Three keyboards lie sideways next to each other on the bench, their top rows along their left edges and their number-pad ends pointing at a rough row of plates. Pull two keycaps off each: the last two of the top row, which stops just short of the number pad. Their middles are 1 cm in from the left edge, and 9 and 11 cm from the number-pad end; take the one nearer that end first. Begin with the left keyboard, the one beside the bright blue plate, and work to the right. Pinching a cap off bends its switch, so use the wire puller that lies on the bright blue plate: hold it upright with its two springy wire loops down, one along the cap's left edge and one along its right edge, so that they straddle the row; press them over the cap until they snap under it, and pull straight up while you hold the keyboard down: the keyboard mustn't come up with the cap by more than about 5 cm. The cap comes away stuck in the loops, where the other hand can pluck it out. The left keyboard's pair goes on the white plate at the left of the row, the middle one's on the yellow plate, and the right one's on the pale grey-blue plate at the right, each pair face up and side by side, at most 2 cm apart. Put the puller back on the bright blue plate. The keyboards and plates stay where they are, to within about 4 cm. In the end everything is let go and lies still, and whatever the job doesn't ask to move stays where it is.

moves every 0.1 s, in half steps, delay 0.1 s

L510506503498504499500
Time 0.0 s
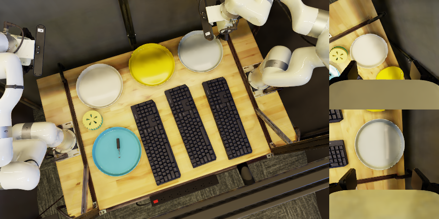C577 R559782409490598515520516403089 L375758366506596527510473596089

L534526511495516496500
L568554518490530493500
L601582514485542489500
L627604503479552487500
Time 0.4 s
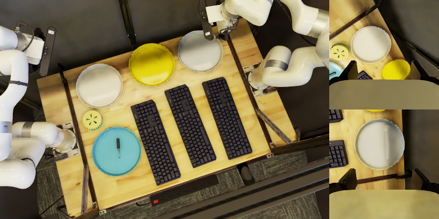C577 R559782409490598515520516403089 L394770369519597516534478591089

L647624482475560486500
L658638454473564485500
L656648420471564486500
L644652387468562488500
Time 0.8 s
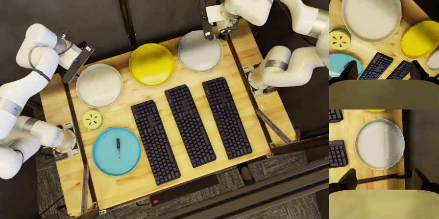C577 R559782409490598515520516403089 L425794359531595490569485571089

L619654360467558491500
L589650342468556496500
L557640331471550499500
L524628333474544502500
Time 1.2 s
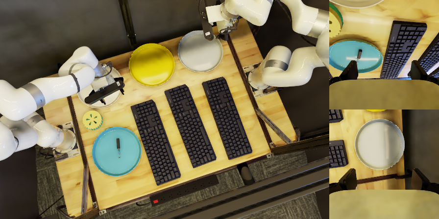C577 R559782409490598515520516403089 L447828322524586455593492535089

L497612346477540505500
L478594367483532507500
L467574395487526506500
L466554424491518508500
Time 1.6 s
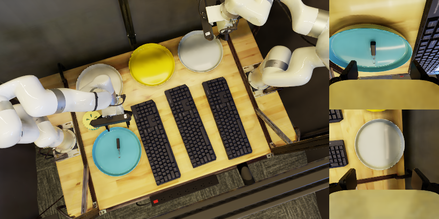C577 R559782409490598515520516403089 L444845298510581442599497514089

L476532457496510505500
L490512484
hold
hold
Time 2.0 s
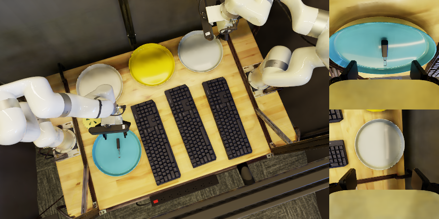C577 R559782409490598515520516403089 L441849292506580441600500509089

hold
hold
L501508492500500500460
L502516486498500499460
L499520483497500501460
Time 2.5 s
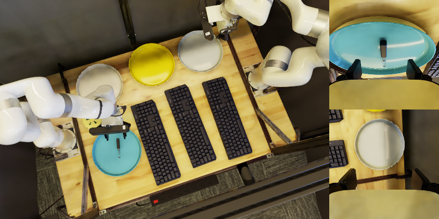C577 R559782409490598515520516403089 L442851291507580440600499510053

L499522483499500502475
L499522485499500502487
L498520487499500502495
L499520489
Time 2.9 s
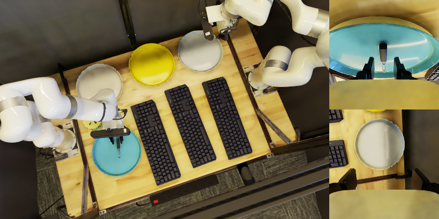C577 R559782409490598515520516403089 L442855288506580440600500510034

L498520493
L497520497
L498520499
L500512500500500500466
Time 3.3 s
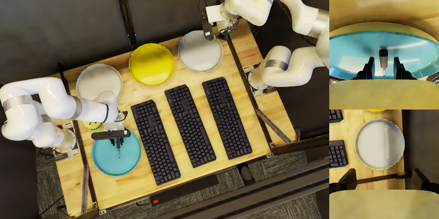C577 R559782409490598515520516403089 L442859287506580440600500510028

L501504498500500500466
L500500500500500500479
L498498499500500500487
L498496499500500500487
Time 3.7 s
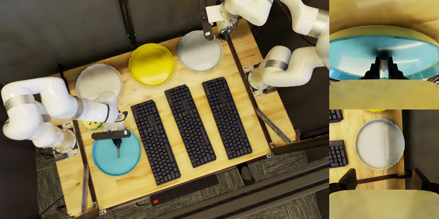C577 R559782409490598515520516403089 L442859287506580440600500510013

L500498500500500500487
L500488500499498497490
L500476500500498494490
L502472501503496490490
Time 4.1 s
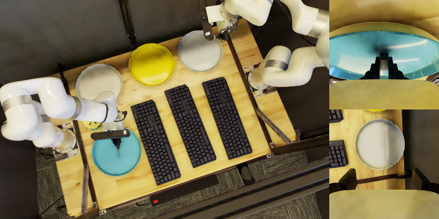C577 R559782409490598515520516403089 L442855287509580440599497511013

L502472501501496490490
L504472506501496492490
L508474509501494492490
L512480514502494492490
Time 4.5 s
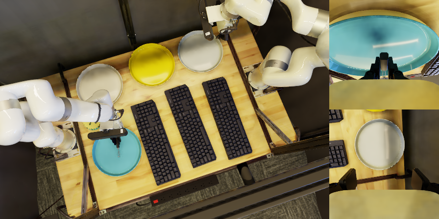C577 R559782409490598515520516403089 L443850288516579441598491515013

L513484517502494494490
L515484518507500492490
L517484518512504489490
L514486515519512485490
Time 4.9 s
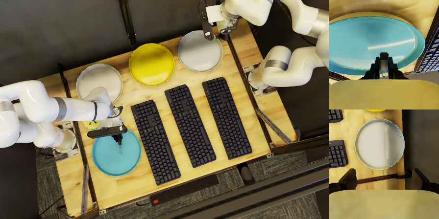C577 R559782409490598515520516403089 L447847292521582447598483512013

L512488514526518483490
L512486514528518484490
L512486514529518482490
L512486514527518481490
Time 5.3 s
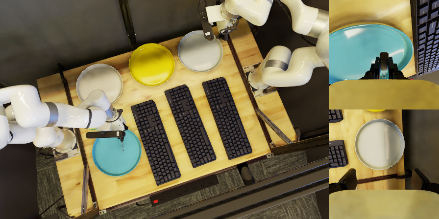C577 R559782409490598515520516403089 L449845296525589461596471496013

L512486514527518481490
L514486515527518481490
L513486517526518483490
L513484517526518483490
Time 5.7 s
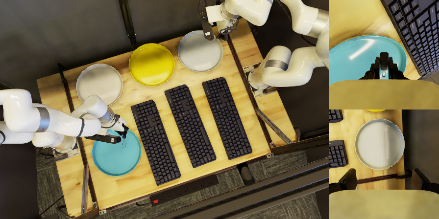C577 R559782409490598515520516403089 L453842300533591476589461475013

L514484515526516483490
L513486517526516483490
L512488516526516483490
L512486516526516485490
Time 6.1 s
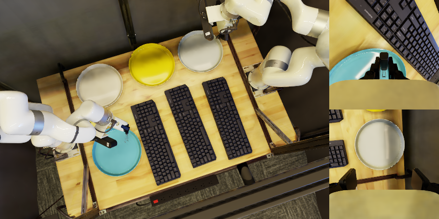C577 R559782409490598515520516403089 L457838304545589492577457453013

L512486516527516488490
L515486518528516486490
L512490514528516486490
L510490514529516488490
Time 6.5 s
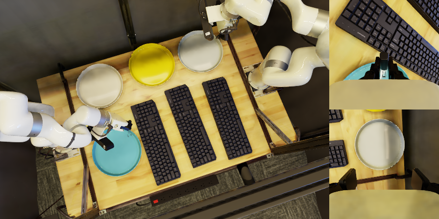C577 R559782409490598515520516403089 L460835308554584504567460437013

L510492516529518488490
L509492518529516488490
L508494513530516491490
L506496513532518493490
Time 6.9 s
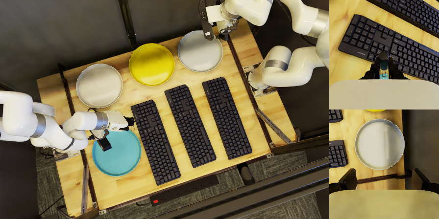C577 R559782409490598515520516403089 L463831312564576515553471421013

L507498511531516495490
L510494509530516493490
L507496511530518493490
L502500513530518493490
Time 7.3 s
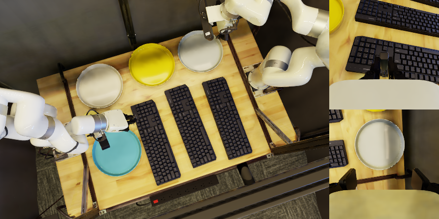C577 R559782409490598515520516403089 L466828315573564524538491408013

L503502511530518493490
L498510508517508499490
L493514502
hold
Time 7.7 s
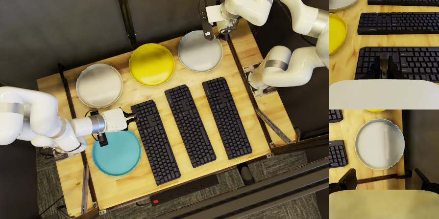C577 R559782409490598515520516403089 L466829316575560527533500406013

hold
hold
R496500501
R483504501501500503500
R466508500501498504500
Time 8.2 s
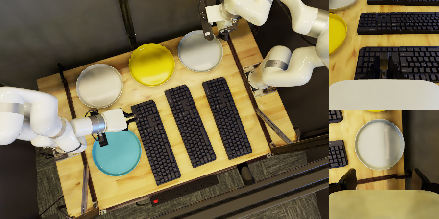C577 R556782409488598515520517403089 L466829316575560527533500406014

R453512497500498506500
R438516497499498508500
R424522494501496509500
R413528491501496511500
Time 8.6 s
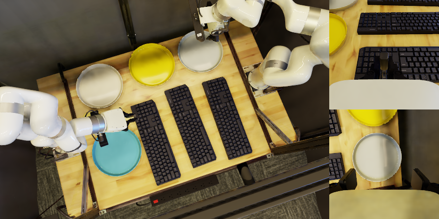C577 R541785408479597516520520404089 L466829316575560527533500406014

R404536484499494510500
R399542476498494512500
R393548468498496514500
R391552461497496516500
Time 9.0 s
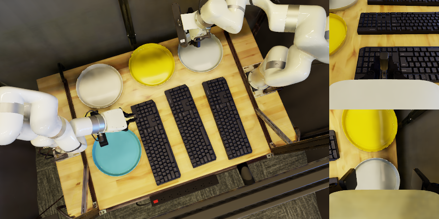C577 R520791403468594514521522405089 L466829316575560527533500406014

R391560452495494515500
R394566443495492515500
R399572436493492515500
R406578428491494514500
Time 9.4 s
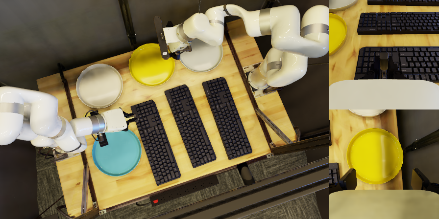C577 R496802391454588509523521405089 L466829316575560527533500406014

R414582422491494516500
R425584415491492516500
R436586412489494515500
R447586409487494513500
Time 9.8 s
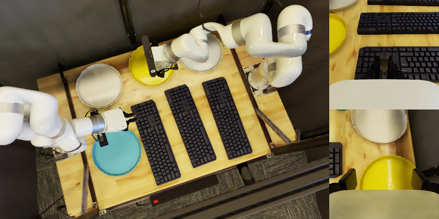C577 R476819370439579498524516404089 L466829316575560527533500406014

R460588409487492513500
R470584410487494513500
R485586415486494510500
R492578420488494511500
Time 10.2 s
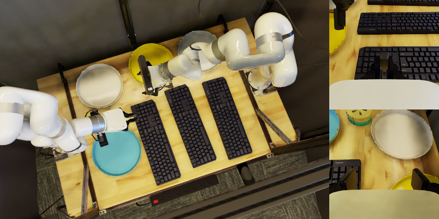C577 R470833351430571487527509404089 L466829316575560527533500406014

R500574429489496509500
R508566431487494506500
R512560443488494505500
R513552452492496506500
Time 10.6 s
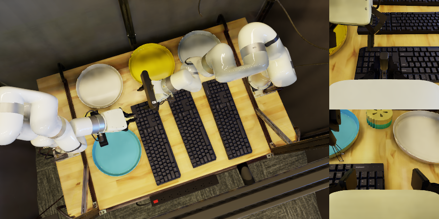C577 R470844339427565479530503405089 L466829316575560527533500406014

R514544456492496506500
R513536466492496504500
R511528480
R506516487
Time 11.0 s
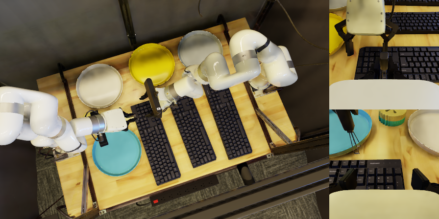C577 R473851331425561475531499405089 L466829316575560527533500406014

R502506494
hold
hold
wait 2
R501504498499500502460 L502510501
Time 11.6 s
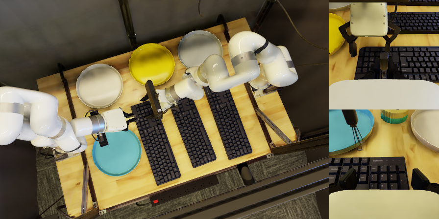C577 R473851331425561475531499405089 L466829316575560527533500406014

R501506498497500501460 L502522501499500502490
R503512499499500497460 L499532502498500506490
R501508503500500500474 L499530502
R502508501500500500486 L499528502499500504490
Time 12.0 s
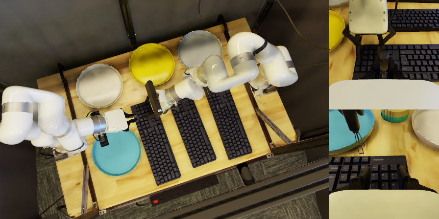C577 R473852330425560474532499405040 L467833316575561526533500406014

R502510501501500498494 L499532502
R500508500 L502524501
R501508498 L497528501501498504490
R503506499 L500524500
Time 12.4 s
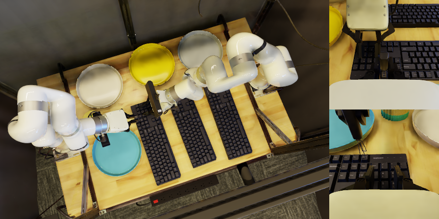C577 R473854330425561474532499405034 L467839316573563527534501406014

R500502500 L503518499
L500518500
L497518501
L497514501
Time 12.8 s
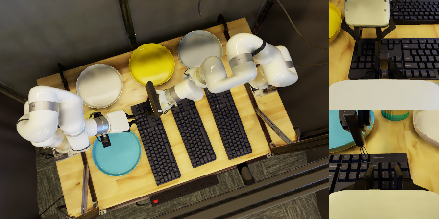C577 R473854330425561474532499405034 L467842316573562527534501406014

L498508499
L498496499
L498490499
L500484500
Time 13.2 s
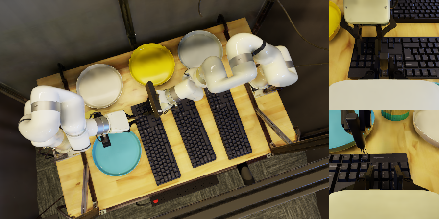C577 R473854330425561474532499405034 L466842316572564527534501406014

L502480501
L504474501
L502472501
R501492496 L503472499
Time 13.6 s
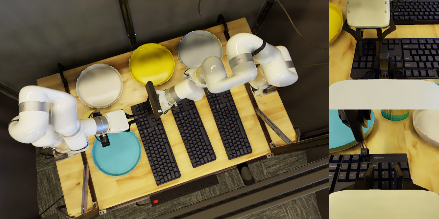C577 R473854330425561474532499405034 L466838317572564527534501406014

R503484490 L503476499
R501476484 L502480501
R498472480499498502500 L502480501
R498472480 L501480498
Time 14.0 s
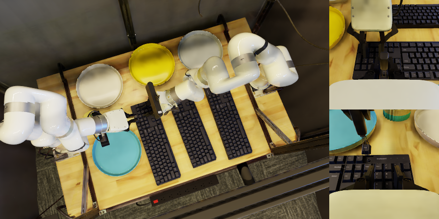C577 R474852328426561474532498405034 L467834316572564527534501406014

R500472481 L501480498
R500472481 L502480501
R498472480499498502500 L502480501
R498472480 L503480499
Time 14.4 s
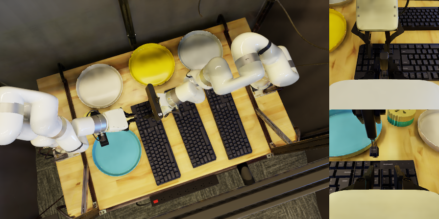C577 R474848324426562473533498405034 L466830316572564527534501406014

R498472480 L503480499
R500472481 L503480499
R500474481499498502500 L503480499
R498480487 L503486499
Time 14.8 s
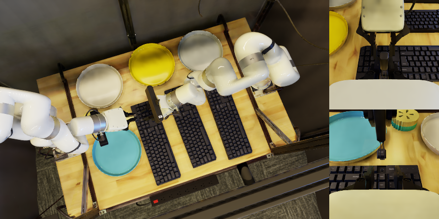C577 R475843320426561473533498406034 L466827316572564527534501406013

R497490495 L503492499
R499494497
R499494497
R499494497
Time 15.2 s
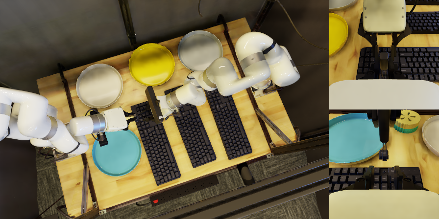C577 R475843320426561473534498406034 L467826316573563527534501406014

R498494499
R498494499
hold
hold
hold
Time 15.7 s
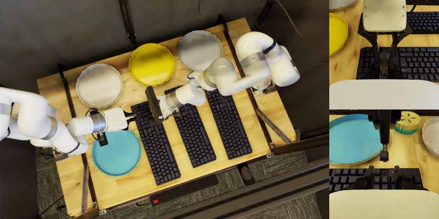C577 R474842320426561472534498406034 L467826316573563527534501406014

hold
R490498497
R479498493
R475496492
R475496492
R475496492
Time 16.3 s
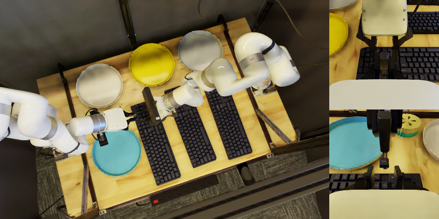C577 R469841318426561472534498406034 L467826316573563527534501406014

R477498493
R477498493
R475496492
R484498497500500500473
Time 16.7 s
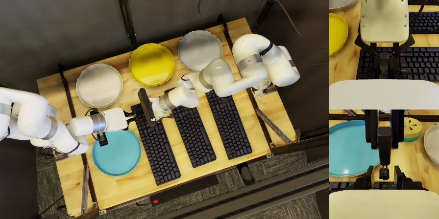C577 R465840316426561472534498406034 L467826316573563527534501406014

R496500501500500500473
R500502500500500500482
R500502500500500500492
R500502500500500500492
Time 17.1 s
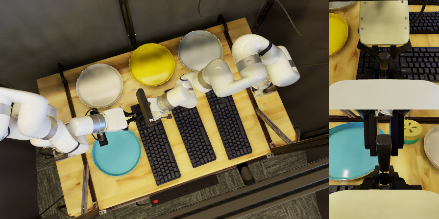C577 R464840316425561472534499406015 L467826316573563527534501406014

R500502500500500500492
R502512501497500510490
R502524501494500519490
R508540502495500515490
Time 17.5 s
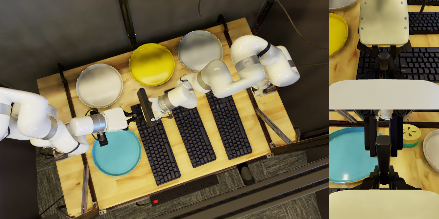C577 R464840316420553471534499406015 L467826316573563527534501406014

R508544502496500513490
R508548502
R508550501 L504496501
R513522504502500492490
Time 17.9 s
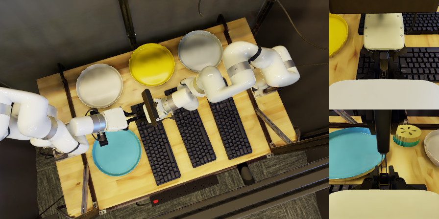C577 R465849317418549470534499406015 L467826316573563527534501406014

R521504507504500487490 L497504501
R523492507504500487490
R523492507504500487490
R519490512503500490490
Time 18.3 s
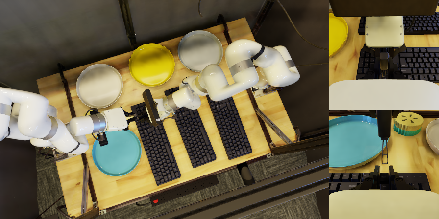C577 R470850318423558472534499406015 L467826316573563527534501406014

R512486516502500492490
R506492513
R500486513
R500488519
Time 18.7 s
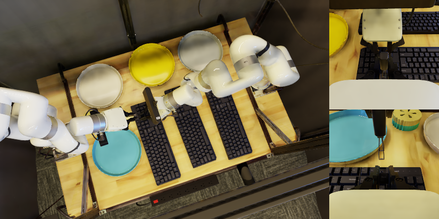C577 R472848321426561472534499406015 L467826316573563527534501406014

R497484522
R497484522
R497484522
R497484522
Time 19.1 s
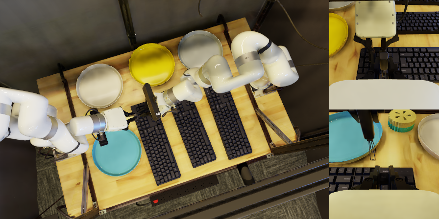C577 R471845326426561472534499406015 L467826316573563527534501406014

R497484522
R497484522
R498490514
R499494504
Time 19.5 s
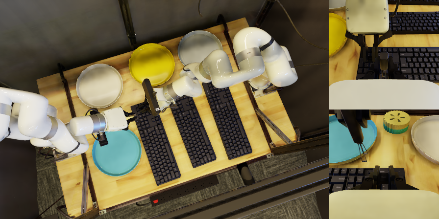C577 R471842330425561472534499406015 L467826316573563527534501406014

hold
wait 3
R492500506
R467504519500506500490
R433510537502512501490
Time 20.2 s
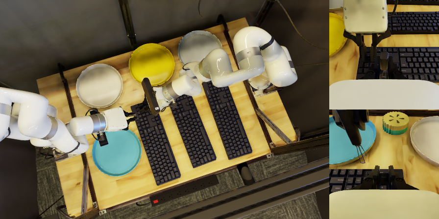C577 R468843332425561474532498405015 L467826316573563527534501406014

R410514551502512501490
R394516569502516501490
R385518583501520503490
R386520587499520502490
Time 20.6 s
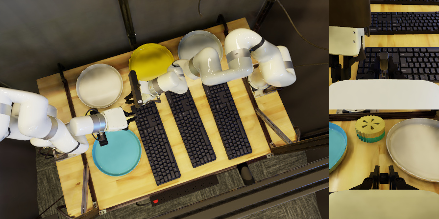C577 R446846346422561484520500402015 L467826316573563527534501406014

R395522597500520500490
R406518596499518502490
R423516589499516502490
R441516580497514501490
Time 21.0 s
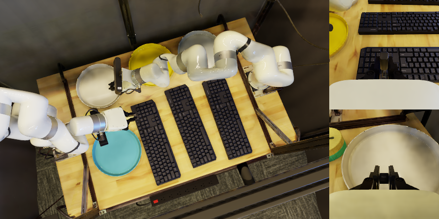C577 R427850367421561495505499400015 L467826316573563527534501406014

R458510558499510502490
R475508538500506500490
R491504508
R498500508
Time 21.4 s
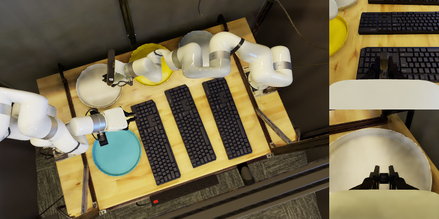C577 R421851375421561498501498400015 L467826316573563527534501406014

hold
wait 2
R500510500
R500520500
R500528500
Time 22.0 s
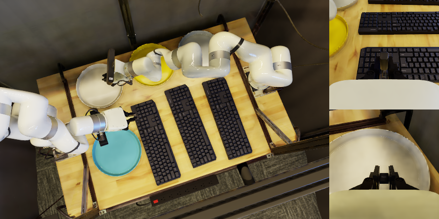C577 R421853375421561498501498400015 L467826316573563527534501406014

R499526502
R500516500
R500512500
R499514502
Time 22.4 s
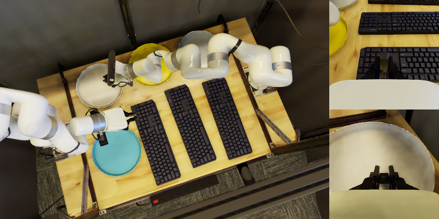C577 R421857375421561498501498400015 L467826316573563527534501406014

R500510500502500501519
R500504500502500501519
R499500496500500500515
R499500502500500500505
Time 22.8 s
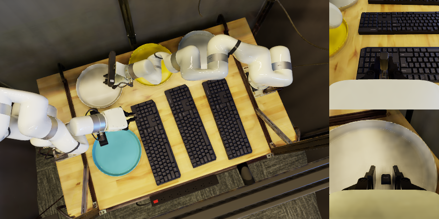C577 R421858375421561499500499400032 L467826316573563527534501406014

hold
hold
hold
R504492499
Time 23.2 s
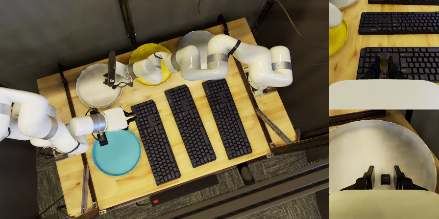C577 R421858375421561499501499400033 L467826316573563527534501406014

R508484501
R508476501
R508476501
R511478499
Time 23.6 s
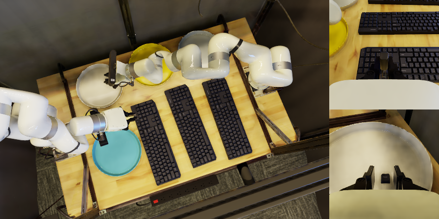C577 R423855375421561499501499400033 L467826316573563527534501406014

R511478499
R509478499
R509478499
R504486499
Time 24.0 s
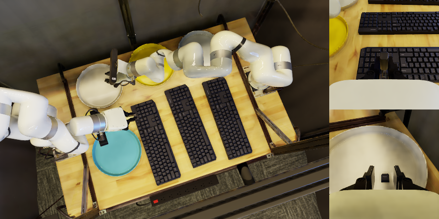C577 R425851375421561499501499400033 L467826316573563527534501406014

R500494500
hold
hold
hold
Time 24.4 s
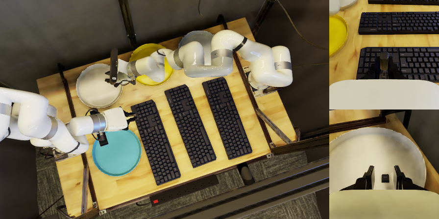C577 R425850375421561499501499400033 L467826316573563527534501406014

R505500491
R522502465500494500500
R542504429500488500500
R564506411500486500500
R586508391501482498500
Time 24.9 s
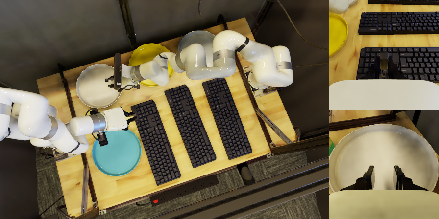C577 R433850362420560493508499400033 L467826316573563527534501406014

R603508388501480498500
R617504391501480498500
R624504401501480498500
R622500415501480498500
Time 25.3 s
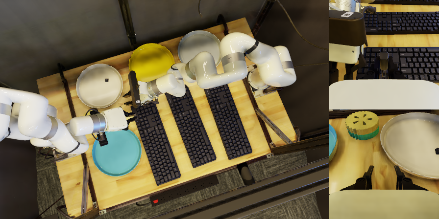C577 R459851336423560480525499403033 L467826316573563527534501406014

R609500436501484498500
R584496454501488498500
R552500475501492498500
R520498492
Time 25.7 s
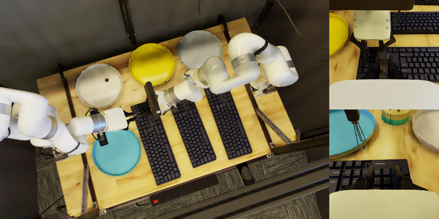C577 R474851328425561474532499405033 L467826316573563527534501406014

R506500500
hold
hold
hold
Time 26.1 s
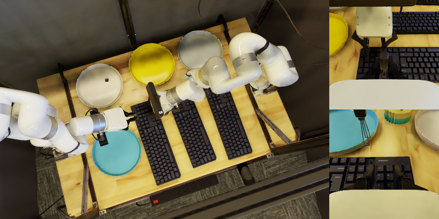C577 R474851328425561474532499405033 L467826316573563527534501406014

hold
R501504498 L502510494
R501508498 L503520490
R500512500 L501530490
R500512500 L501530490
R500510500 L501530490
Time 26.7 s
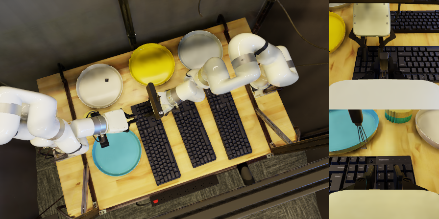C577 R474853328425561474532499405033 L467831314573562527534500406014

R500510500 L504530489
R500510500 L504530489
R500512500 L503530490
R500508500 L502528494
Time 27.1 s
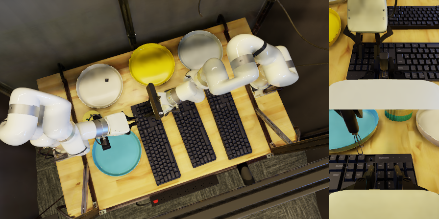C577 R474854328425561474532499405033 L468836312573563527534500406014

R500504500 L499528496
L498524499
L499522502
L500518500
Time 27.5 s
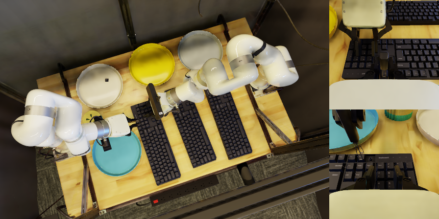C577 R474854328425560474532499405033 L468840312573563527534501406014

L500518500
L498514499
L498506499
L498498499
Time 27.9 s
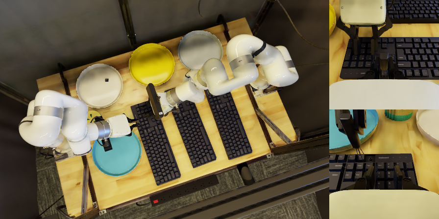C577 R474854328425560474532499405033 L469842312573563527534501406014

L498492499
L498484499
L502480501
L504474501
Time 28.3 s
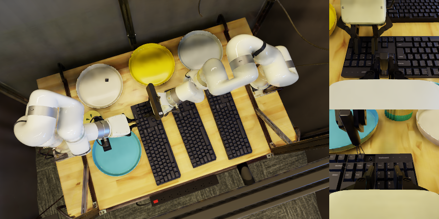C577 R474854328425560474532499405033 L468840312573563527534501406014

L503470499
R502492494 L503470499
R504482489 L503476499
R502476482 L503480499
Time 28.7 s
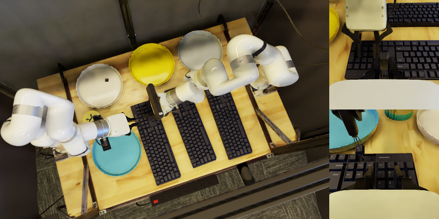C577 R475854326425561474532499405033 L468835312573563527534501406014

R498472480 L503480499
R499472479 L503478499
R500472479 L503480499
R500472479499498502500 L503480499
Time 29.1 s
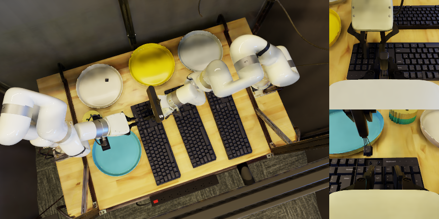C577 R475849322425561474532499405033 L468832312572564527534501406014

R499474479 L503480499
R499472479 L503480499
R499472477 L503480499
R499472479499498502500 L503480499
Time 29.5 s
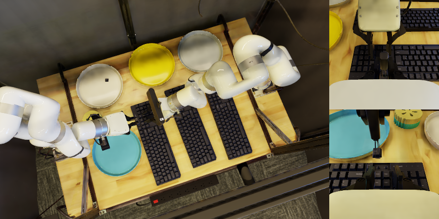C577 R476845318425561474533499405033 L468829312572564527534501406014

R499472479 L503478499
R497478489 L503486497
R497488495 L505492497
R497494501
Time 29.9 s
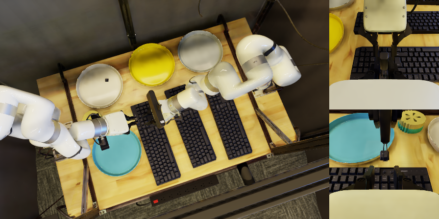C577 R476843315426561473534499406033 L468826312573563527534501406014

R497494501
R498494499
R498494499
R498496499
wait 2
R489496496
R479496493
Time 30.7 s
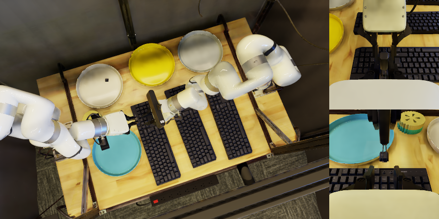C577 R474842315425561473534499406033 L468826312573563527534501406014

R477496493
R477498493
R475498492
R477498495
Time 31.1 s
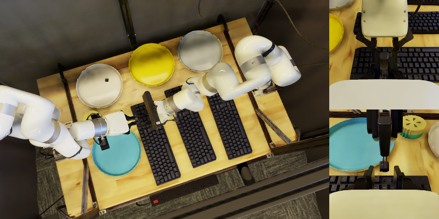C577 R469841313425561473534499406033 L468826312573563527534501406014

R477498495
R475498492
R487500496500500500473
R496502499500500500473
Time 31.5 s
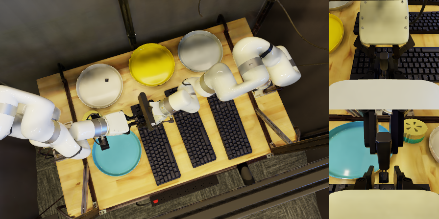C577 R466840312425560473534499406025 L468826312573563527534501406014

R500502500500500500483
R500502500500500500492
R500502500500500500492
R502502501501500498492
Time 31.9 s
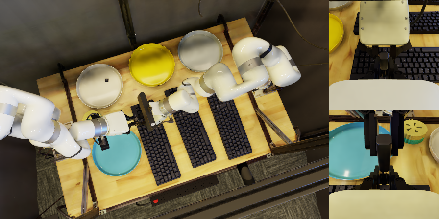C577 R466840312425560473534499406015 L468826312573563527534501406014

R502514501498500508490
R501522503494500519490
R507540504493500517490
R507544504494500513490
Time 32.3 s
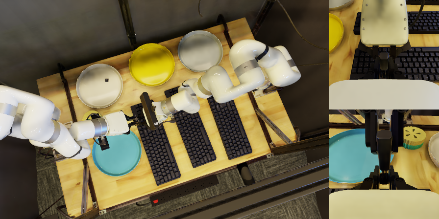C577 R465840312418549470534499406015 L468827312573563527534501406014

R510552503
R508552502 L503496499
R519536506504500489490 L503496499
R521506507504500487490 L496504501
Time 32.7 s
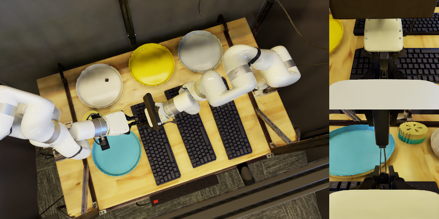C577 R468850313420551470534499406015 L469826312573563527534501406014

R521492507504500487490 L497504501
R523494507504500487490
R519490512505500491490
R516488516504500493490
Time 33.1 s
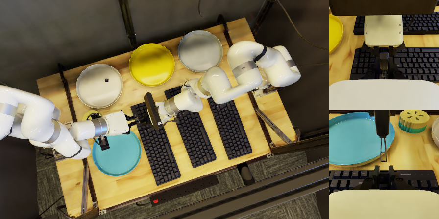C577 R472849315424559472534499406015 L468826312573563527534501406014

R507492511
R500488513
R500488519
R497484522
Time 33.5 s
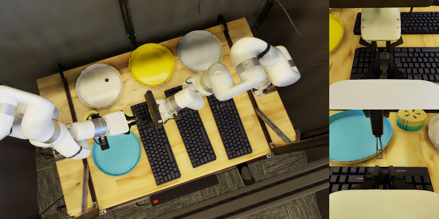C577 R473847318425560472534499406015 L468826312573563527534501406014

R497486522
R497486522
R499486523
R499484523
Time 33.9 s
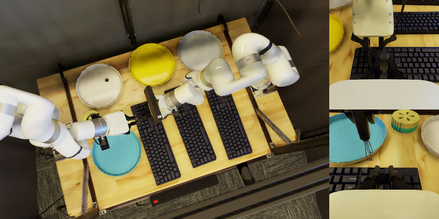C577 R472844323425560472534499406015 L468826312573563527534501406014

R497484522
R498490514
R499496504
hold
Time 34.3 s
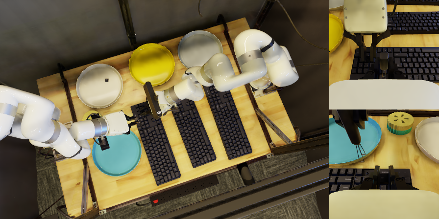C577 R472843326425560473534499406015 L468826312573563527534501406014

hold
R492500506501502498490
R465504522501506498490
R431508545500512500490
R410516565501516498490
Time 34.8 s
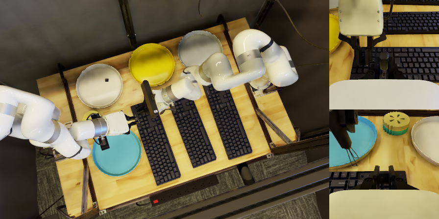C577 R462844333424561478528499404015 L468826312573563527534501406014

R395518584501518498490
R387518602500522500490
R390520612500522500490
R403520612501520498490
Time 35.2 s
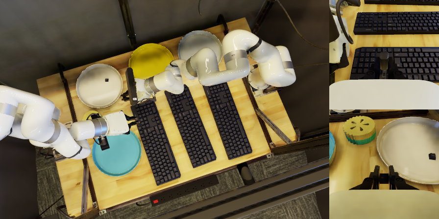C577 R440848355423563490512499401015 L468826312573563527534501406014

R416518611499520497490
R433514596498516499490
R454510578500512500490
R473506544500506500490
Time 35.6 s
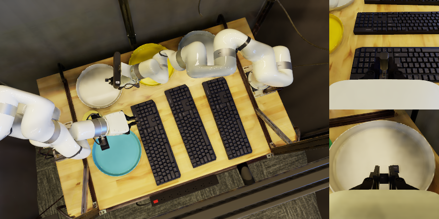C577 R428851374423564498502499400015 L468826312573563527534501406014

R489502515
R499502504
hold
hold
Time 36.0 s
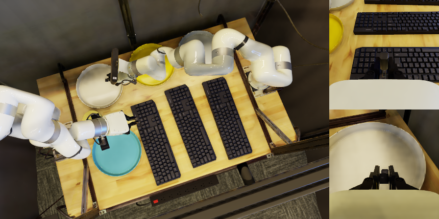C577 R427851375423564498501498400015 L468826312573563527534501406014

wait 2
R500510500
R500520500
R500528500
R500528500
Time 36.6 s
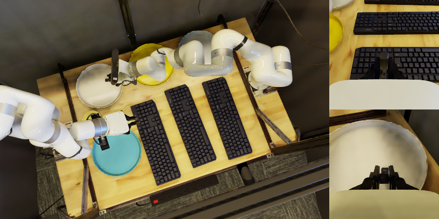C577 R427855375423564498501499400015 L468826312573563527534501406014

R500522500
R500520500
R500510500502500501519
R500504500500500500519
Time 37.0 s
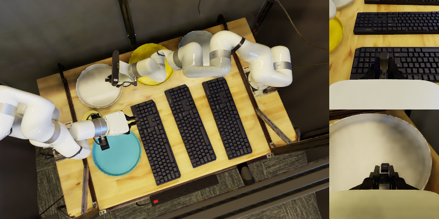C577 R427858375423564498501499400024 L468826312573563527534501406014

R499500497500500500515
R499500504500502500505
R501502496
hold
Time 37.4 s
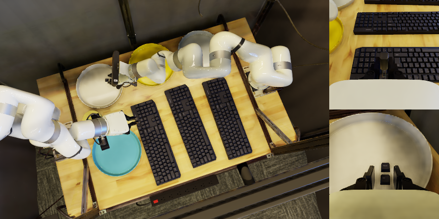C577 R427858375423564498501499400033 L468826312573563527534501406014

hold
R504490499
R506480500
R507472498
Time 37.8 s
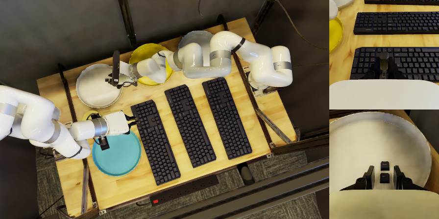C577 R428856375423564499501499400033 L468826312573563527534501406014

R509472499
R509474499
R508474501
R509474499
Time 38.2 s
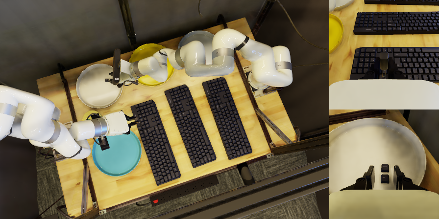C577 R430851375423564499501499400033 L468826312573563527534501406014

R510474501
R506484500
R502494501
hold
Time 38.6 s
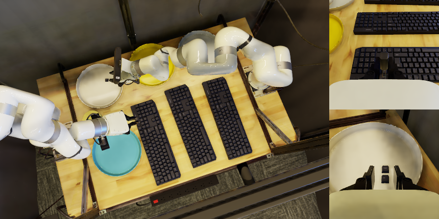C577 R431849375423564499501499400033 L468826312573563527534501406014

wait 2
R503500499
R512500495502498501500
R525504489503496499500
R541508484503494499500
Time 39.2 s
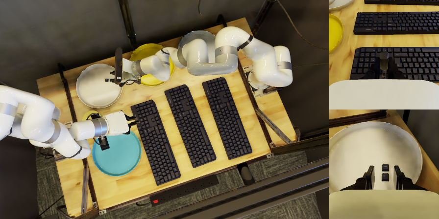C577 R434849374423564498502500400033 L468826312573563527534501406014

R555508480503492499500
R568512478501492496500
R578508475503492497500
R590508470504490495500
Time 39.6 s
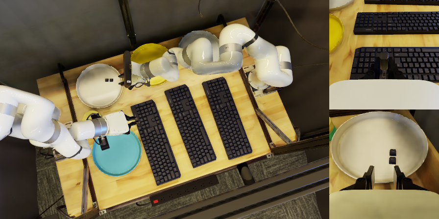C577 R449851369424565494509502400033 L468826312573563527534501406014

R601508467502488494500
R610506470501490496500
R619506469501490496500
R624506467499488496500
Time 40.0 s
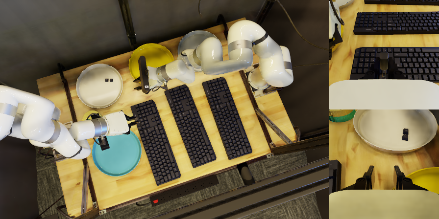C577 R469851363426566489516503401033 L468826312573563527534501406014

R626502469499488496500
R624500473499488496500
R622498474499488496500
R616496479499490496500
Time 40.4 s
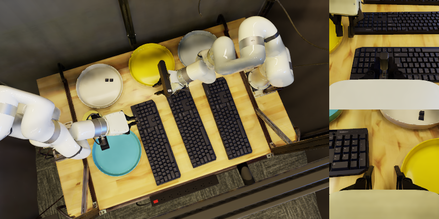C577 R498851356429567481526501404033 L468826312573563527534501406014

R605496479497492495500
R592496483497492497500
R576494487499494497500
R555498493
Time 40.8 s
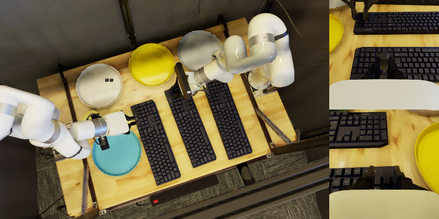C577 R515850352431569477531499405033 L468826312573563527534501406014

R532496493498498499500
R514500496
hold
hold
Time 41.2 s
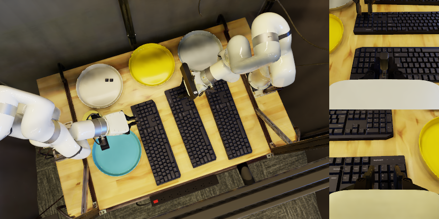C577 R518850352431569476531499405033 L468826312573563527534501406014

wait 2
L510498501
L542496505499500497490
L582494514
L609500533
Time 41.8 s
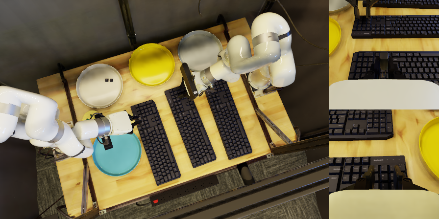C577 R518850352431569476531498405033 L477825313574562526533500406014

L626508551
L627522570
L611534584
L592540586
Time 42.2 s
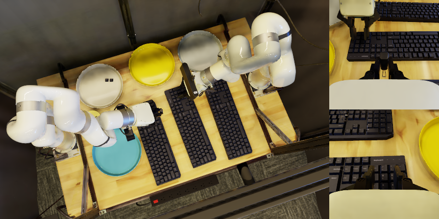C577 R518850352431569476531498405033 L503829327574562526533500406014

L566538576
L537526548502498501490
L513512519
L504502501
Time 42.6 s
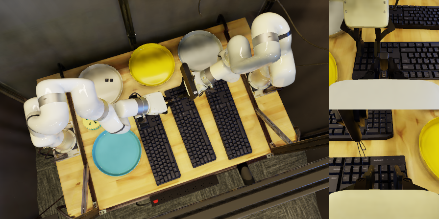C577 R518850352431569476531498405033 L512835337573562527534501406014

hold
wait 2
R500504500 L502508501
R500510500 L502520501
R500514500 L497526501
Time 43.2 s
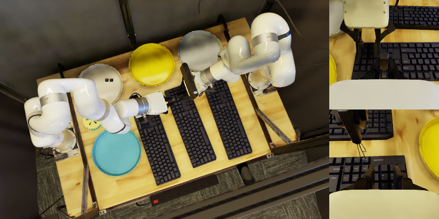C577 R518850352431568476531498405033 L512836337574562527534501406014

R500516500 L497524501
R500514500 L500520500
R500514500 L500518500
R500514500 L500516500
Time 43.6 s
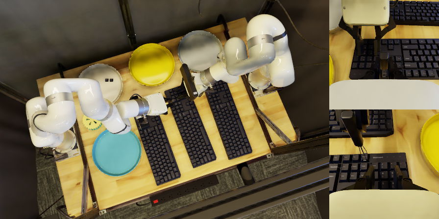C577 R518853352431568476531498405033 L512840338574562527534501406014

R500514500 L500518500
R500508500 L498514499
L498506499
L498496499
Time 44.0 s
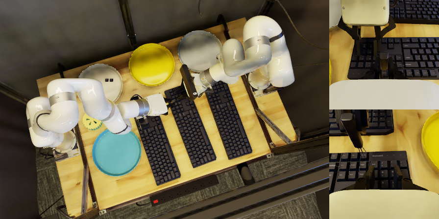C577 R518854352431568476531498405033 L512842338574562527534501406014

L498490499
L500484500
L502480501
L502472501
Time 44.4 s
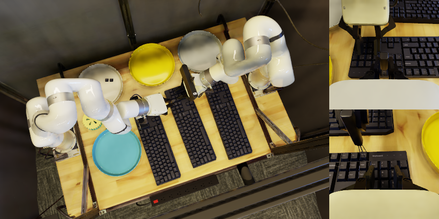C577 R518854352431568476531498405033 L512840337573563527534501406014

L502470501
R501494496 L502474501
R501484490501498498500 L500480500
R500476485 L500484500
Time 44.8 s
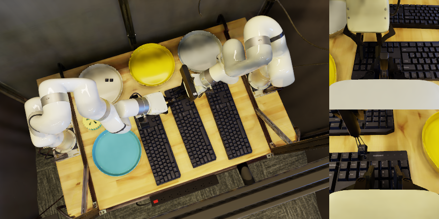C577 R519854351432570476532498405033 L512835338573562527534501406014

R497472484 L500484500
R499476483499498502500 L500482500
R500476481 L500482500
R500476481 L500482500
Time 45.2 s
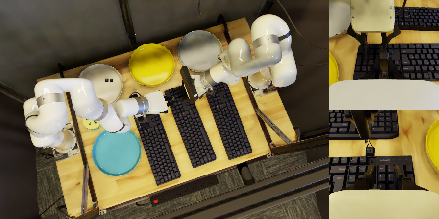C577 R519849347432569475533498406033 L512832338573562527534501406014

R500476481499498502500 L500484500
R499476483 L500484500
R501476484 L500482500
R500476481499498502500 L500482500
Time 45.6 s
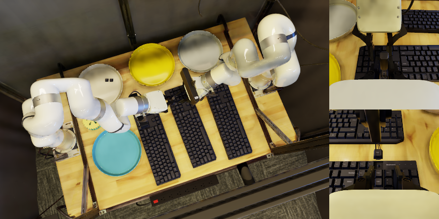C577 R519845343432569475534498406033 L512829338573562527534501406014

R500476481 L500482500
R499484491 L500490500
R499492497 L500496500
hold
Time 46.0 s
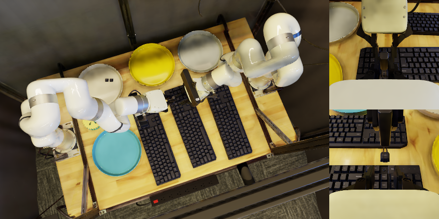C577 R519843341432569474535499406033 L512827338573562527534501406014

hold
R489496496
R479496493
R475494492
R477496493
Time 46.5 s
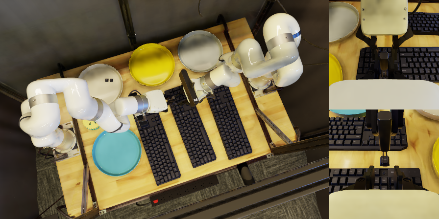C577 R516842340432569474534498406033 L512827338573562527534501406014

R476496490
R476496490
R475496492
R475496492
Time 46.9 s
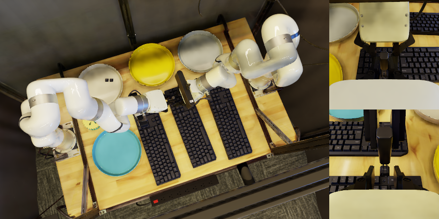C577 R511842338432569474534498406033 L512827338573562527534501406014

R487498496500500500473
R496498499500500500473
R500498500500500500483
R498498499500500500492
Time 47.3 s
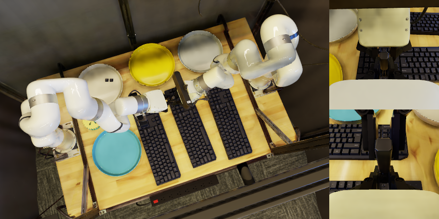C577 R510841338432569474534499406015 L512827338573562527534501406014

R498498499500500500492
R500498500500500500492
R500510500497500510490
R500520500493500521490
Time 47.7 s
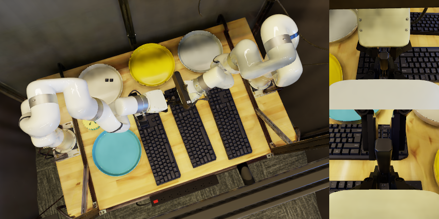C577 R509840338429565473534499406015 L512826338574562527534501406014

R508540501495500515490
R508544501496498511490
R510546503 L504494501
R509550505 L504492501
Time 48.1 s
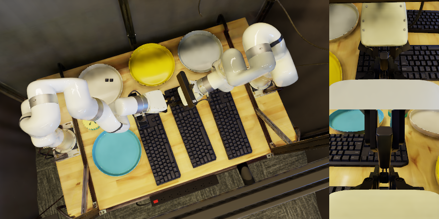C577 R510847338423556470535499406015 L512827338574562527534501406014

R513522504502500492490
R525510508505500485490 L498506499
R524496510505500485490
R522492509504500489490
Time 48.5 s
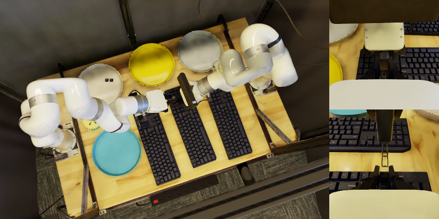C577 R514850340429565472535498406015 L512827338573562527534501406014

R513492506504502495490
R507492511504500495490
R508492513502498494490
R503488516
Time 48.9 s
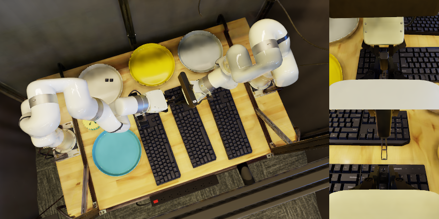C577 R516849342432568473535499406015 L512827338573562527534501406014

R501490515
R500488521
R496484524
R496484524
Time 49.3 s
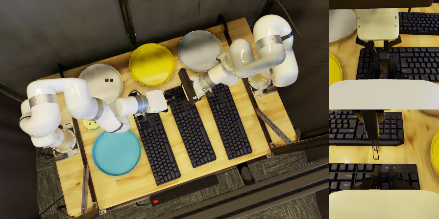C577 R516847345432568473535499406015 L512827338573562527534501406014

R496484524
R496486524
R497490516
R498496506
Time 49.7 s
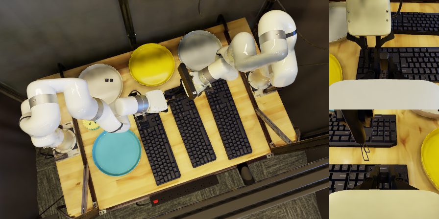C577 R516844350432568474535499406015 L512827338573562527534501406014

hold
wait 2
R489502509501502498490
R457508530499508496490
R416510563497514497490
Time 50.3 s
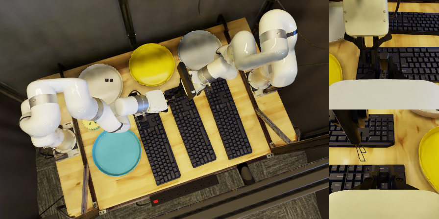C577 R510845355432570476531497405015 L512827338573562527534501406014

R393516598499520497490
R384520631501524496490
R393522648502524494490
R410520654504524495490
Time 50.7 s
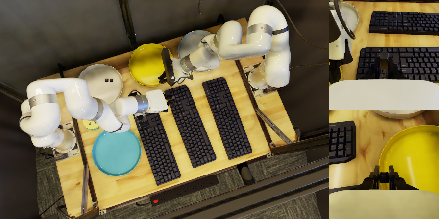C577 R490850379433573486516496401015 L512827338573562527534501406014

R437516631505518497490
R463508583504512499490
R485504533
R496502505
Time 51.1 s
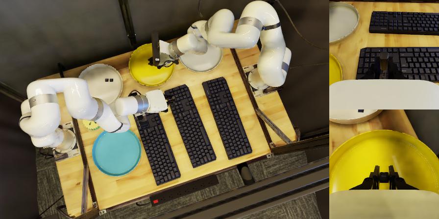C577 R481852397433574495506499400015 L512827338573562527534501406014

hold
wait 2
R500510500
R500522500
R503528497
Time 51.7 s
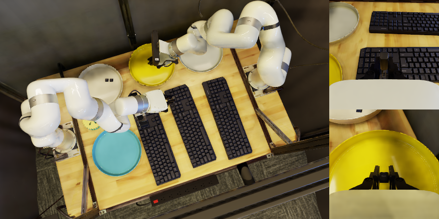C577 R481854398432573495506499400015 L512827338573562527534501406014

R503526499
R501516498
R501514498
R500514500
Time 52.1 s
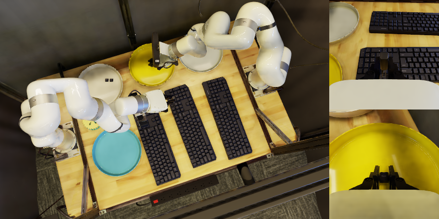C577 R481858398433574495506499400015 L512827338573562527534501406014

R500512500500500500519
R500504500500500500519
R501500498500500500515
R500500500500500500505
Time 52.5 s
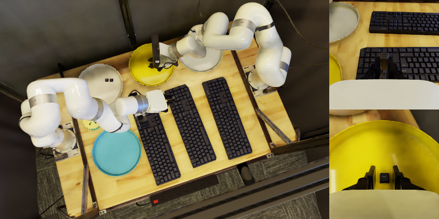C577 R482859398433574495506499400032 L512827338573562527534501406014

hold
hold
hold
R500488500
R500478500
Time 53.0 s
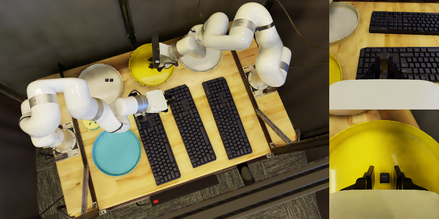C577 R482858397433574495507499400033 L512827338573562527534501406014

R498470499
R498472499
R499472502
R499472502
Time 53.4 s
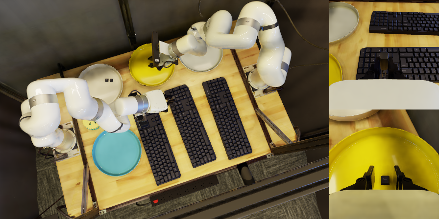C577 R482853397433574495507499400033 L512827338573562527534501406014

R499482502
R500492500
hold
hold
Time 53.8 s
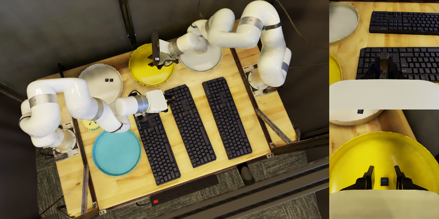C577 R482851397433574495507499400033 L512827338573562527534501406014

hold
R505502478497496501500
R523504423495490503500
R552510364491484503500
R587512328491478503500
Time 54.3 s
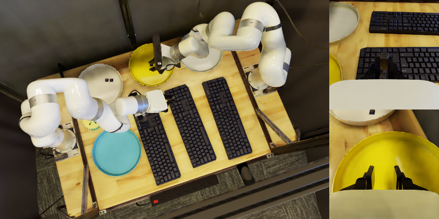C577 R488851377431570485516495401033 L512827338573562527534501406014

R616514336495478503500
R633512360501480503500
R634508398506482502500
R613504436506484500500
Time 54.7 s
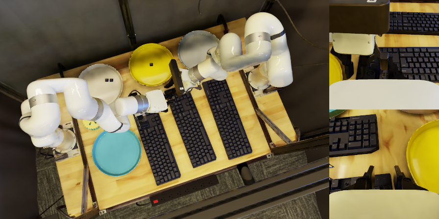C577 R511851352431568477528496404033 L512827338573562527534501406014

R571502468506492500500
R528502490
R508502496
hold
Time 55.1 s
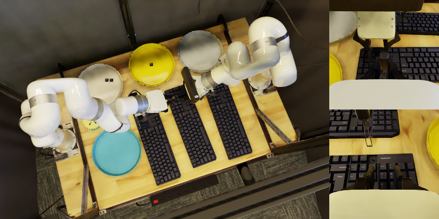C577 R520852348431569476531499405033 L512827338573562527534501406014

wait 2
R500504500 L502510494
R500506500 L503520490
R500508500 L502526488
R500508500 L504526489501500498490
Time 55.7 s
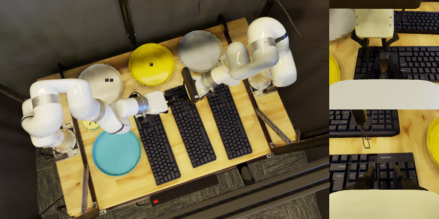C577 R520853348431569476531499405033 L512830336574562527534501406014

R500508500 L504526489
R500508500 L502530488
R500508500 L503526490
R500508500 L503526490
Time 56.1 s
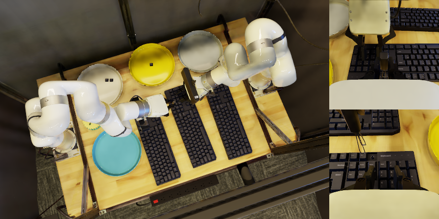C577 R520854348431569476531499405033 L513835334574561527534501406014

R500506500 L502526494
L501524498
L498522499
L500518500
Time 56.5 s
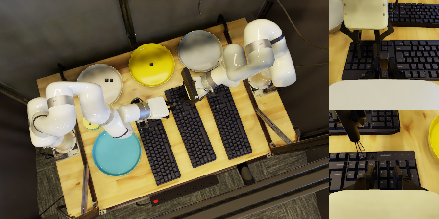C577 R520855348431569476531499405033 L514840333574561527534501406014

L499518502
L497518501
L496514499
L498506499
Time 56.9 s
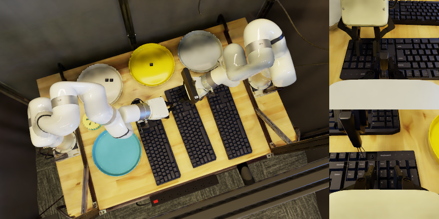C577 R520855348431569476531499405033 L514842333574561527534501406014

L498498499
L498492499
L498486499
L500480500
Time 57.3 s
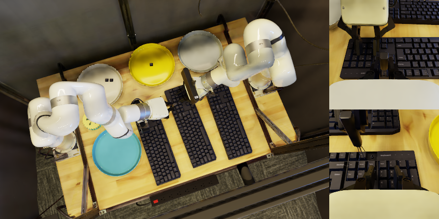C577 R520855348431569476531499405033 L513841333574562527534501406014

L502472501
L504466501
R500492494500498500500 L500474500
R501484490 L500480500
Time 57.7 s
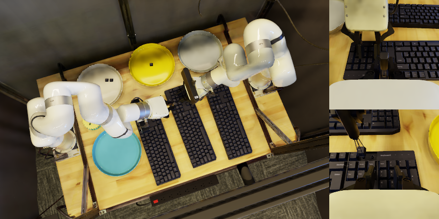C577 R520854347432569476532499405033 L514836333574561527534501406014

R500476485 L500484500
R499476483 L500484500
R500476481500498500500 L500482500
R500478481 L500482500
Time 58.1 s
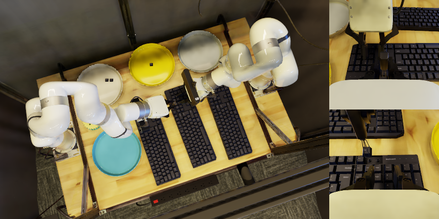C577 R520850344432570476533499406033 L514833333574562527534501406014

R500476481 L499482502
R502478482497498501500 L499484502
R500478481 L499484502
R499478483 L500482500
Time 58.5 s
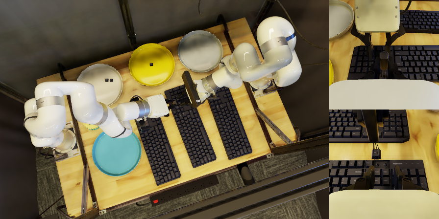C577 R521846340432569475534498406033 L513830333574562527534501406014

R500476481499498502500 L500482500
R500476481 L500482500
R499486489 L500490500
R499494496 L500496500
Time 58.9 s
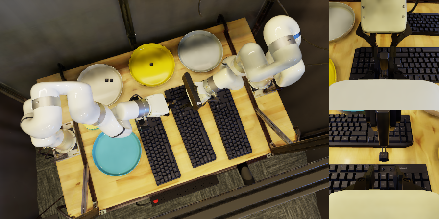C577 R521842337432569474535499406033 L514827333574561527534501406014

hold
hold
R490498497
R481498494
R475498492
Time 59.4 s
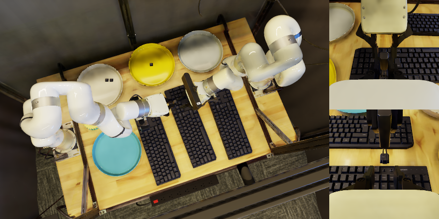C577 R518842336432569474535499406033 L514827333574561527534501406014

R475498492
R476498490
R476498490
R477498493
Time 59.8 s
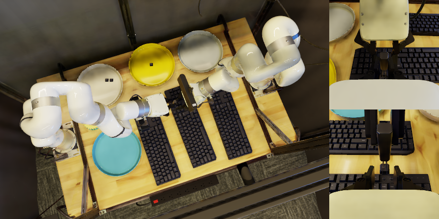C577 R514842334432569474535499406033 L513827333574561527534501406014

R477498493
R485498495500500500473
R494498498500500500473
R500500500500500500483
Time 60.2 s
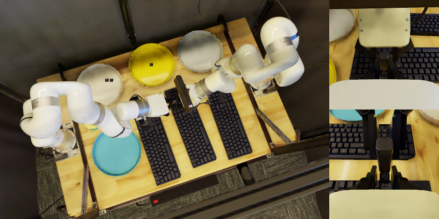C577 R511842333432569474535499406015 L513827333574561527534501406014

R500500500500500500492
R500500500500500500492
R500498500500500500492
R500510500497500510490
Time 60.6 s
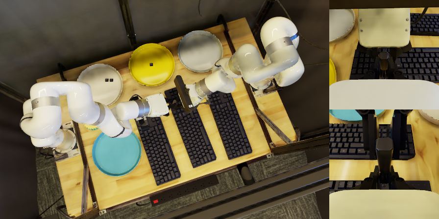C577 R511841333431567473535499406015 L513827333574561527534501406014

R500520500494500519490
R508540502495500515490
R508542502496500513490
R510548503 L502494501
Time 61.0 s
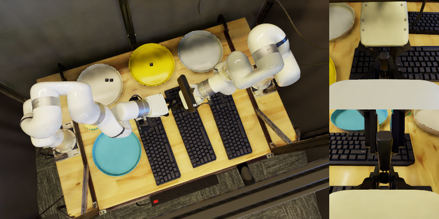C577 R511845333422555471535499406015 L513828333574562527534501406014

R511554504502498494490 L506490502
R515524505503498490490
R524508510505500485490 L496506499
R522492509504500487490 L496506499
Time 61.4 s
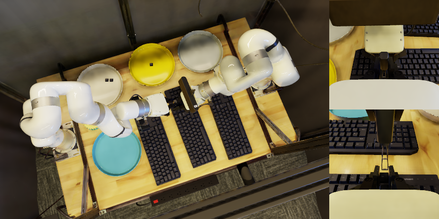C577 R514851334427562471536499407015 L514826333574561527534501406014

R522492509504502489490 L498504499
R513492506502502494490
R508492509501500496490
R508492515502500494490
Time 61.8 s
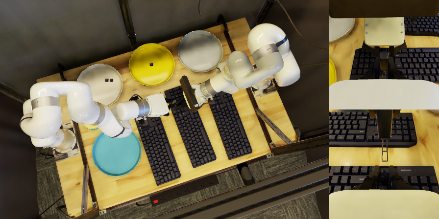C577 R518850336431567473535499406015 L514827333574561527534501406014

R505490512
R500486515
R499488523501500498490
R496484524
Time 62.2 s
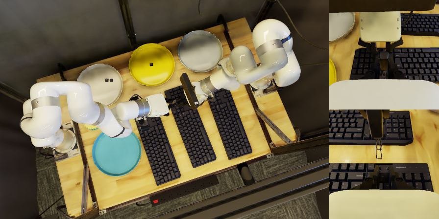C577 R518848340433569474535499406015 L514827333574561527534501406014

R496482524
R496484524
R496484524
R498490514
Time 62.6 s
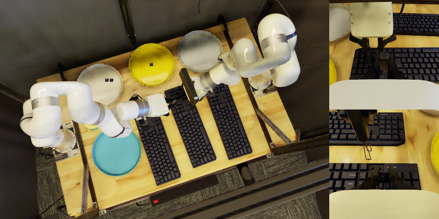C577 R518845345432569474535499406015 L514827333574561527534501406014

R498496506
hold
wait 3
R489502509
R460506533499508497490
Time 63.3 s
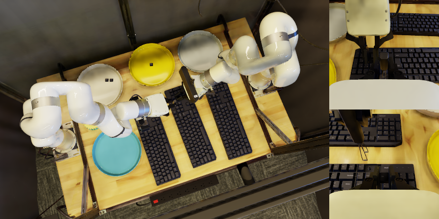C577 R516845347433569474534498406015 L514827333574561527534501406014

R425512570497516495490
R400514607499520497490
R394518645501524496490
R407522665502524494490
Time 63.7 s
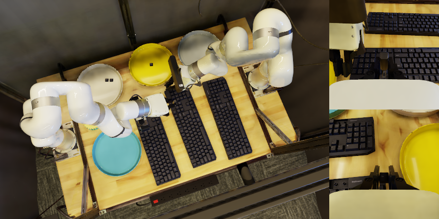C577 R497849372433572484519496402015 L514827333574561527534501406014

R424518669503524497490
R449518645505520497490
R472512592504512499490
R489504534
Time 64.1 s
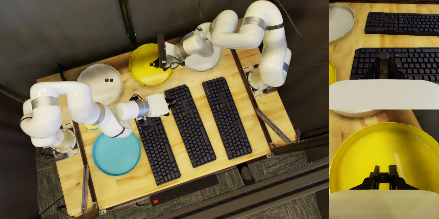C577 R488852397432573494507499400015 L513827333574561527534501406014

R499502504
hold
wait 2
R501512498
R500522500
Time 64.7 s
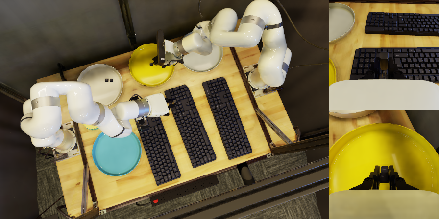C577 R487853398432573495507499400015 L513827333574561527534501406014

R503528499
R500526500
R501524498
R501520498
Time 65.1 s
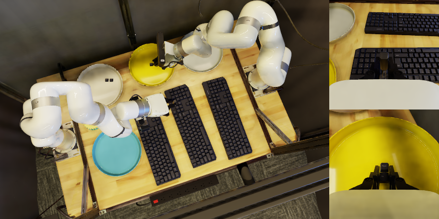C577 R488858398432573495507499400015 L513827333574561527534501406014

R500512500501500498519
R500504500500500500519
R500500500500500500515
R502502501499500497505
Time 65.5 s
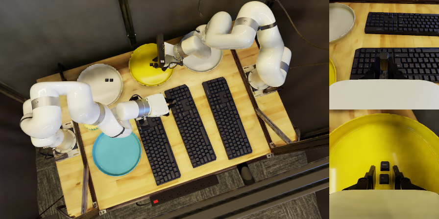C577 R488859398433574495507499400032 L513827333574561527534501406014

hold
hold
hold
R500490500
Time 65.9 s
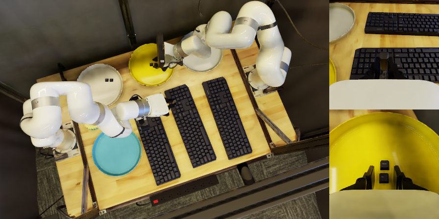C577 R488859398433574494507499400033 L513827333574561527534501406014

R500482500
R497474501
R500476500
R499474502
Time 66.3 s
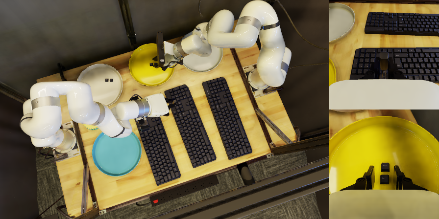C577 R488854397433574494507498400033 L513827333574561527534501406014

R499476502
R499474502
R499476502
R499474502
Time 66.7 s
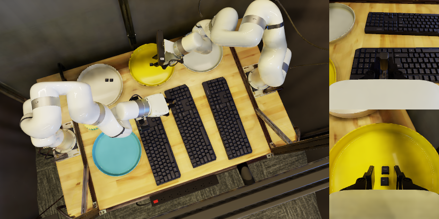C577 R488850398433574494507498400033 L513827333574561527534501406014

R499474502
R499484502
R499494502
hold
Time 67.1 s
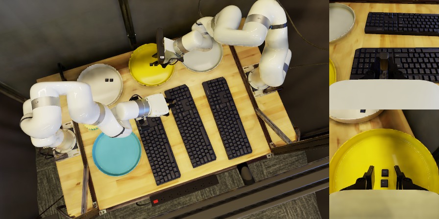C577 R488847398433574494507499400033 L513827333574561527534501406014

hold
R506502502502500501500
R518504504503494499500
R537510502503488497500
R554508509507486498500
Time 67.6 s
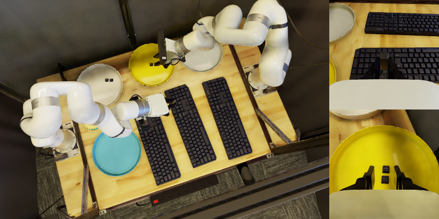C577 R491848398433574493512501401033 L513827333574561527534501406014

R573514501506480494500
R587514497506478494500
R597512493506476496500
R612514479502472492500
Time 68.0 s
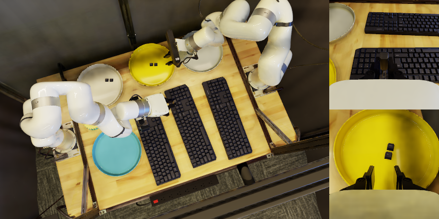C577 R513851396440578483533505406033 L513827333574561527534501406014

R616510472502470494500
R618504460501468496500
R622502449497470495500
R617496443495472496500
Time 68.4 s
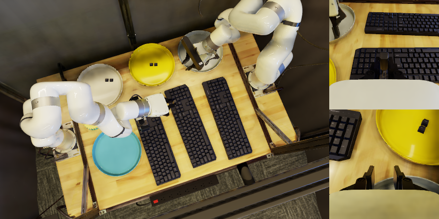C577 R539852386448580468556504417033 L513827333574561527534501406014

R613494438494472500500
R602490436493472502500
R592486435492476499500
R577484445492480499500
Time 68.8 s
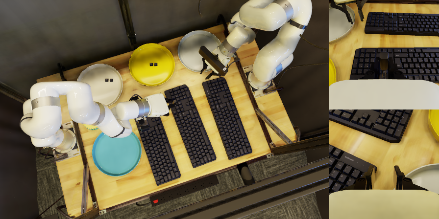C577 R558850373455577455571501430033 L513827333574561527534501406014

R559486454493484502500
R543488465495490503500
R526494477496494501500
R509498492
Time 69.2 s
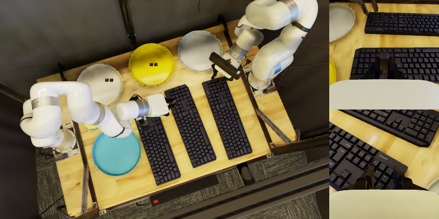C577 R568847366458575448577499437033 L513827333574561527534501406014

hold
hold
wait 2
L508500501
L530502505
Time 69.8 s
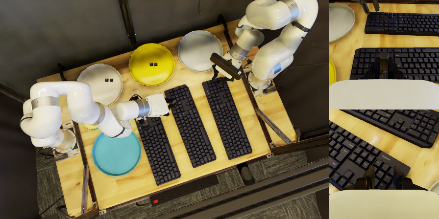C577 R568847365459575448577499437033 L515827334574562527534501406014

L559502513498502499490
L584504519
L600504528499502497490
L608510529499504497490
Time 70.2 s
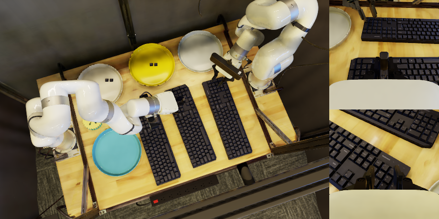C577 R568847365459575448577499437033 L530828337575562525532499405014

L608514535501504498490
L604516536
L595516537502502501490
L584516533
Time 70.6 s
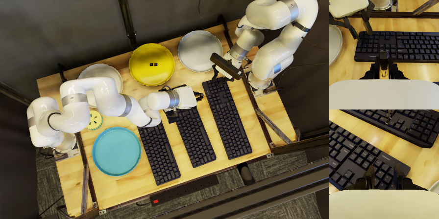C577 R568847365459575448577499437033 L554832345575562523530500405014

L566514530
L547514524503502499490
L527508515
L510502507
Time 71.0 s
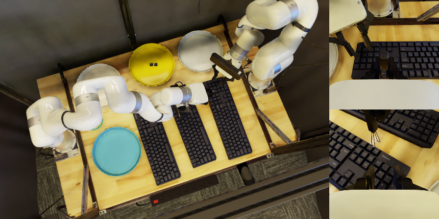C577 R568847365459575448577499437033 L562835349575562523529501404014

L504498501
hold
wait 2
R499506502
R500510500
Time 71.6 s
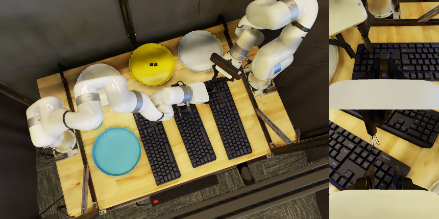C577 R568848366459575448577499437033 L562835349575561523529501404014

R501512498
R501512498
R501512496 L500512500
R501512496 L500522500
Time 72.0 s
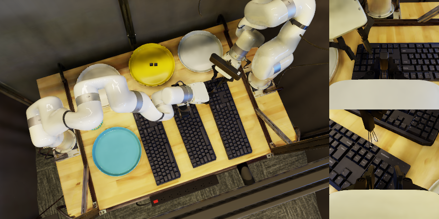C577 R568850366458575448577499437033 L562835349576561523529501404014

R503512497 L498526499
R503512497 L498522499
R501512496 L499518502
R501510496 L499518502
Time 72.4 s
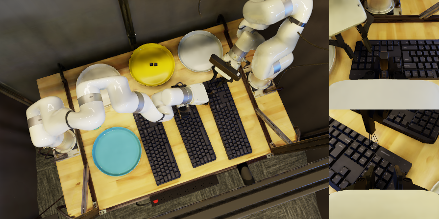C577 R568853366458575448577499437033 L562840349575561523529501404014

R501510496 L499516502
R501512498 L497520501
R503508497 L497516501
R501502496 L497508501
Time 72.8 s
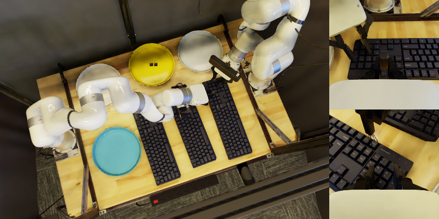C577 R568855366458575448577499437034 L562842349576561523529501404014

L497498501
L497494501
L497488501
L499482502
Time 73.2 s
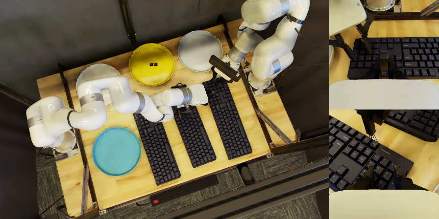C577 R568855366458575448577499437034 L562842349575562523529501404014

L501472503
L501464503
L498466508501498498490
L490482511500496500490
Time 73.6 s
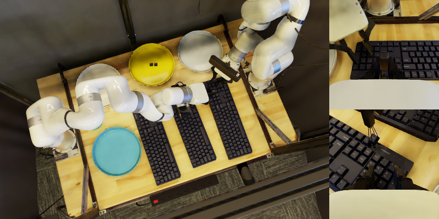C577 R568855366458575448577499437034 L561836350575562524530501405014

L483490513500494500490
L480492517500494500490
R496492501501504498500 L480494517500494500490
R489484503501510498500 L481494521501492498490
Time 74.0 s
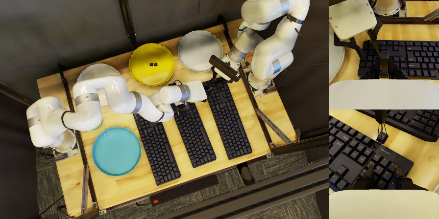C577 R567854366458575449575498434034 L557835354574561528535501406014

R479482506501512503500 L482494517500492500490
R477484505501514503500 L480496517500494500490
R480484504500514500500 L482492515499494497490
R480484502500512500500 L479498520500494500490
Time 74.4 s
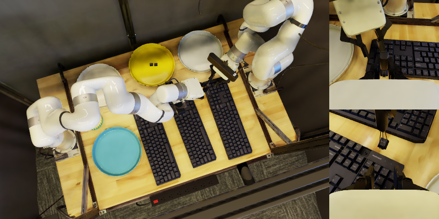C577 R563851367453575453569498427034 L553834357573561531539500408014

R487490502502506501500 L490496511
R489490503500506500500 L490494511500496500490
R484488505500510500500 L485494514
R484490503501508503500 L489492509500498500490
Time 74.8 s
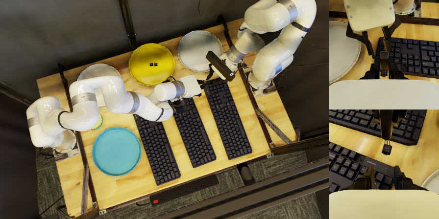C577 R560849368450575457563498423034 L551833360572561533541501409014

R484488503501510503500 L484490516
R480486502500512500500 L486484512
R478484503500512500500 L481482519
R477482505502514501500 L484482516
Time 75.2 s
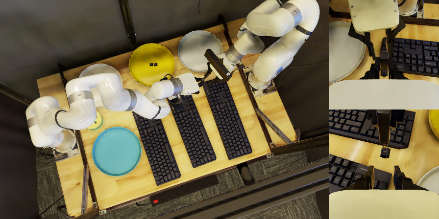C577 R556846369446575462556498417034 L548831363572561533542501409014

R477482505502514501500 L484480516
R477482505501512503500 L482480515
R486490504501506503500 L488488511
L497496503
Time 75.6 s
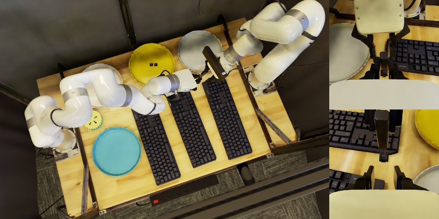C577 R552843370443575467548499413034 L545828366571561534542501409014

hold
hold
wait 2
R491500495
R482500490
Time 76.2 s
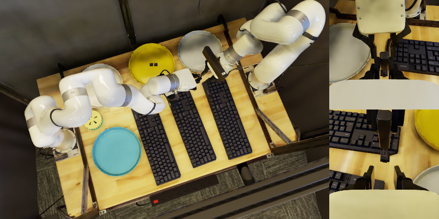C577 R551843370442575467548499412034 L545828366571561534542501409014

R481500488
R481500488
R480500489
R480500489
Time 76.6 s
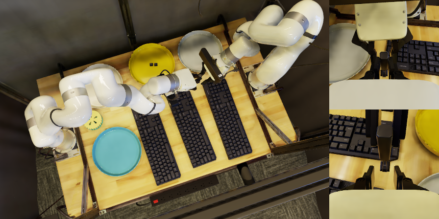C577 R546843367442575467548499413034 L545828366571561534542501409014

R481500488
R481500488
R489500494498500499473
R498500499498500499473
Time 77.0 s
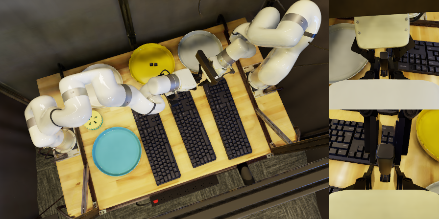C577 R543843365443575467549498413020 L545828366571561534542501409014

R500500500500502500482
R500500500500500500492
R501500498500498500492
R499500502500502500492
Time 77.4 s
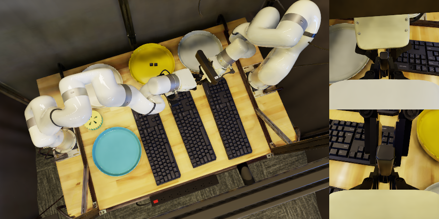C577 R543843365442575467548498413016 L545828366571561534542501409014

L492492498505498491490
L487480494508498482490
L491486495506500489490
R503504499 L495480496505502491490
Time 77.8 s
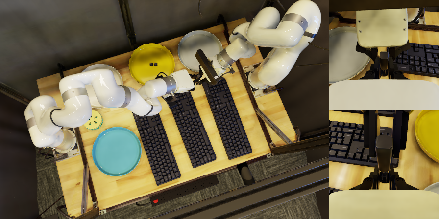C577 R543842365442575467548499412016 L543826365576554536543501410014

L491476495506500487490
L493476496507500490490
L499476496
L495488496
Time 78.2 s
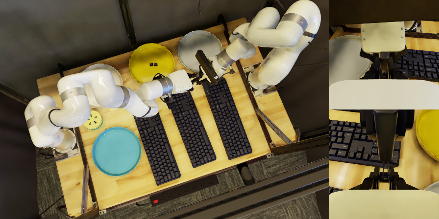C577 R543843365442575467548499412015 L542822364579548538543502410014

L496482499
R507492504 L498482499
R515486507 L496480499
R512482514 L497478497
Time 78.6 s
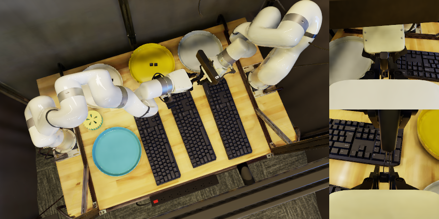C577 R545841366443575467548498412015 L541817364579548538543502410014

R512482514 L497478497
R505482518 L497478497
R501482523 L499478497
R499488516 L499488497
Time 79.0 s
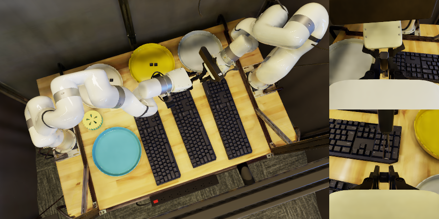C577 R548839369443575467548498412015 L541813364579548538543502410014

R496494507
hold
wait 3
R491502520500502500490
R474514574501510498490
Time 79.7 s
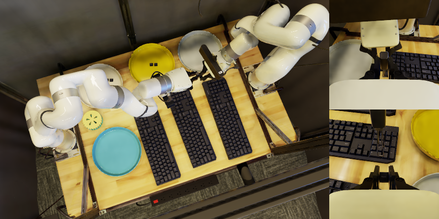C577 R546838371442575468547499412015 L540813363579548538542502409014

R465530636501518496490
R473548674501522496490
R489560684501522496490
R507562656499520496490
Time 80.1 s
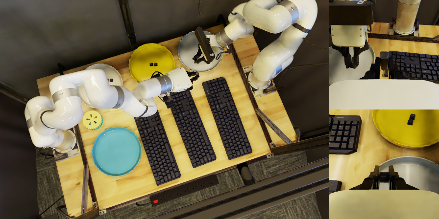C577 R542848409440577479532499405015 L540813363579548538542502409014

R512544600499514497490
R507520536
R500506506
hold
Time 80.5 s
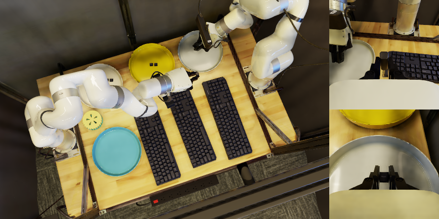C577 R543852418439577481528498404015 L540813363579548538542502409014

hold
hold
R500510500
R500522500
R501526496
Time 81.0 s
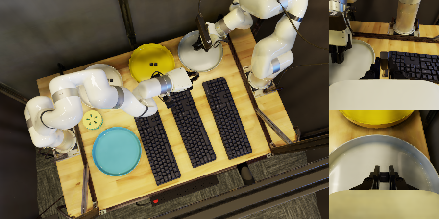C577 R542854418439577481528499404015 L540813363579548538542502409014

R502526494
R503516497
R504514495
R501516498
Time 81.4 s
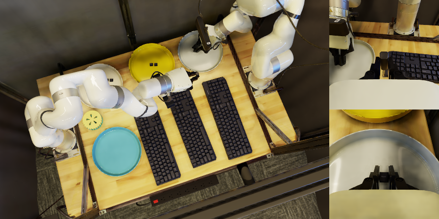C577 R543858418439577481528499404015 L540813363579548538542502409014

R501510496500498500519
R501504496500498500519
R500500500500500500515
R500500500500500500505
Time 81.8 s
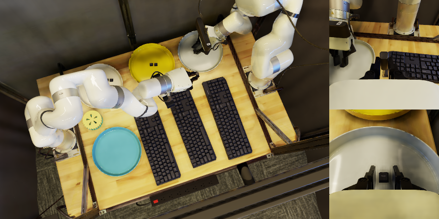C577 R543859417439577481529499404032 L540813363579548538542502409014

hold
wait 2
R500492500
R500482500
R499478502
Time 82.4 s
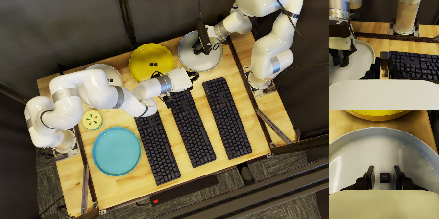C577 R543857417439577480529498404033 L540813363579548538542502409014

R499478504
R501478504
R501476504
R499476504
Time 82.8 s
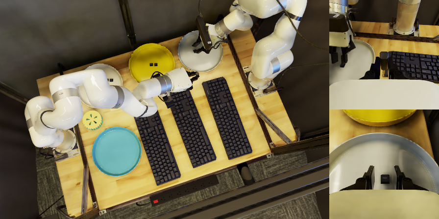C577 R543852417439577480529498404033 L540813363579548538542502409014

R499478504
R499486504
R499496504
R500500500
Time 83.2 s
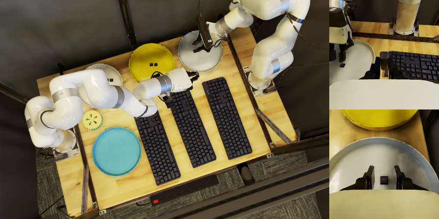C577 R543850417439577481529499404033 L540813363579548538542502409014

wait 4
R509504478500494500500
R533512418501474498500
R566516349499452496500
R589510308496440499500
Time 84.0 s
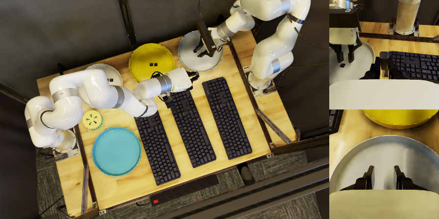C577 R550852400445578469548500413033 L540813363579548538542502409014

R596500306493440502500
R589490333492450504500
R559488395494470504500
R522494457496490501500
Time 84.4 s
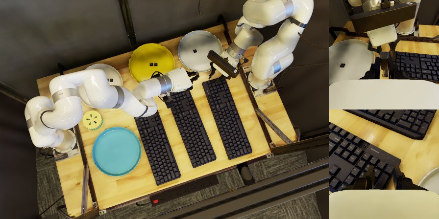C577 R568851367458575449577499436033 L540813363579548538542502409014

R505500491
hold
hold
hold
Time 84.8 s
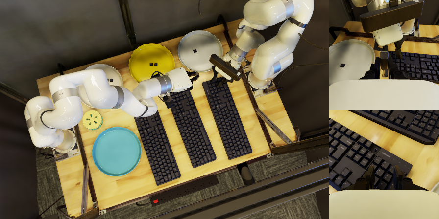C577 R568851365459575448577498437033 L541813363579548538542502409014

hold
L517512493497502501490
L554542469495508509490
L589578438493514515490
L602594419493516515490
L588592421493516515490
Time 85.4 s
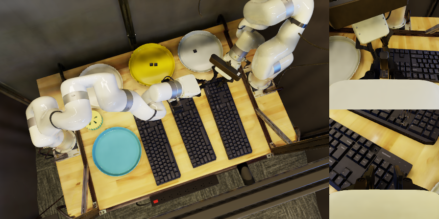C577 R568851365459575448577498437033 L556827352577557529534501406014

L558562443495512509490
L523524480
L505504497
hold
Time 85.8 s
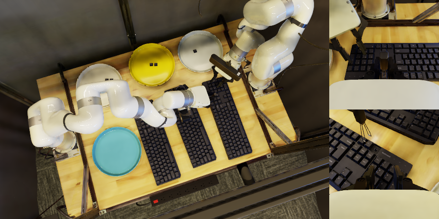C577 R568851365459575448577498437033 L563834344576560523529501404014

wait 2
R500504500 L500512500
R500508500 L500524500
R500508500 L497530501
R501508498 L499524502499500502490
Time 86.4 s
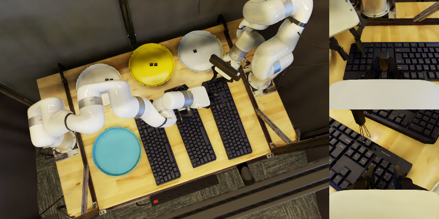C577 R568853366459575448578499437033 L563838344576561523529500404014

R501508498 L499520502
R501508498 L500518500
R501510498 L500518500
R501510498 L500520500
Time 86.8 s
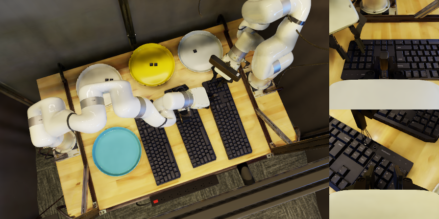C577 R568854366459575448578499437033 L564841344576560523529500404014

R501504496 L498518499
L496512501
L498500499
L498494499
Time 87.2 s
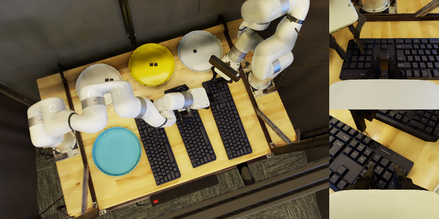C577 R568855366458575448577499437034 L564842344576561523529500404014

L498488499
L500482500
L502472501
L502466501
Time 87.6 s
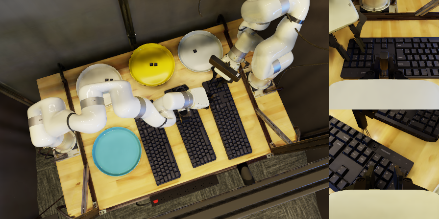C577 R568855366458575448577499437034 L563840344575562523529500404014

L498468506
L489484509500496500490
L482492517
L484496512500496500490
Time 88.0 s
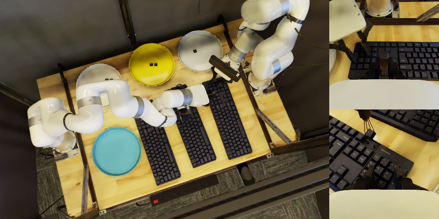C577 R568855366458575448577499437034 L562835346576561524530500405014

L477500524499494502490
L483496513500496500490
R494494500501504498500 L481496521500494500490
R489486501501508498500 L481498515
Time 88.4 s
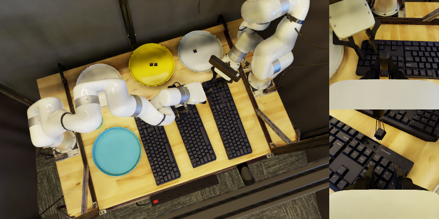C577 R568854365459575448576498436034 L557835350574561528535500406014

R482482505502510501500 L479496519500496500490
R478484503499512502500 L479498520500494500490
R478486503499512502500 L482498515500494500490
R479488501500514500500 L481496519
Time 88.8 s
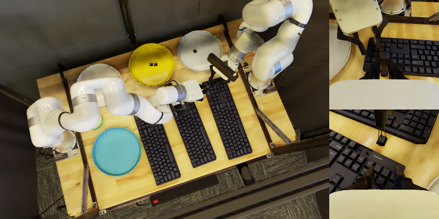C577 R563851367454575452570498429034 L553834355573561531538500408014

R479486501500512500500 L482496517500496500490
R481486500500510500500 L479498520500494500490
R487492502502508501500 L489498507
R489492501500506500500 L489498509
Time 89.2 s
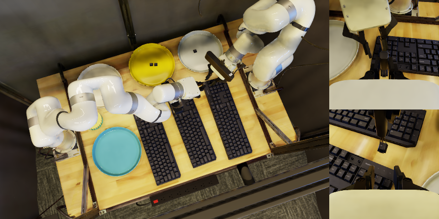C577 R559849367450575457564498423034 L549834358572561532541500409014

R485490501500508500500 L487496513500498500490
R484490503502508501500 L487496515
R489490501500506500500 L491492508
R487492502500506500500 L489492509
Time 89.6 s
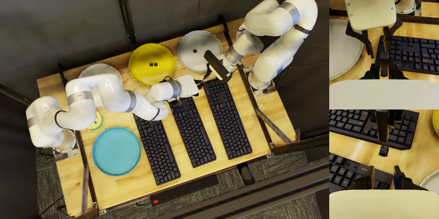C577 R556847367448575459560498420034 L547833360572561533542500409014

R487492502502508501500 L491492508
R491494501500506500500 L491494508
R492494499499504502500 L494492506
R491494501499504502500 L494494506
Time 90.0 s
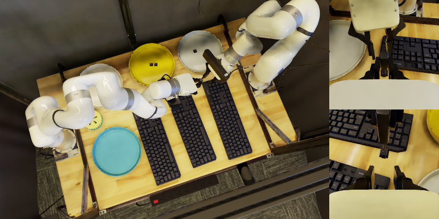C577 R554846368445575462556499417034 L546831362572561533542500409014

R494494498500504500500 L494494504
R491494501 L494496504
R494496500500504500500 L494494504
R493496502 L494496504
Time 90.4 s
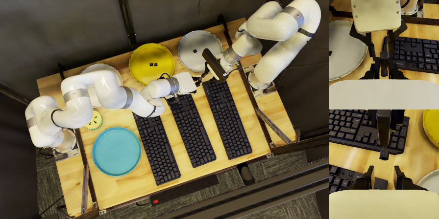C577 R552845369444575464553499415034 L545830363572561533542500409014

R496496499 L497496503
R496496501500504500500 L497498503
R496498501 L497498503
R496498499 L497498503
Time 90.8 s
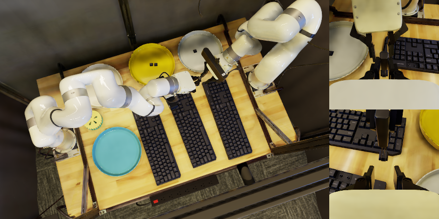C577 R551844368444575465552498415034 L544829363572561533542500409014

R496496501500502500500 L497496503
R496496501 L495496503
R496496501500504500500 L495496503
R496496501 L497498503
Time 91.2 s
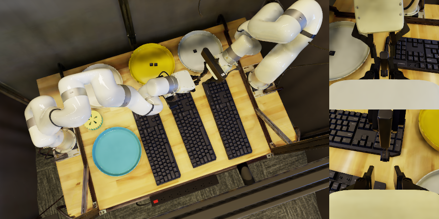C577 R550844369443575466550498413034 L543829364572561533542500409014

R496496499 L497496503
R496498501500504500500 L497498503
R493498502 L497496503
L497498503
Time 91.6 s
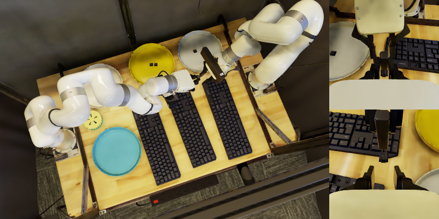C577 R550843369443575467548498413034 L543828364572561533542500409014

hold
hold
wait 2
R491498495
R484498491
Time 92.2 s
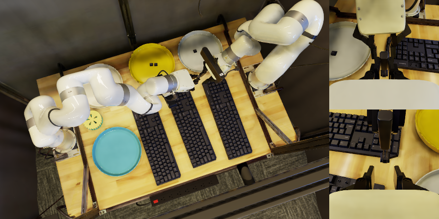C577 R549843368443575467548498412034 L543828365572561533542500409014

R480498489
R480500489
R481500488
R483500488
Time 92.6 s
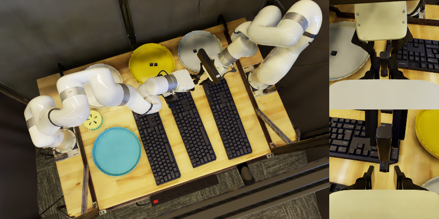C577 R544843366443575467548498412034 L543828365572561533542500409014

R482500490
R480500489
R490500493500500500473
R499500497500500500473
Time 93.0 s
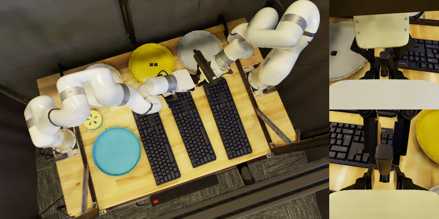C577 R541843364442575467548498412025 L543828365572561533542500409014

R501500498500500500482
R501500498500500500492
R503500499500500500492
R502500501500500500492
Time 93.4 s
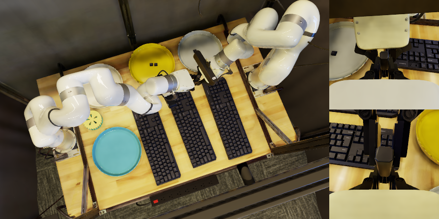C577 R541843364442575467548498412016 L543828365572561533542500409014

R500500500 L493490496505498491490
L488480492510498482490
R503504499 L494486494506500489490
R503504499 L493484496505500491490
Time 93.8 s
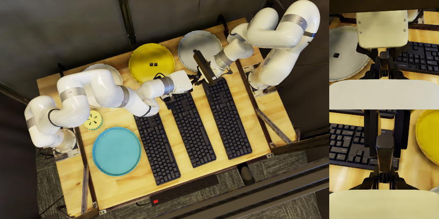C577 R541842364442575467548499412016 L541827364576555536543501410014

L491474495508500488490
R503502499 L496474494506500489490
L497484497
L497486497
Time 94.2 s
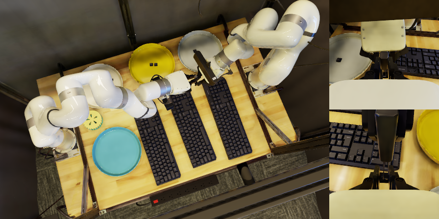C577 R541843364443575467548498412016 L539822363579548538543501410013

L498480499
R507492504 L499480497
R514486509 L499478497
R513484513 L499476497
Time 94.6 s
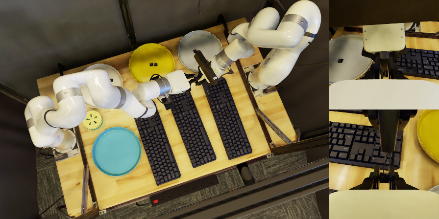C577 R543842365443575467548498412016 L539818363579548538543501410014

R512482514 L498476499
R509482518 L497478497
R501482523 L497476497
R498490514 L499486497
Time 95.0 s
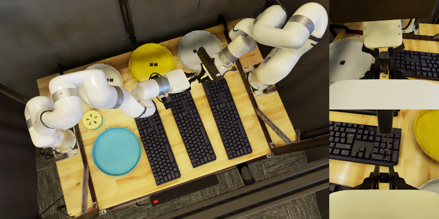C577 R545838368443575467548498412016 L538814362579548538543501410014

R496496507 L500494500
hold
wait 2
R498502514
R488510549501506498490
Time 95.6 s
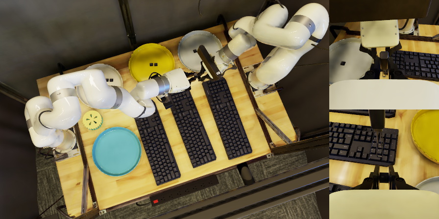C577 R545838370442575467548498412015 L538813362579548538543501410014

R482520595503512499490
R487530630503516499490
R500540651499520496490
R515548654499518496490
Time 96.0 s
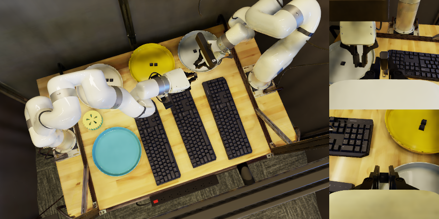C577 R543845400440577476537499407015 L538813362579548538543501410014

R528548641499518497490
R533542607499514497490
R523528564498508499490
R508512526
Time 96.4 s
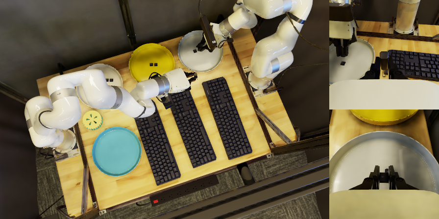C577 R548851419439577480529498404015 L538813362579548538543501410014

R501504504
hold
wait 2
R501512498
R501522498
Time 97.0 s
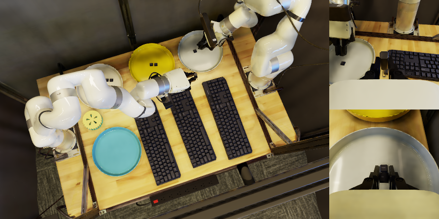C577 R548853420439577481529499404015 L538813362579548538543501410014

R502526494
R501526496
R503524497
R503520497
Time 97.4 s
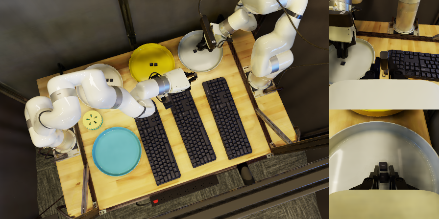C577 R548858419439577481529499404015 L538813362579548538543501410014

R501510498501502498519
R501504498501500498519
R501500498500500500515
hold
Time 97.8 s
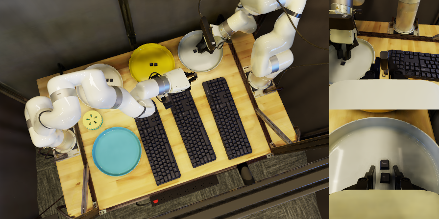C577 R549859419439577481528499404033 L538813362579548538543501410014

hold
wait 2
R500488500
R500478500
R501474504
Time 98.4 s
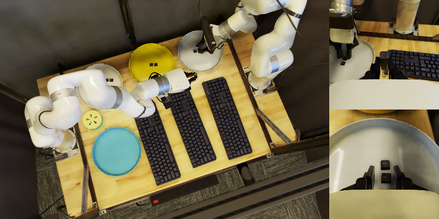C577 R549856418439577481528498404033 L538813362579548538543501410014

R502474507
R506476508
R507476511
R511478512
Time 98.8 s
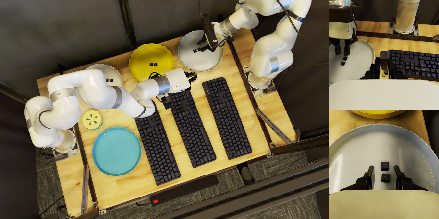C577 R550852419440577480528498404033 L538813362579548538543501410014

R513480513
R513482513
R515482513
R515482513
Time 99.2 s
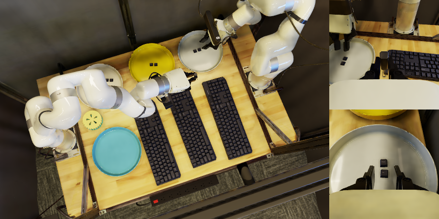C577 R554849421439577481528498404033 L538813362579548538543501410014

R515482513
R515482513
R515482513
R515482511
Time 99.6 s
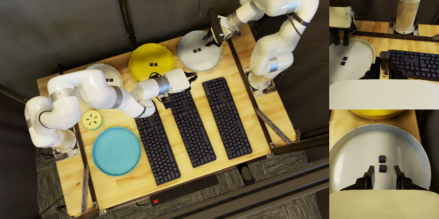C577 R557845423439577481528498404033 L538813362579548538543501410014

R515482511
R508490509
R500496506
hold
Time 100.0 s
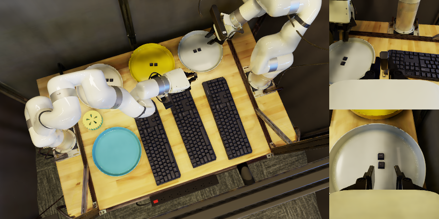C577 R559843425439577481528499404033 L538813362579548538543501410014

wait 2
L500500487499502502490
L498502455496508507490
L492500413491514514490
L479498378489520520490
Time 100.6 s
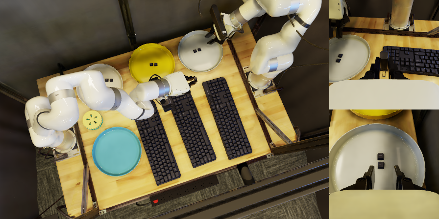C577 R559843425439577481528499404033 L537815352578555532537500407014

L459500348489526526490
L433506331490528530490
L406508323490530532490
L379516327490530537490
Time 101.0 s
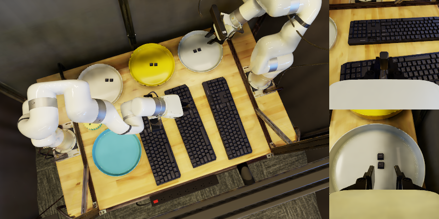C577 R559843425439577481528499404033 L523818316566574510517499401014

L358520341494530538490
L341526362498530537490
L335530386502528534490
L339530412504524533490
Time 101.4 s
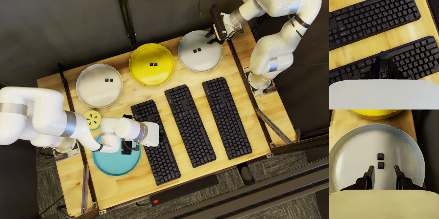C577 R559843425439577481528499404033 L489825285541591496495498400013

L352530438505520529490
L379524459505518523490
L407520476503514516490
L449510488502506507490
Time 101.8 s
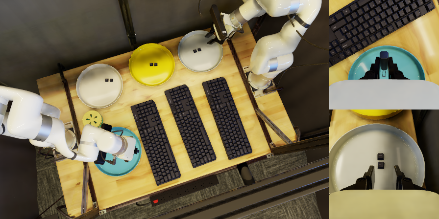C577 R559843425439577481528499404033 L462832275523597496482500402014

L480504496
hold
hold
hold
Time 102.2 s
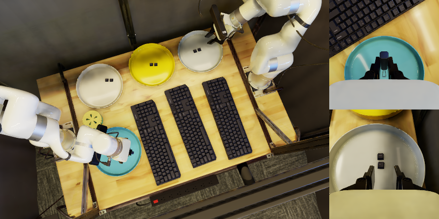C577 R559843425439577481528499404033 L459833275520598496481500402014

hold
L494510500503502511490
L489522503505502523490
L491524501504500527490
L489524501504500527490
L491524503505500525490
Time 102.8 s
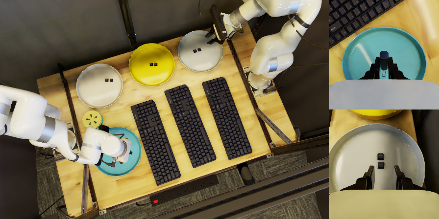C577 R559843425439577481528499404033 L456837275503600499481500402014

L491524503507500525490
L491524501506500527490
L491524501504500527490
L491526501505500525490
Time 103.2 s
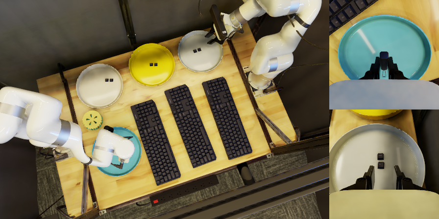C577 R559843425439577481528499404033 L453842276483598504480500402014

L489526501505500525490
L489526503506500527490
L491524503506500527490
L491526501505500525490
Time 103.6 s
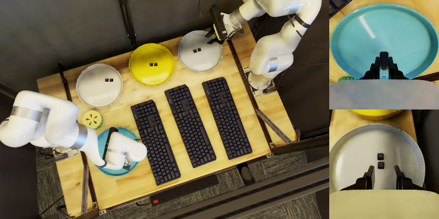C577 R559843425439577481528499404033 L450847276463593508480500402014

L491526501505500525490
L489526503504500527490
L491526503505500525490
L493526502504500520490
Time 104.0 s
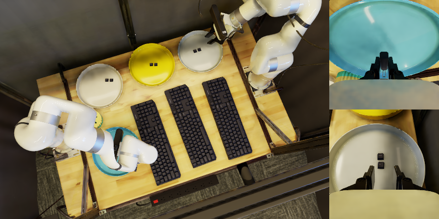C577 R559843425439577481528499404033 L447852277446584511480500402014

L494526500503500516490
L496524499501500509490
L500522500
L500518500
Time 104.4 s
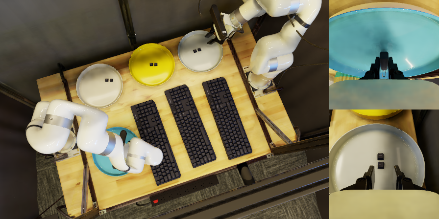C577 R559843425439577481528499404033 L446856277441579512480500402014

L500518500
L500512500500500500521
L500504500500500500521
L500500500500500500517
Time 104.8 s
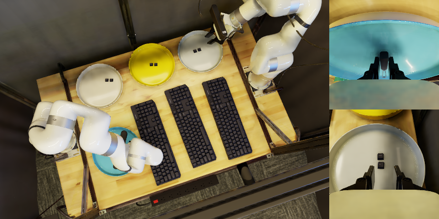C577 R559843425439577481528499404033 L446859277441579512480500402029

L500500500500500500505
hold
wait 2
L500490500
L500478500
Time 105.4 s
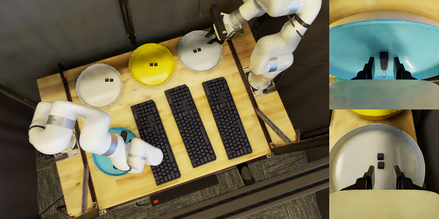C577 R559843425439577481528499404033 L446857277440579512480500402034

L503472499
L503472499
L507474498
L511474497
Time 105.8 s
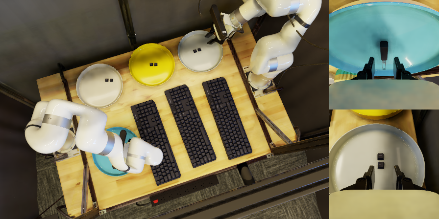C577 R559843425439577481528499404033 L446852277440579512480500402034

L513476498
L516476497
L516478497
L518478495
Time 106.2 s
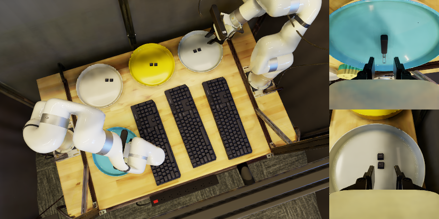C577 R559843425439577481528499404033 L449847277440579512480500402034

L518478495
L518478495
L518478497
L518478495
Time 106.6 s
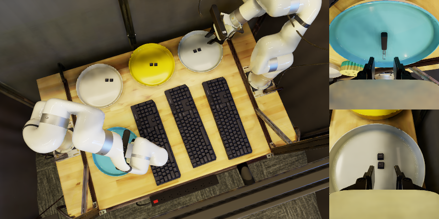C577 R559843425439577481528499404033 L452842276440579512480500402034

L511488497
L504498499
hold
hold
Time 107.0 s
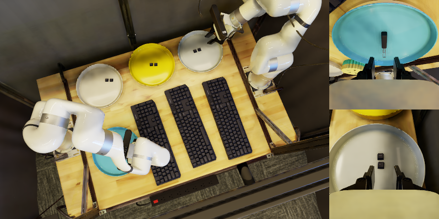C577 R559843425439577481528499404033 L453841276441580512480500402034

hold
hold
hold
hold
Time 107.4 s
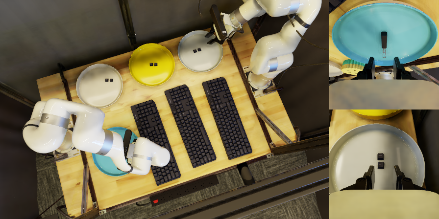C577 R559843425439577481528499404033 L453841276441579512480500402034

hold
hold
hold
hold
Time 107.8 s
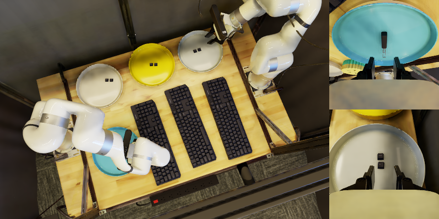C577 R559843425439577481528499404033 L453841276441579512480500402034

hold
hold
hold
hold
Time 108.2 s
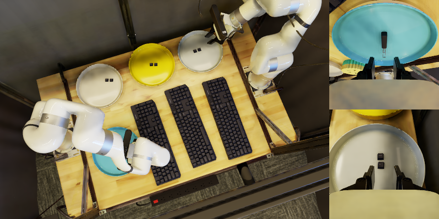C577 R559843425439577481528499404033 L453841276441579512480500402034

done
